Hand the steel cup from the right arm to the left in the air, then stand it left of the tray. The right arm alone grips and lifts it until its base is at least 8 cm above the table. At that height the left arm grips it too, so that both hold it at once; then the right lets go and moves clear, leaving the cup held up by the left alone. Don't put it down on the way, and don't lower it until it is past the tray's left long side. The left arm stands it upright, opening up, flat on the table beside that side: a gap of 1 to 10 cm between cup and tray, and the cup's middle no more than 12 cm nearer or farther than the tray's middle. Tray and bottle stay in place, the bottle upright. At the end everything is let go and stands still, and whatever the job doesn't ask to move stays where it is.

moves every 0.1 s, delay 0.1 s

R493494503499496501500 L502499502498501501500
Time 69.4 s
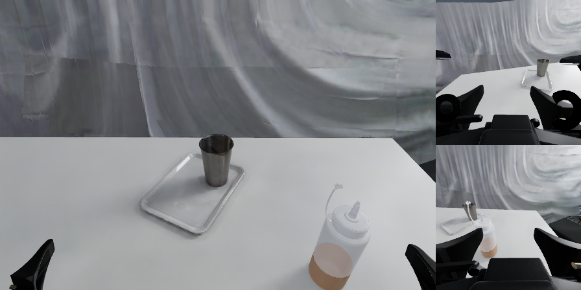C535 R572574297499520598600498502100 L428576305507513599599515491099

R486489507499493501500 L504497504497502503500
R477480512499489502500 L506494507495503504500
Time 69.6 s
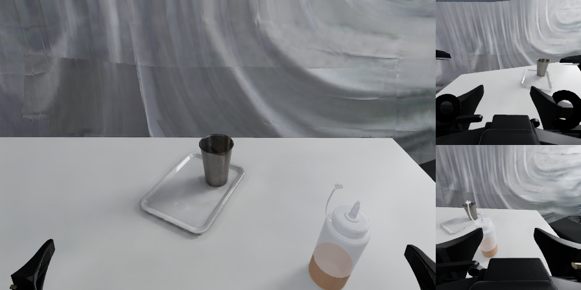C535 R572574297497521598600499503100 L428576306507514599598515491099

R471471516500487502500 L508490509494504506500
R468466518500486502500 L510488511494505506500
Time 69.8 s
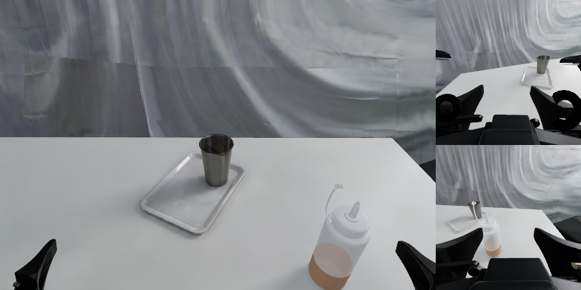C535 R568572299491524597600500509100 L429576307507519598598518489099

R467466519500486502500 L510487512494505506500
R468468521500488501500 L511487514495505505500
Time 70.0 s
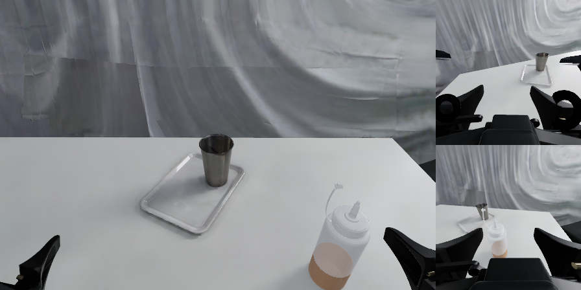C535 R563567302483525595598502517100 L430575308509523597597521486099

R468470522500489501500 L511487514495506505500
R467471523500490501500 L511487515495506506500
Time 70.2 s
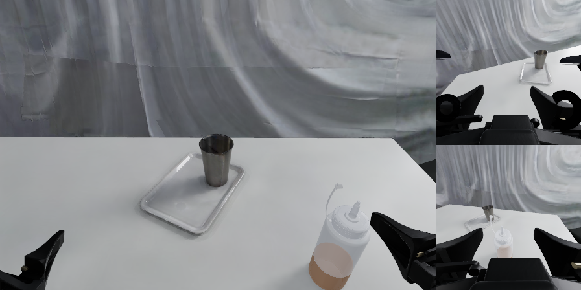C535 R558563305476526594597503524100 L431574310510528596596524483099

R466472523500490501500 L510487516494506506500
R465474524500491502500 L510488516494506506500
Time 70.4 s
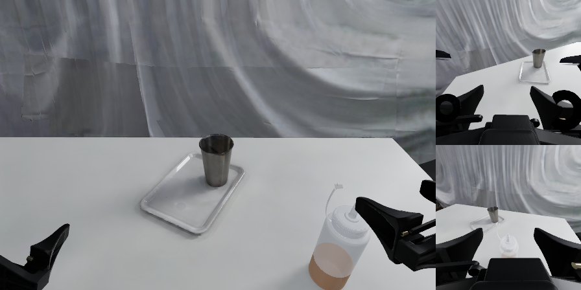C535 R553559309470527592595503530100 L433572312512531594594526479099

R465476525501491501500 L510489516493506506500
R465479525501492501500 L510491516493506506500
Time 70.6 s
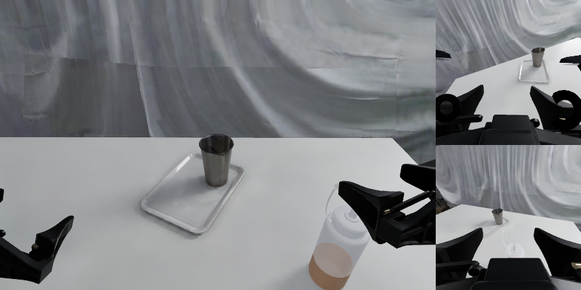C535 R548556312465528589594505535100 L434570315513534593593529476099

R464480526501493501500 L510492516493507506500
R463483526501493501500 L510492517493507505500
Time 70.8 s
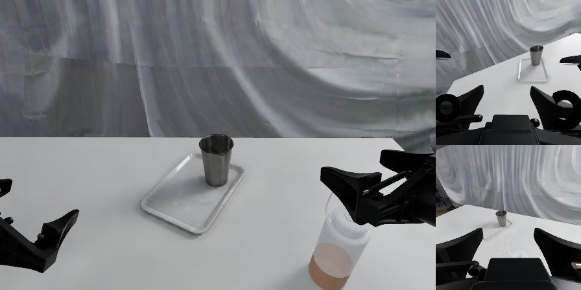C535 R543553316461528588592506539100 L436569317515539591590532471099

R463485527501494501500 L510492517493507505500
R462489527502495501500 L510492517493507505500
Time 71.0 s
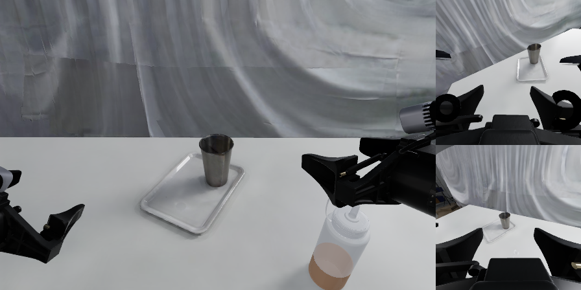C535 R538552320458529586591506542100 L437568319517542589589533468099

R462491527502496502500 L510493517493507505500
R462495527502497502500 L509494517493507505500
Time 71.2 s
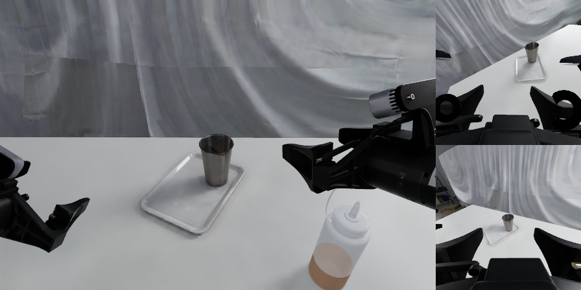C535 R533551324455529584589507545100 L439566321519546587586535463099

R463499528 L509494518494507505500
R464501528502500502500 L509494518494508504500
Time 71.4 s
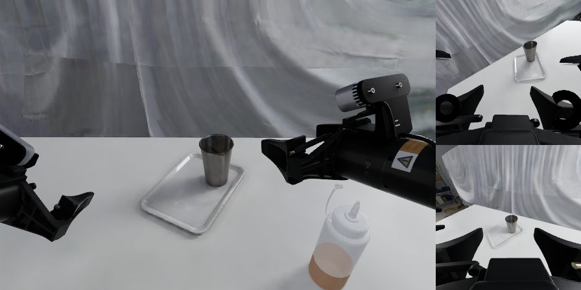C535 R525552329452530582587508548100 L441565325521550584583537457099

R466505529 L509494518494508504500
R468510529 L508494518494509504500
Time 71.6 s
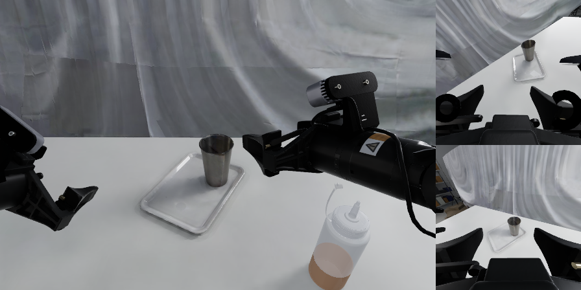C535 R520553333451530582587509548100 L441565327522553582580537454099

R470513528502502502500 L508494518494509503500
R472517527502503502500 L508495518494509503500
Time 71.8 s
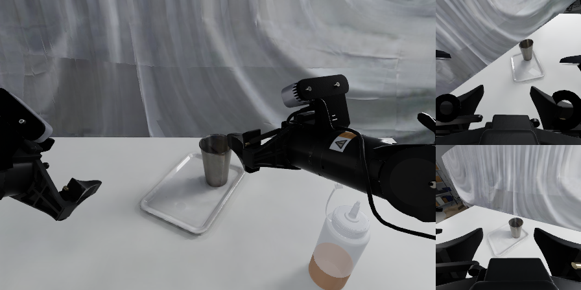C535 R514556338452530582587509548100 L443563330525557578576538448099

R474520527502504502500 L509495518495509503500
R478523526503506502500 L508495518495509502500
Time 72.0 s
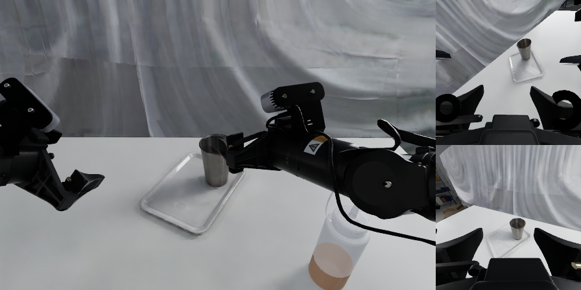C535 R510560342453530583588509547100 L444563333528560575572538443099

R480526525503507502500 L507496518495510502500
R484528524503507501500 L507495517495510501500
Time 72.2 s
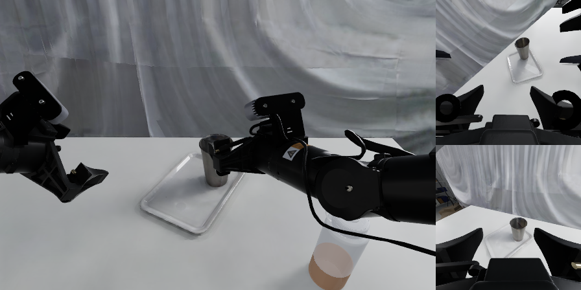C535 R506565346455529584589509544100 L445563336530563572569538438099

R487530523503508501500 L507496517496511501500
R490531522504508500500 L507496517496511501500
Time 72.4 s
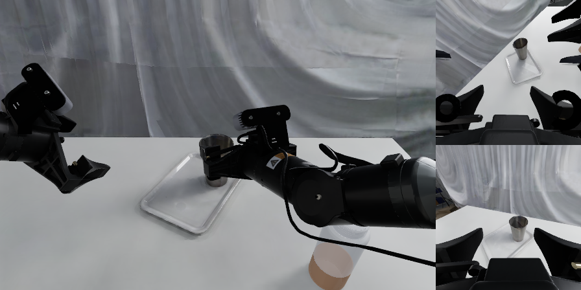C535 R504571350459529586591509541100 L446562339533565568565537433099

R491532520504509500500 L506496517496511500500
R494533519504509499500 L506496517497511500500
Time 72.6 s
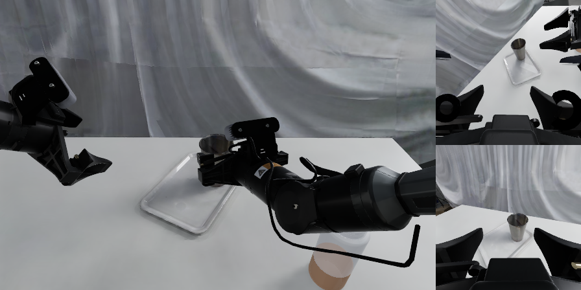C535 R503577353463529588593508537100 L446561342536567565560536429099

R496534518504509499500 L506497517497511500500
R498535517505509498500 L506497517497511499500
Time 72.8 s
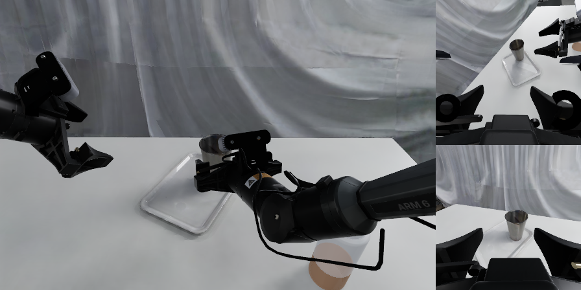C535 R502584356467529590594506532100 L447561345539568562556535425099

R499535516505509498500 L505497516498511499500
R499522511504507500500 L504498510498508499500
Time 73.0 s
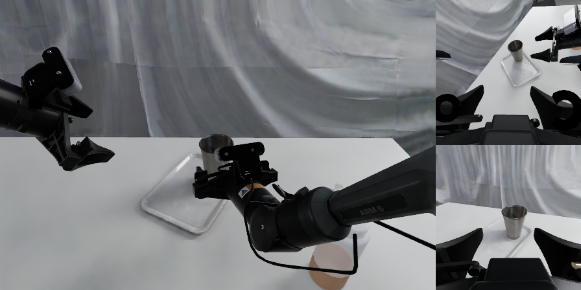C535 R502591358472528592596504528100 L448561347543569558552534422099

R500519510504506500500 L504498509499508498500
R500517510504505500500 L504498509499507498500
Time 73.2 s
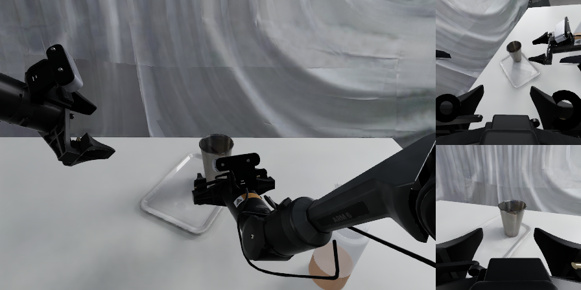C535 R502596360476527593597502524100 L448560349545569556548534419099

R500519510504505500500 L504497509499507498500
R500513507503504500500 L504498506499505498500
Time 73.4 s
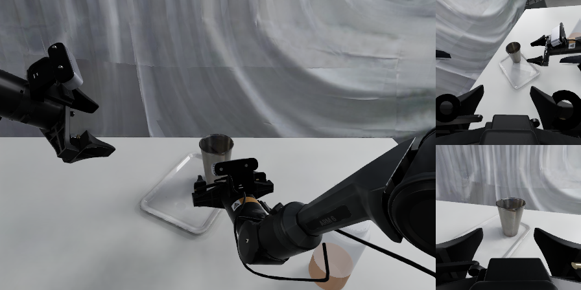C535 R503598361478526594597501522100 L448560350547569555546534418099

R499510506503503500500 L504498505499505498500
R498508506503503500500 L504498505499504498500
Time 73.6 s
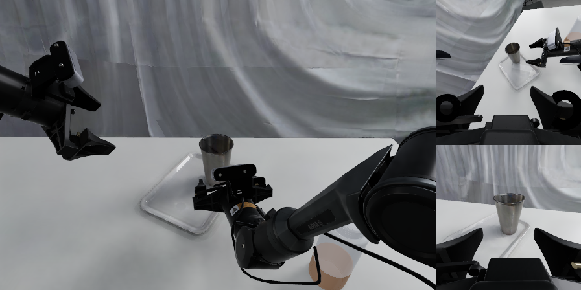C535 R503603362481526595598500520100 L448560352549570553543533416099

R498508506503503500500 L503498505499504498500
R499507505502502500500 L503499504500504498500
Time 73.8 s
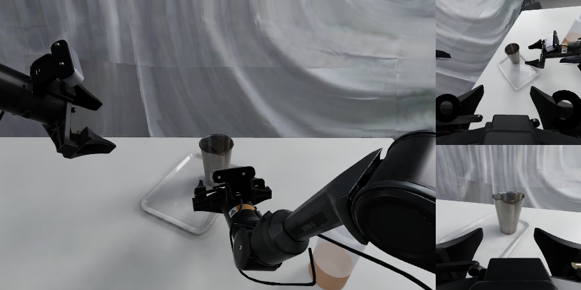C535 R503605363482525595598500518100 L448560352550570552542533415099

R499506504 L503499504500504498500
R499505504502502500500 L503499504500503498500
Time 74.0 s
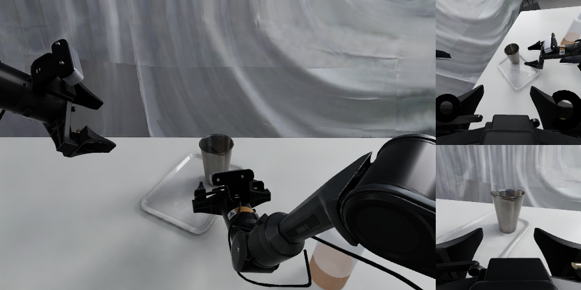C535 R503606363483525595599499517100 L448560353551569551540533415099

R498505504502502501500 L503498504499503498500
R499505504503502501500 L503498503499503498500
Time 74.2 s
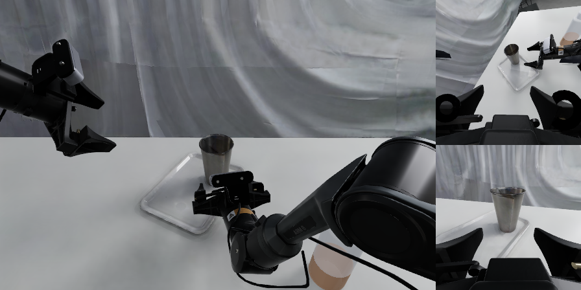C535 R503608364484525595599499516100 L449560353552569550539533414099

R499503503 L503498502
R498500502 L503499501
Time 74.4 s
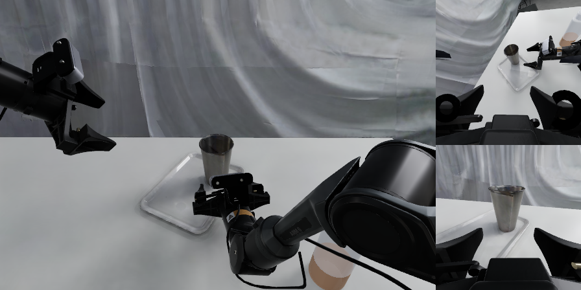C535 R504609364485525596599499516100 L449560354552569549538533414099

R497497502 L503499501
R497496502 L503499501
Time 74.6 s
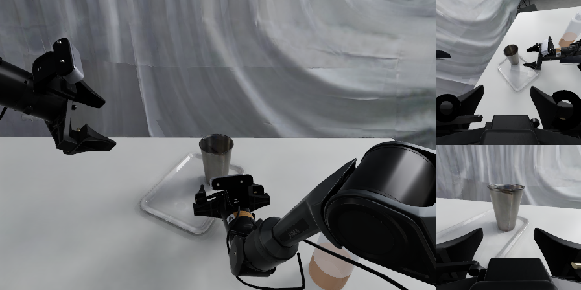C535 R504610364486524596599499515100 L449560354553569549538532413099

R498497502 L503499501
R498497501 L502499501
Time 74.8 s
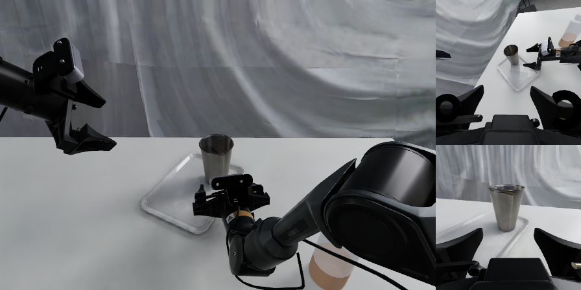C535 R504609364486524596599499515100 L449560354553569549538532413099

R498498501
R499499500
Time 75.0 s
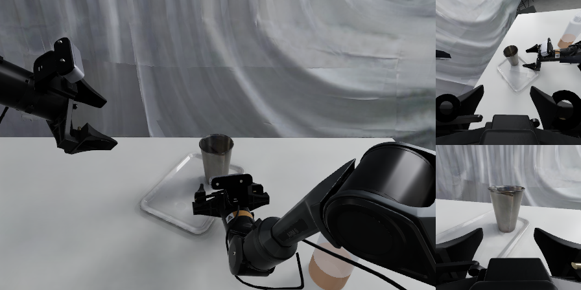C535 R503609365486523596599499515100 L449560354554569548538532413099

R499499500
hold
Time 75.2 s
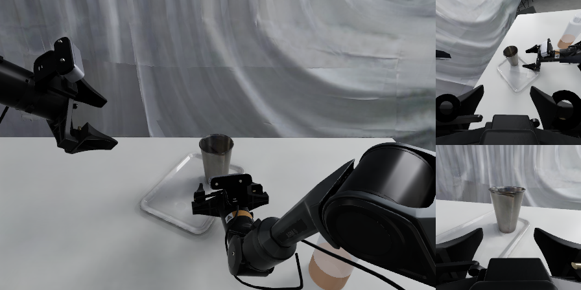C535 R503609365485523596599499515100 L449559354554569548538531413099

hold
R496503514
R493505528499501499500
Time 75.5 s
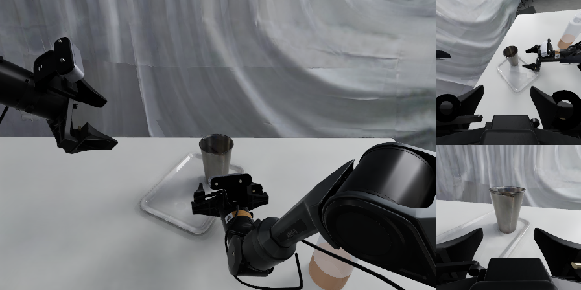C535 R503609365485522596599500515100 L449559354554569548538531413099

R491507535
R496507528498500498500
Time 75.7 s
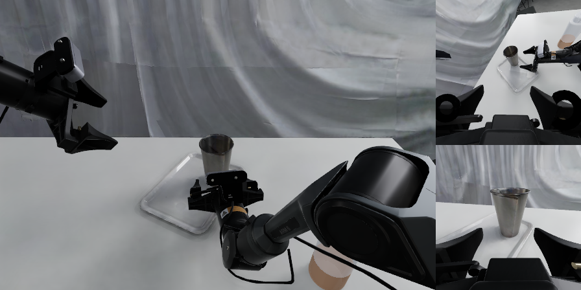C535 R501609368485521597599501515100 L449559354554569548538531413099

R499508523498500498500
R499509520498500498500
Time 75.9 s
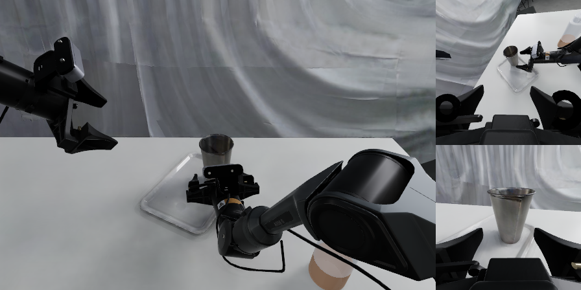C535 R500610374486522597599501514100 L449559354554569548538531413099

R499508520498499498500
R499507518498499498500
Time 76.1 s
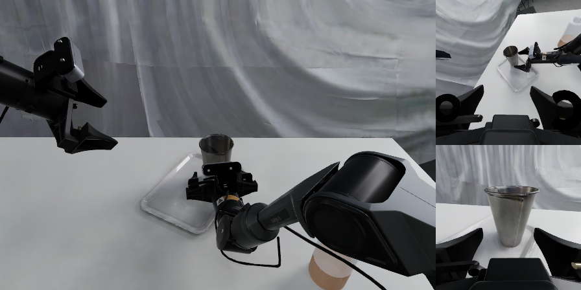C535 R499610376486522597599501514100 L449559354554569548538531413099

R500506515
R499505512
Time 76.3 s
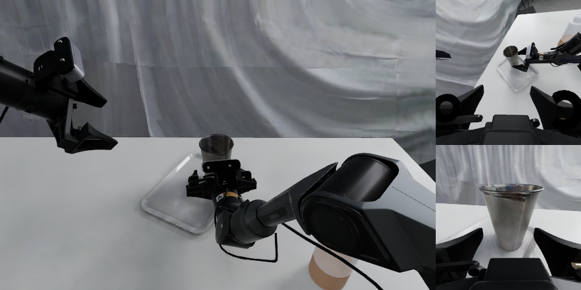C535 R499612380486523596599501514100 L449559354554569548538531413099

R499504510
R499504510
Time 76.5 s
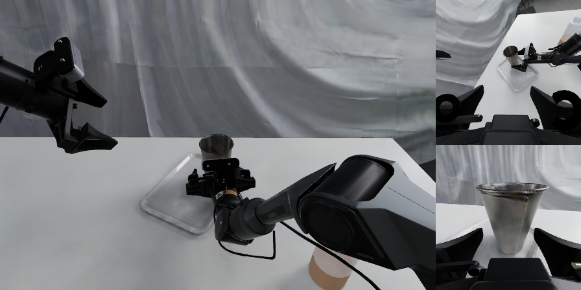C535 R499612382486523596599501514100 L449559354554569548538531413099

R500504511
R500503510
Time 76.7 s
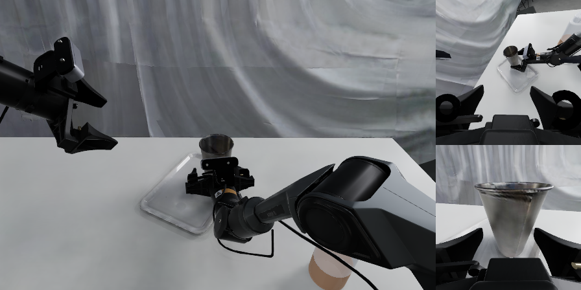C535 R498612383486523596599501514100 L449559354554569548538531413099

R501503507499499498480
R501502504499499498480
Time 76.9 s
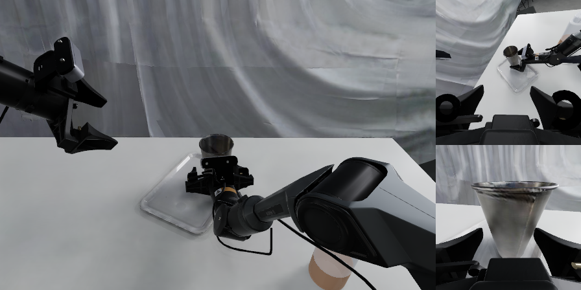C535 R498613384486523596599501514095 L449559354554569548538531413099

R502502502499499498489
R501502502
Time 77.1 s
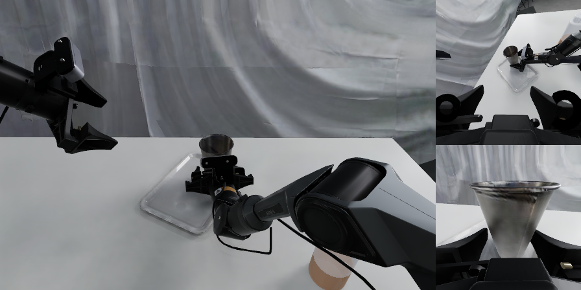C535 R498613385486523596599501514080 L449559354554569548538531413099

R502502502
R502502502
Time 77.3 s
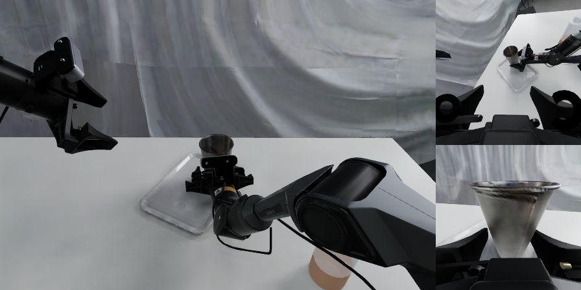C535 R498613385486523596599501514080 L449559354554569548538531413099

R501501501500499498470
R500500501500499499470
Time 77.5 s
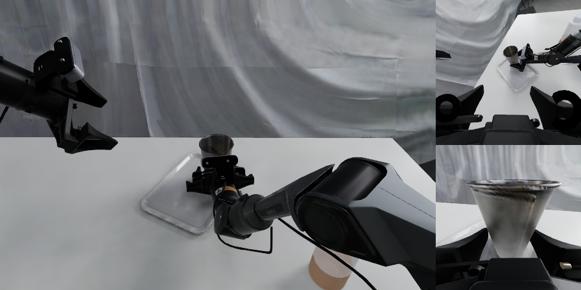C535 R498613385486524596599500514080 L449559354554569548538531413099

R499500500500500499481
R499500500500500500481
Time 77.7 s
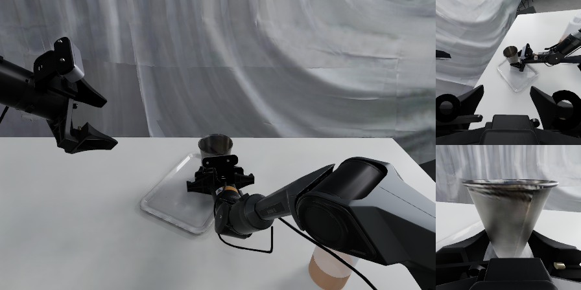C535 R499613385486524596599500514069 L449559354554569548538531413099

R499500500500500500481
hold
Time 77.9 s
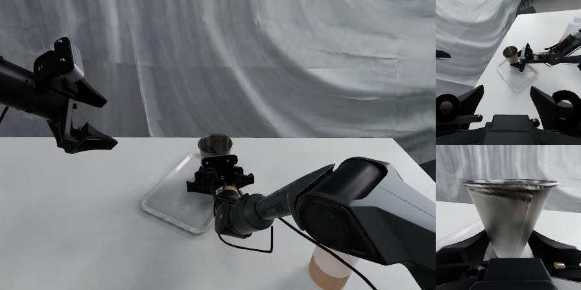C535 R499613385486524596599499515069 L449559354554569548538531413099

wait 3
R499498499502497500490
R498496499503493500490
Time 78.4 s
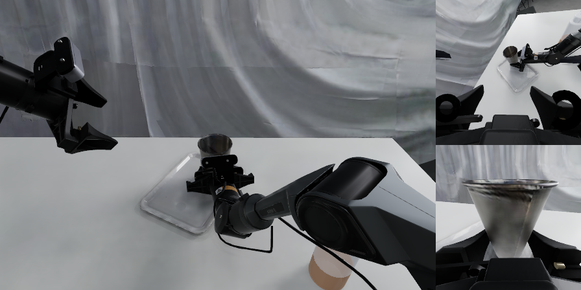C535 R498613385486524596599499515069 L449559354554569548538531413099

R496492498506488500490
R495489497507486500490
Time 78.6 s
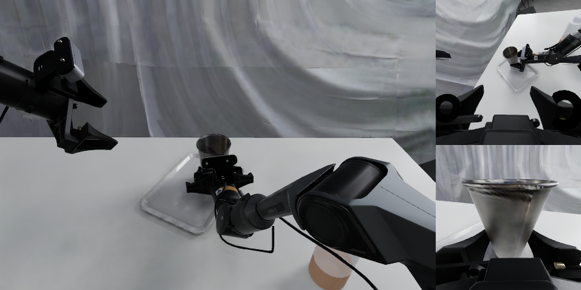C535 R498613385482522596598498519069 L449559354554569548538531413099

R490486494509484501490
R486482493509483501490
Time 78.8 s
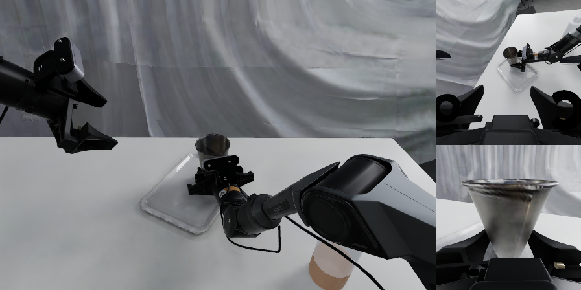C535 R497613385474520595596497527069 L449559354554569548538531413099

R480478491510483502490
R477473490511483502490
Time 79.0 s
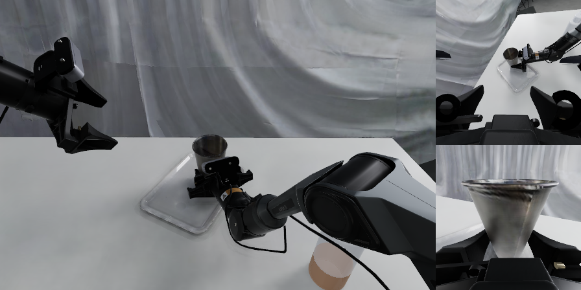C535 R494613384465517592593496536069 L449559354554569548538531413099

R473469489511484503490
R470468487511484503490
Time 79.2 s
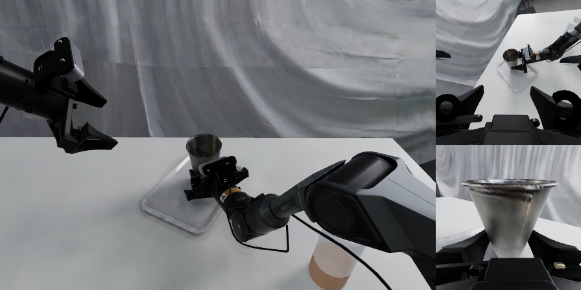C535 R490611382457514589589494544069 L449559354554569548538531413099

R468466486510485503490
R465463486511485504490
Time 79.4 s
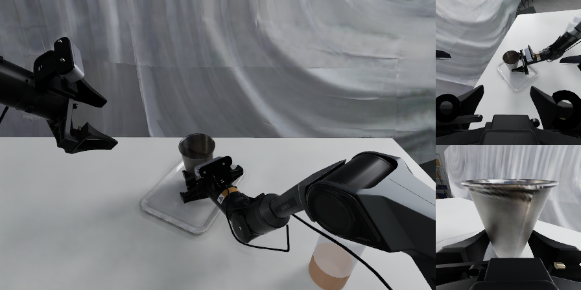C535 R486609380449511585585492552069 L449559354554569548538531413099

R463460486511486504490
R461458485510486504490
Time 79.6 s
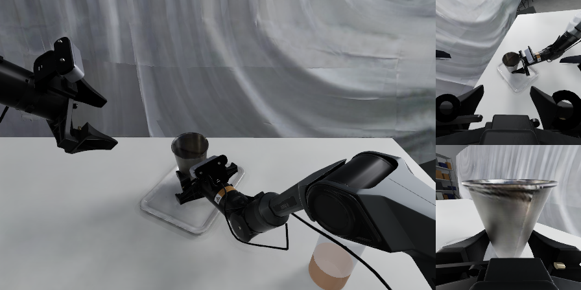C535 R483607379445509583582490556069 L449559354554569548538531413099

R461459484509487504490
R461461484508488504490
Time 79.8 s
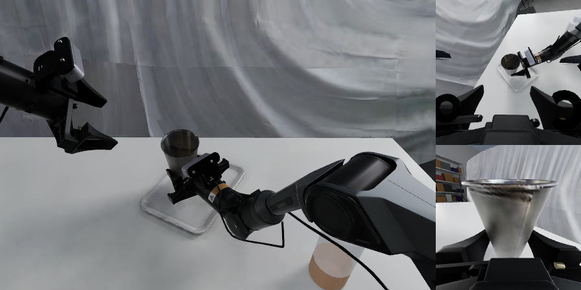C535 R476602377437505578577488563069 L449559354554569548538531413099

R473469489506492504490
R476472489505493503490
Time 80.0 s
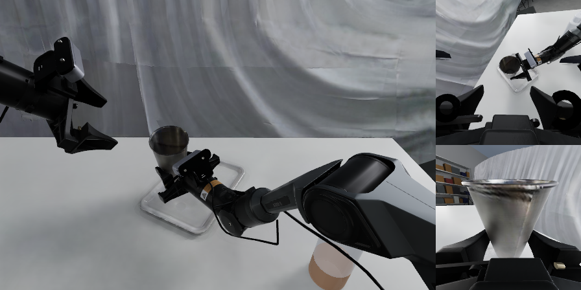C535 R470599375433502574573486567069 L449559354554569548538531413099

R478473490505493503490
R478473491505494503490
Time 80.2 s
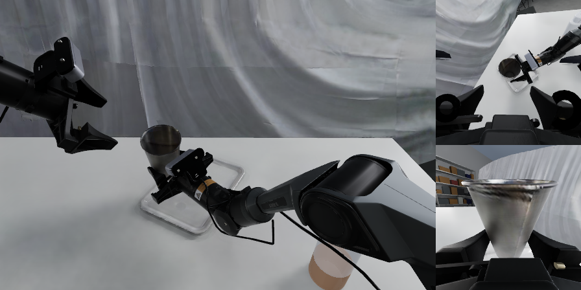C535 R466597373430501572571485569069 L449559354554569548538531413099

R483475493504495504490
R485478493503496503490
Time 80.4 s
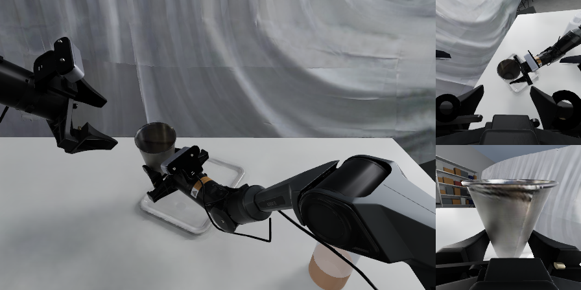C535 R464595373428499570569484571069 L449559354554569548538531413099

R486480493503496503490
R487480493503496503490
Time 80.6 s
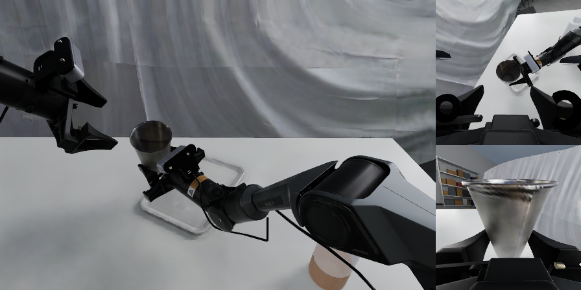C535 R462594372427498568568483572069 L449559354554569548538531413099

R488480494503497503490
R489482494502497503490
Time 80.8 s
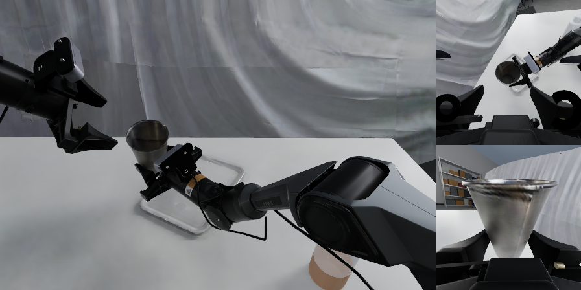C535 R460593372426498567567483573069 L449559354554569548538531413099

R489482494502497503490
R489482494502497503490
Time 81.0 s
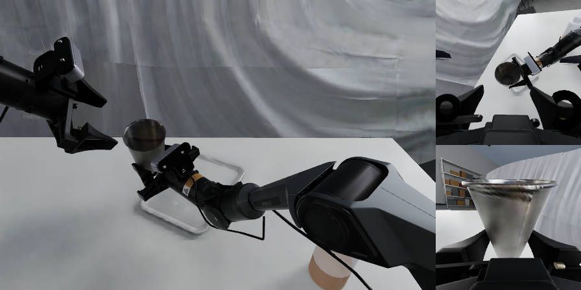C535 R459592371425498567566483573069 L449559354554569548538531413099

R490482495502497503490
R493484496502498503490
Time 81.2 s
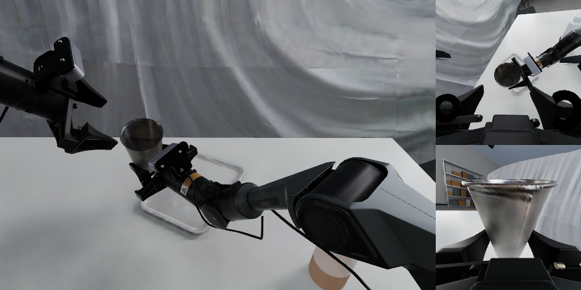C535 R457591371425497566565482574069 L449559354554569548538531413099

R495486497502498503490
R497487497502499503490
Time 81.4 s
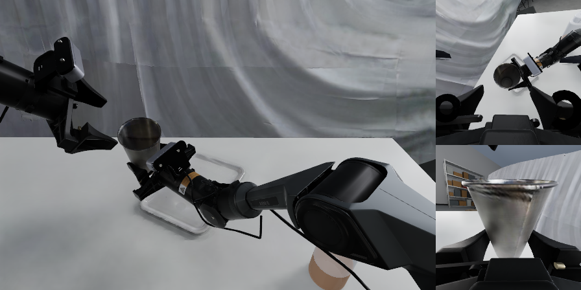C535 R457591371424497565565482574069 L449559354554569548538531413099

R497487497502499503490
R497488497501499503490
R498488498501499503490
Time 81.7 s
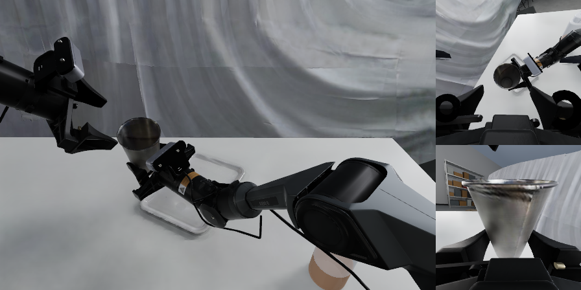C535 R456590370424497565564482574069 L449559354554569548538531413099

R498489499
R499490499
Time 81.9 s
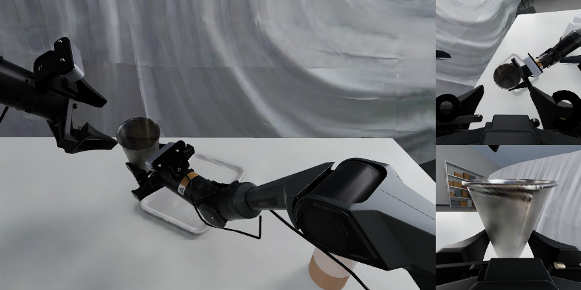C535 R456590370424497565564483575069 L449559354554569548538531413099

R499492499
R500496499
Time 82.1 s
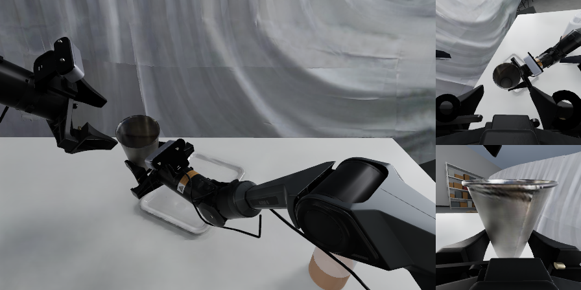C535 R456589370424495565564483575069 L449559354554569548538531413099

hold
hold
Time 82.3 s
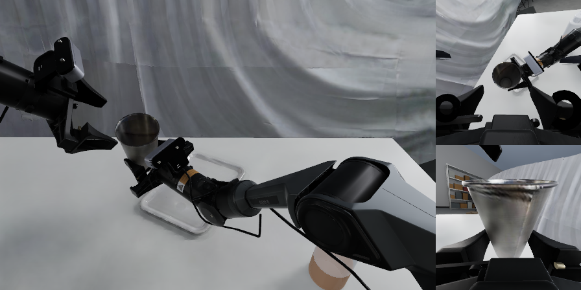C535 R456587370424494564564483575069 L449559354554569548538531413099

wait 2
L506511508
L512521515
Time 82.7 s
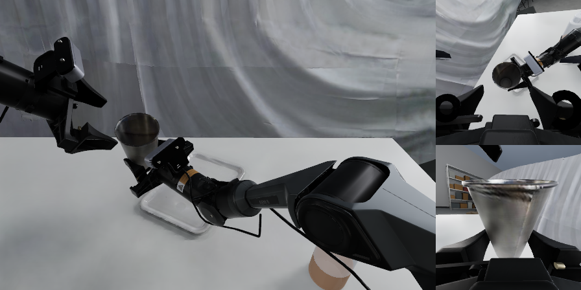C535 R456587370424494564564483575069 L449560354554569548538531413099

L514527520
L512522515
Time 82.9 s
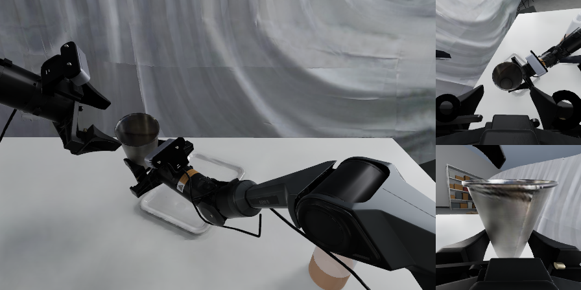C535 R456587370424494564564483575069 L451563357554569548538531413099

L511518513
L511515511
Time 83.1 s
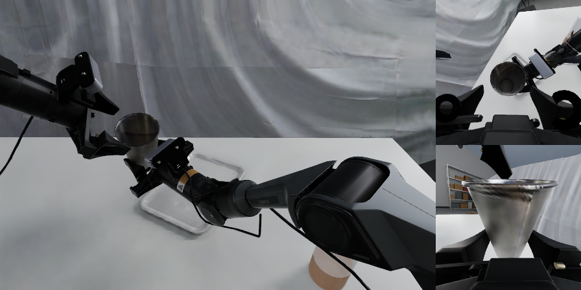C535 R456587370424494564564483575069 L453567359554569548538531413099

L512514511
L510514509
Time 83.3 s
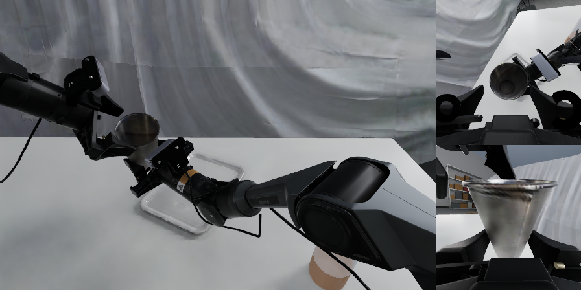C535 R456587370424494564564483575069 L454569361554569548538531413099

L508512507
L507510506
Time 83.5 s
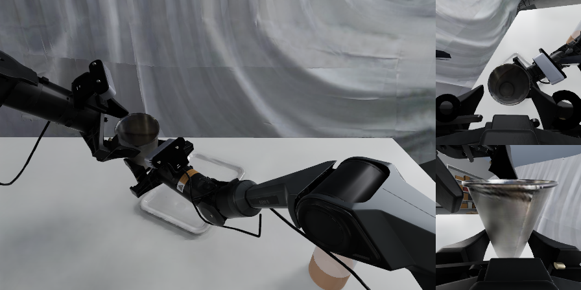C535 R456587370424494564564483575069 L456571363554569548538531413099

L507509505
L507508505
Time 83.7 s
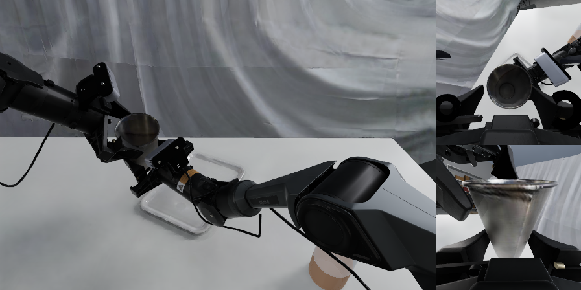C535 R456587370424494564564483575069 L457572363554569548538531413099

L506508504
L506507504
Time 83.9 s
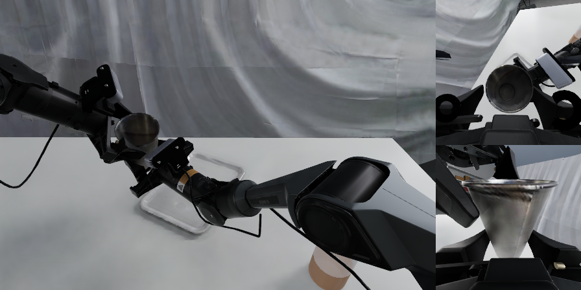C535 R456587370424494564564483575069 L458573364554569548538531413099

L504505502501500501491
L503504501501500501491
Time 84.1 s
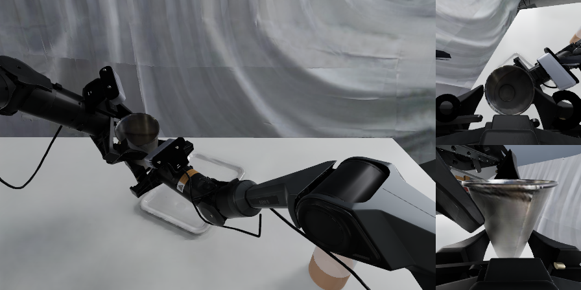C535 R456587370424494564564483575069 L458574365554569548538531413097

L502502500500500501495
L501502500
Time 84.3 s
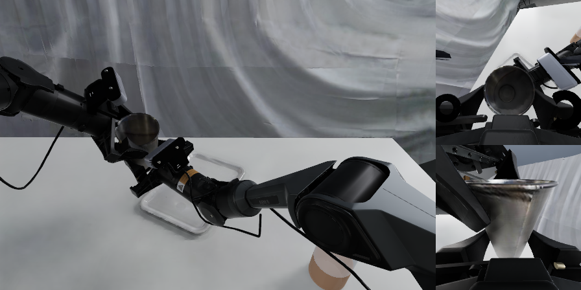C535 R456587370424494564564483575069 L458574365554569548537532413091

L501502500
L501502500
L501501500500499500471
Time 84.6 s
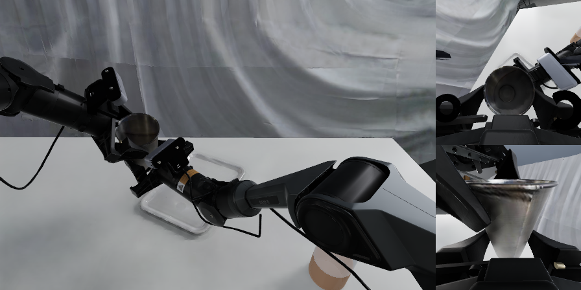C535 R456587370424494564564483575069 L459574365554569548537532413091

L500502500500499500471
L499500501501499500479
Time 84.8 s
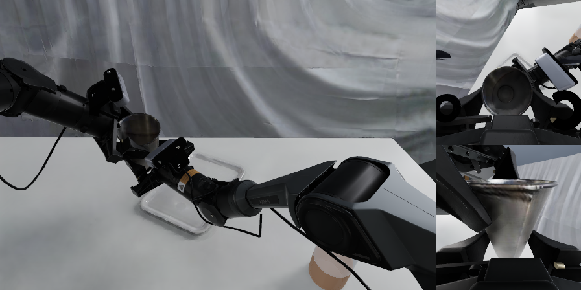C535 R456587370424494564564484575069 L460574364554569547536531412083

L498500501501499500480
L498500502501499500480
L499500502
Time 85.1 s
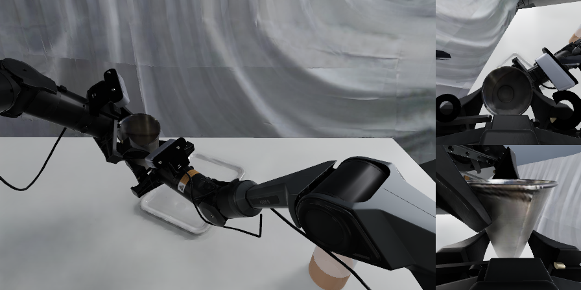C535 R456588370424494564564484575069 L460575364554569547537531412083

L499499501
R499498500
R499498500
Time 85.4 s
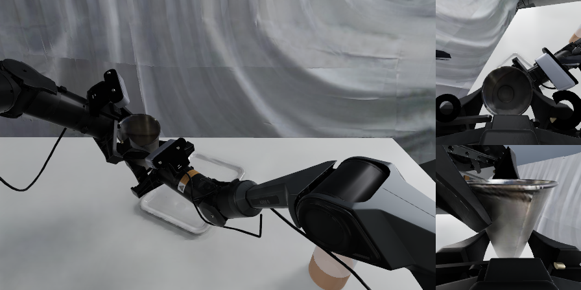C535 R456588370424495564564483575069 L460575364554569548537531412083

hold
hold
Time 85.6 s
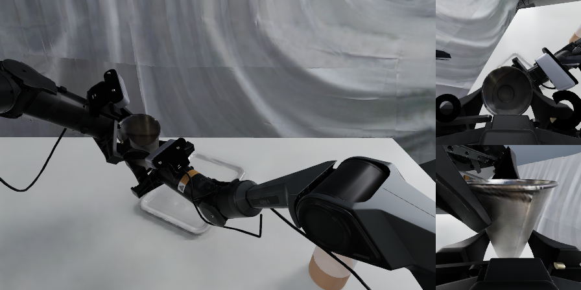C535 R456588370424495564564483575069 L460575364554569548537532412083

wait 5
R500498500500500500531
R500498499500500500531
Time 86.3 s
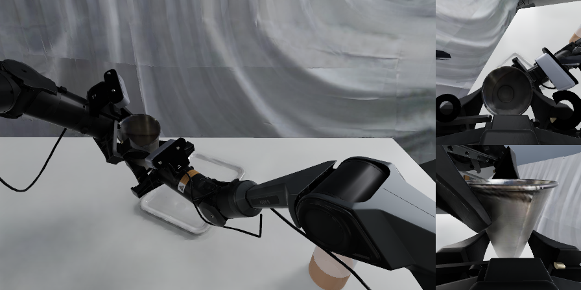C535 R456588370424495564564483575073 L459575364554569548537532413083

R507493494500500500523
R516492491 L503500497
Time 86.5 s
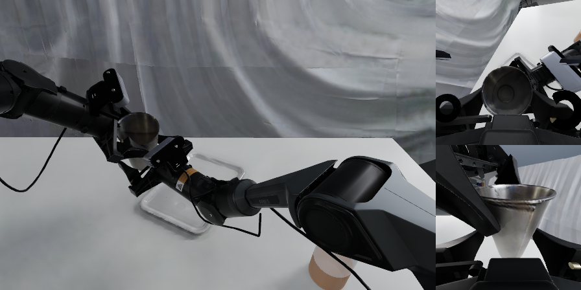C535 R455585369423493564564483575097 L459575366553568550538534414083

R524489485 L503501496498502500490
R529487482 L503501496
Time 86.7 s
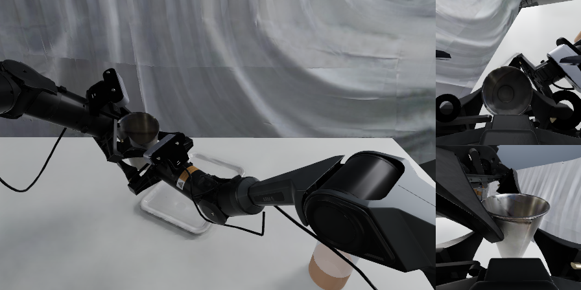C535 R457582367423492563564483575099 L459575366553568550538534414083

R533486482 L503500497
R535485483 L502500498
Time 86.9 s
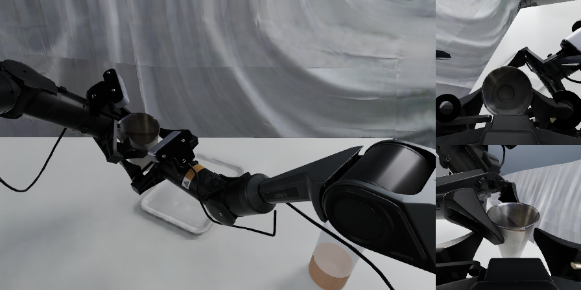C535 R460578363423492563563483576099 L459575365553569549538533413083

R535484483
R536478483
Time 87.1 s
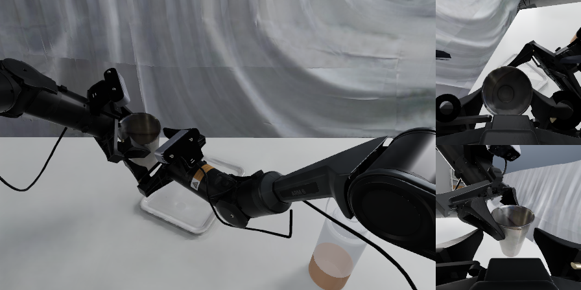C535 R463577360422494563563482576099 L460574365554569548538532413083

R527481491 L498502500
R518493498 L498501501
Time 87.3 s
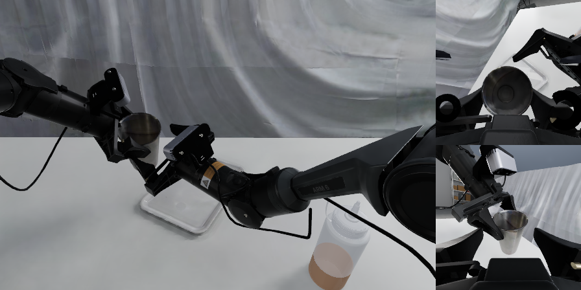C535 R469570356423493563563482575099 L460574365554569548537532413083

R510506502
R508510503
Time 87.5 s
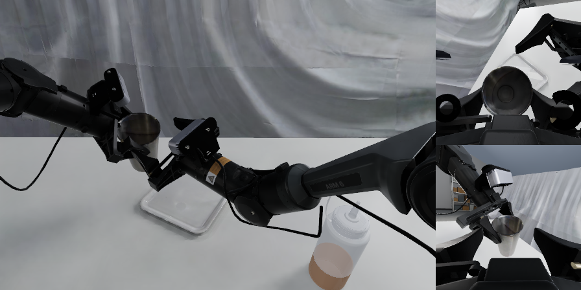C535 R470568355423492563563482575099 L459575365554569548537532413083

R508510503
R507510503
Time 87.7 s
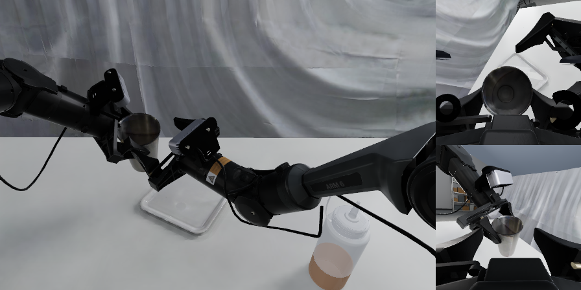C535 R470568355423492563563482575099 L459575365554569548537532413083

R506509503
R503507501
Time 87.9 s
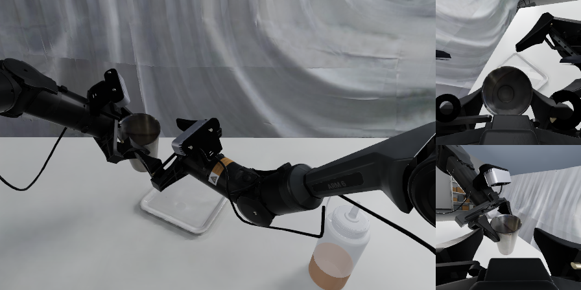C535 R471569355423492564564483575099 L459575365554569548537532413083

R502505500
R500503500
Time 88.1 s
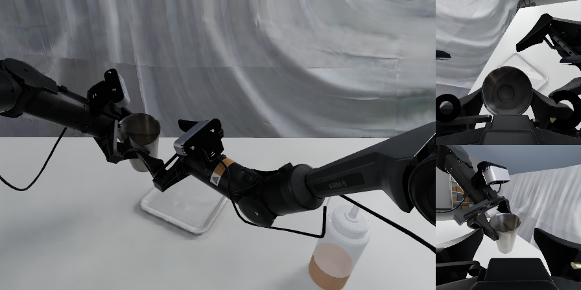C535 R472569356423493564564483575099 L459575365554569548537532413083

R500502500
hold
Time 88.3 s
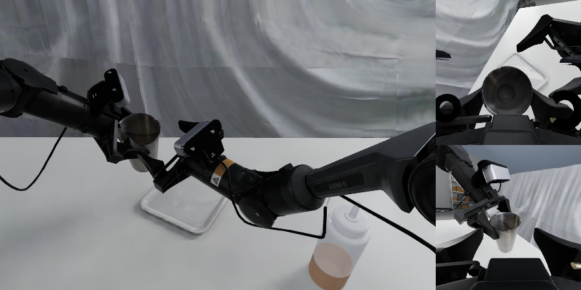C535 R472570356423493564564483575099 L459575365554569548537532413083

hold
L494499506498498498490
L488498512496495497490
L480497520493492496490
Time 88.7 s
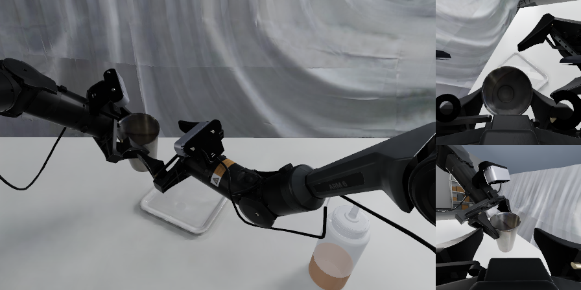C535 R472570356423493564564483575099 L458575366553569548538531413083

L476495524490490494490
L473496526489489494490
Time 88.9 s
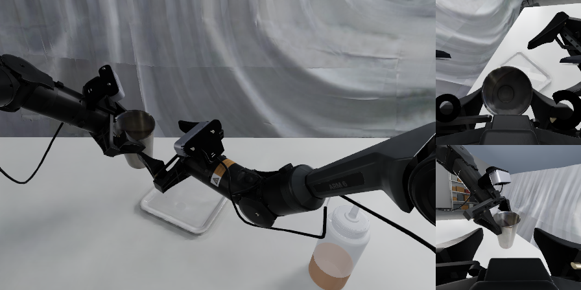C535 R472570356423493564564483575099 L455574370553570548543528414083

L472497526489489493490
L473502525489489493490
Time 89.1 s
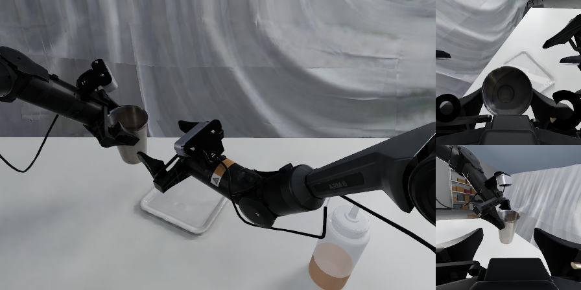C535 R472570356423493564564483575099 L450574375552571548549521415083

L474507524488489493490
L480518520488489493490
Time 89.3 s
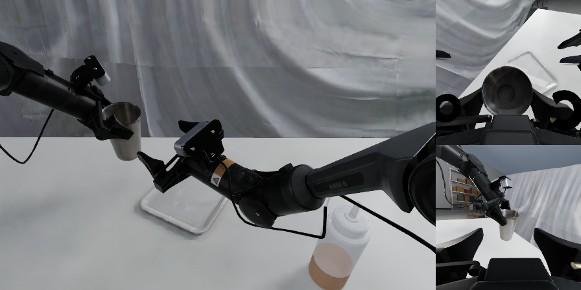C535 R472570356423493564564483575099 L445574380551572547555515418083

L484527516488489494490
L491534510490490495490
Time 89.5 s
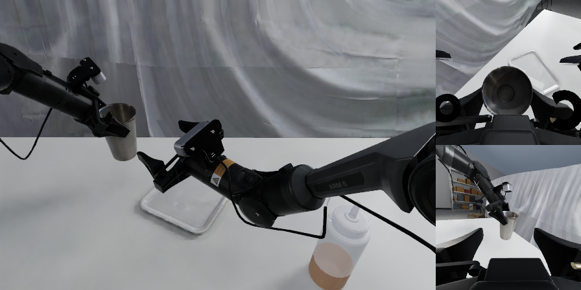C535 R472570356423493564564483575099 L442578383551573545560508420083

L495537507492492496490
L497524505496494497490
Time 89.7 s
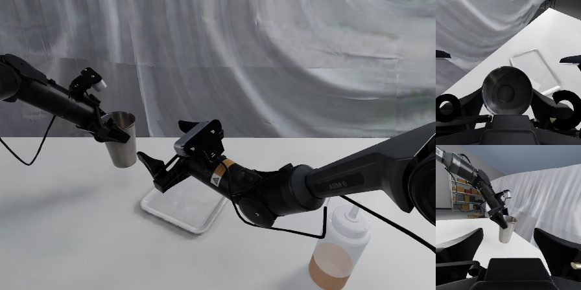C535 R472570356423493564564483575099 L440584385550575543564502423083

L499523503498496498490
L500521502499497498490
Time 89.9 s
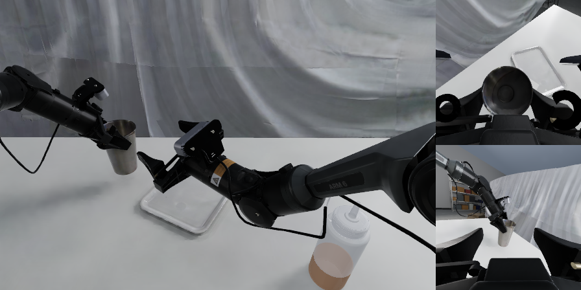C535 R472570356423493564564483575099 L440589385549576543566499425083

L501521502
L501515501
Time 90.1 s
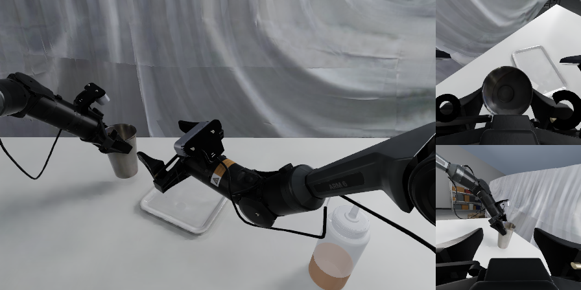C535 R472570356423493564564483575099 L440592385549576543567498426083

L501512501
L502510501
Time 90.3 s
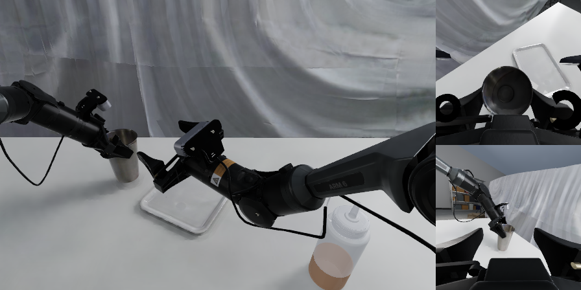C535 R472570356423493564564483575099 L439595385549576543568497426083

L502511501
L502510500
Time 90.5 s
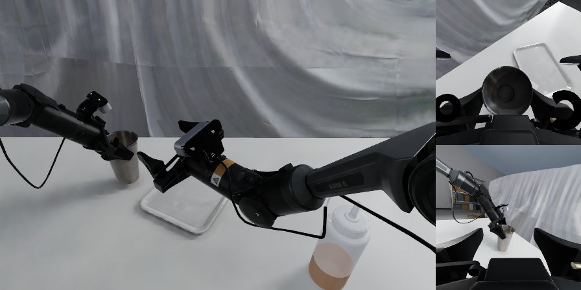C535 R472570356423493564564483575099 L439597385549576543568498426083

L502509500
L502508500
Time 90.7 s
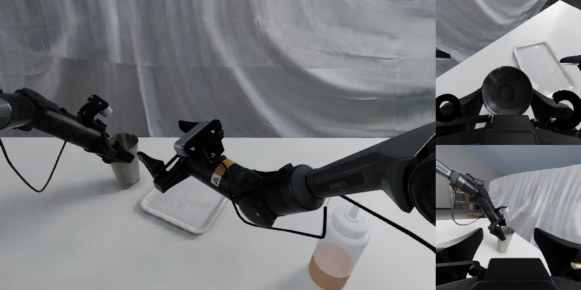C535 R472570356423493564564483575099 L439599385549576543568498426083

L502508500
L502508500
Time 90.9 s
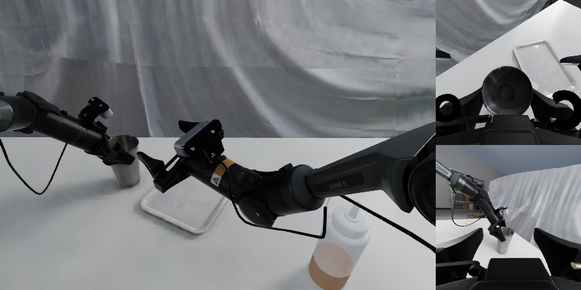C535 R472570356423493564564483575099 L439600385549575543568498426083

L502506500
L502506499
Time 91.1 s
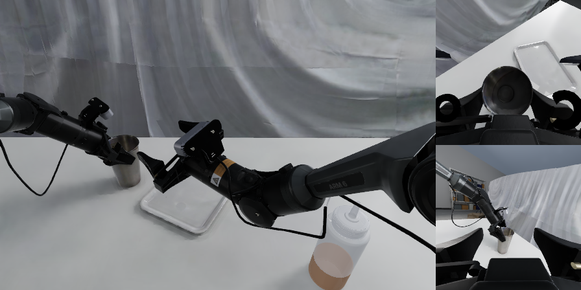C535 R472570356423493564564483575099 L440600386550575544568498427083

L502506498
L502506498
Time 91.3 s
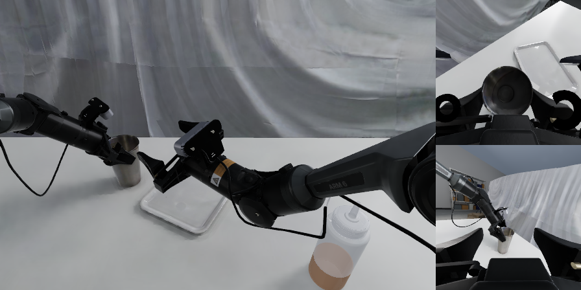C535 R472570356423493564564483575099 L440600386550575544568498427083

L502506498
L502506498
L502505498
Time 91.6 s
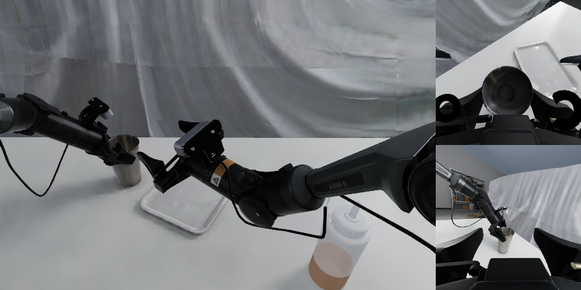C535 R472570356423493564564483575099 L440600386550574545568498427083

L501505498
L501505498
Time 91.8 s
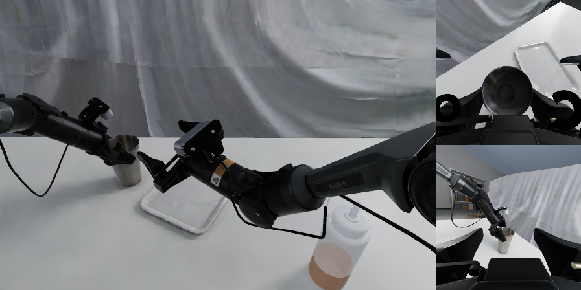C535 R472570356423493564564483575099 L440600386550574545568498427083

L500504498
L500504498
L500504498
L500504498
L500503498
L500503498
L500503498
L500503498
L500502499
L500502499
L500502499
L500502499
L500502499
L499502499
hold
L499501499500500500517
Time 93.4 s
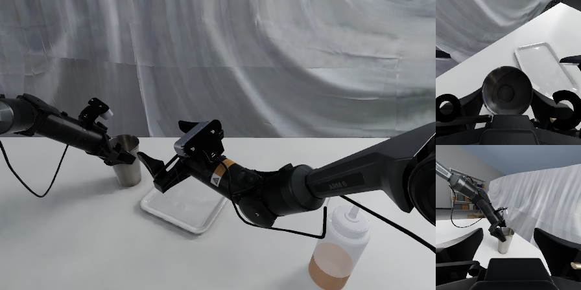C535 R472570356423493564564483575099 L440600386550574545569498427083

L499500499500500500517
L494490493500500500514
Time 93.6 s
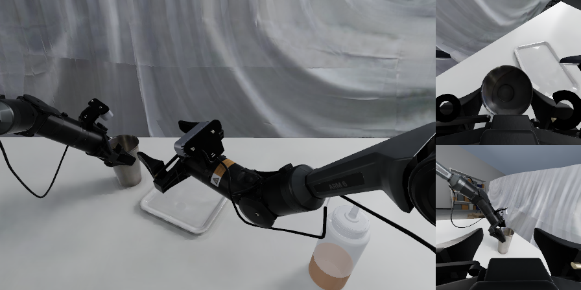C535 R472570356423493564564483575099 L439603385549575543568497427092

L488469493503500499500
L483453490505499499500
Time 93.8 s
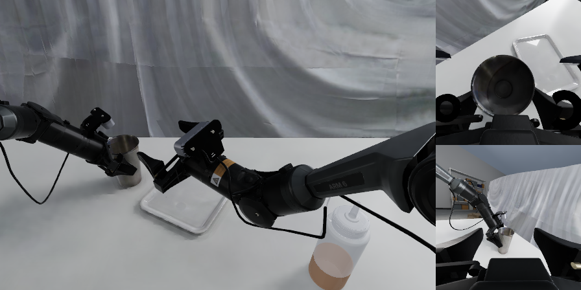C535 R472570356423493564564483575099 L439606383549577540568495426099

L479447487505499499500
L479447484504499499500
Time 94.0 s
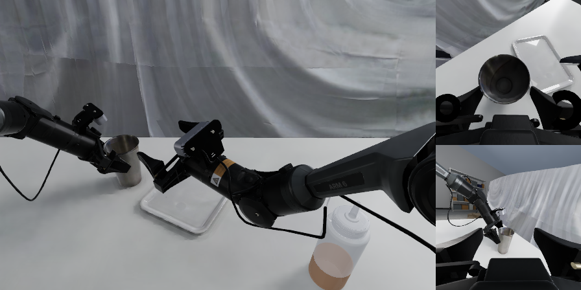C535 R472570356423493564564483575099 L436601381549577541567496426099

L479448483504499498500
L486459489503499498500
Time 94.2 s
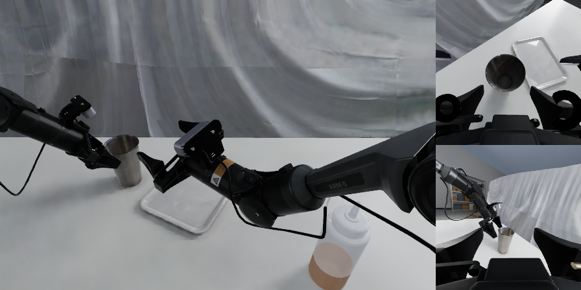C535 R472570356423493564564483575099 L432595378549577541567497426099

L493470496504499498500
L499477501504498499500
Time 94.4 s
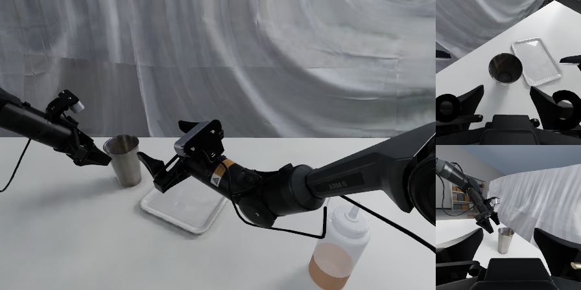C535 R472570356423493564564483575099 L429591375550577541567496426099

L500478504504498499500
L501479504504498499500
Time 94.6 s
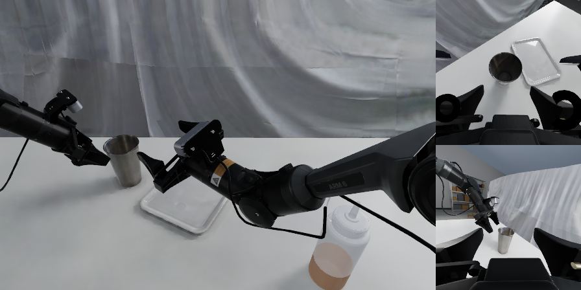C535 R472570356423493564564483575099 L429591375550577540567496426099

L501479504504499499500
L501481504504499499500
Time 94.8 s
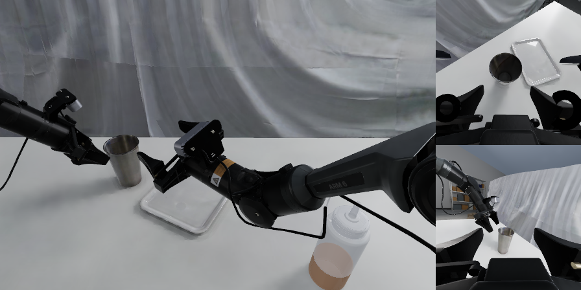C535 R472570356423493564564483575099 L429590375550576541567496426099

L501487503503499499500
L501493502
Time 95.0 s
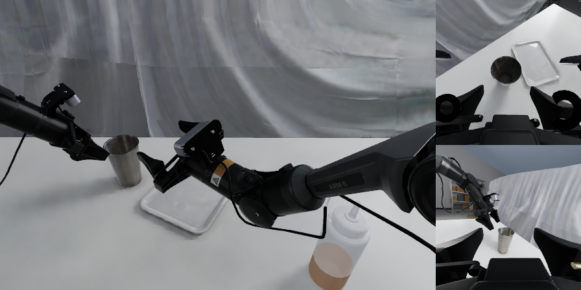C535 R472570356423493564564483575099 L429587376549576543568498426099

L501498501
hold
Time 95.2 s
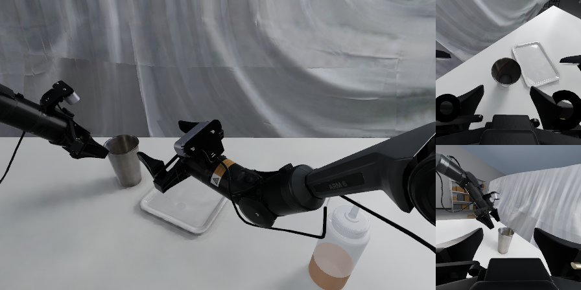C535 R472570356423493564564483575099 L429586376550575543568498427099

hold
hold
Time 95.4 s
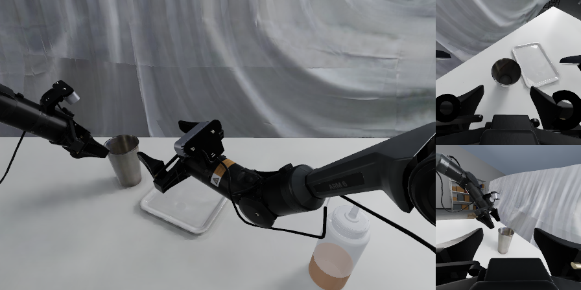C535 R472570356423493564564483575099 L429586376550575544568497427099

hold
hold
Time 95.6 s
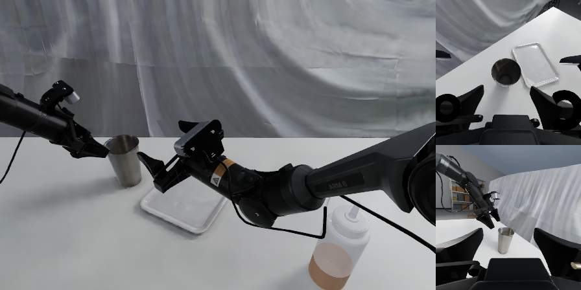C535 R472570356423493564564483575099 L429586376550575544568497427099

hold
hold
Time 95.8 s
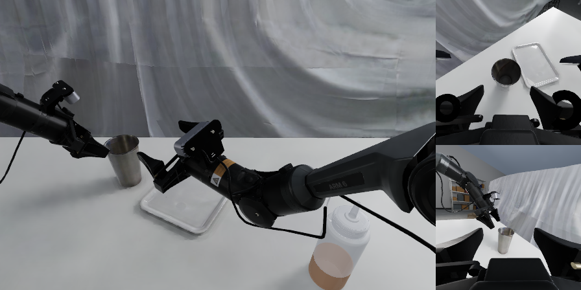C535 R472570356423493564564483575099 L429586376550575544568497427099

hold
hold
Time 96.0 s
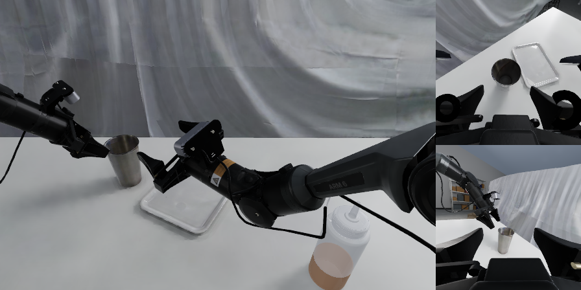C535 R472570356423493564564483575099 L429586376550575544568497427099

hold
hold
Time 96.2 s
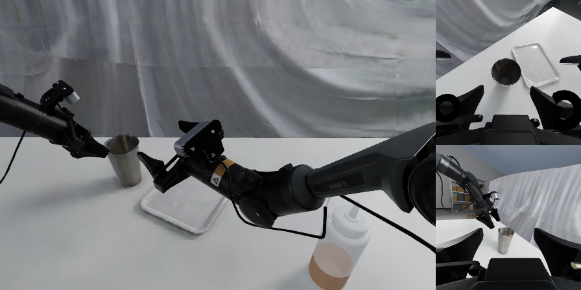C535 R472570356423493564564483575099 L429586376550575544568497427099

hold
hold
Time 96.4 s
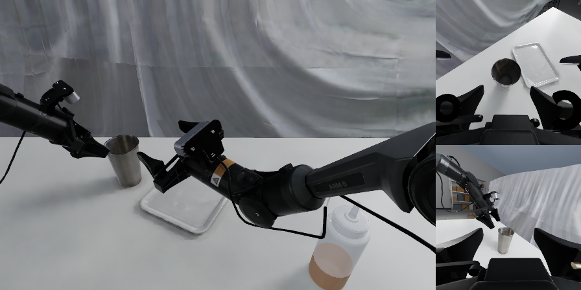C535 R472570356423493564564483575099 L429586376550575544568497427099

hold
hold
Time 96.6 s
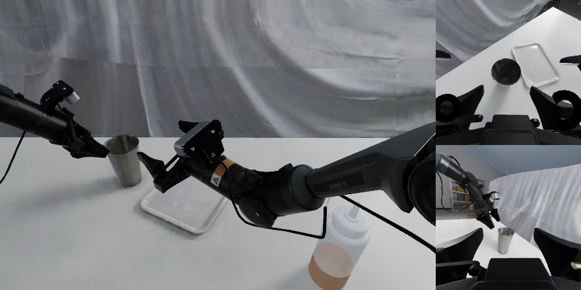C535 R472570356423493564564483575099 L429586376550575544568497427099

done
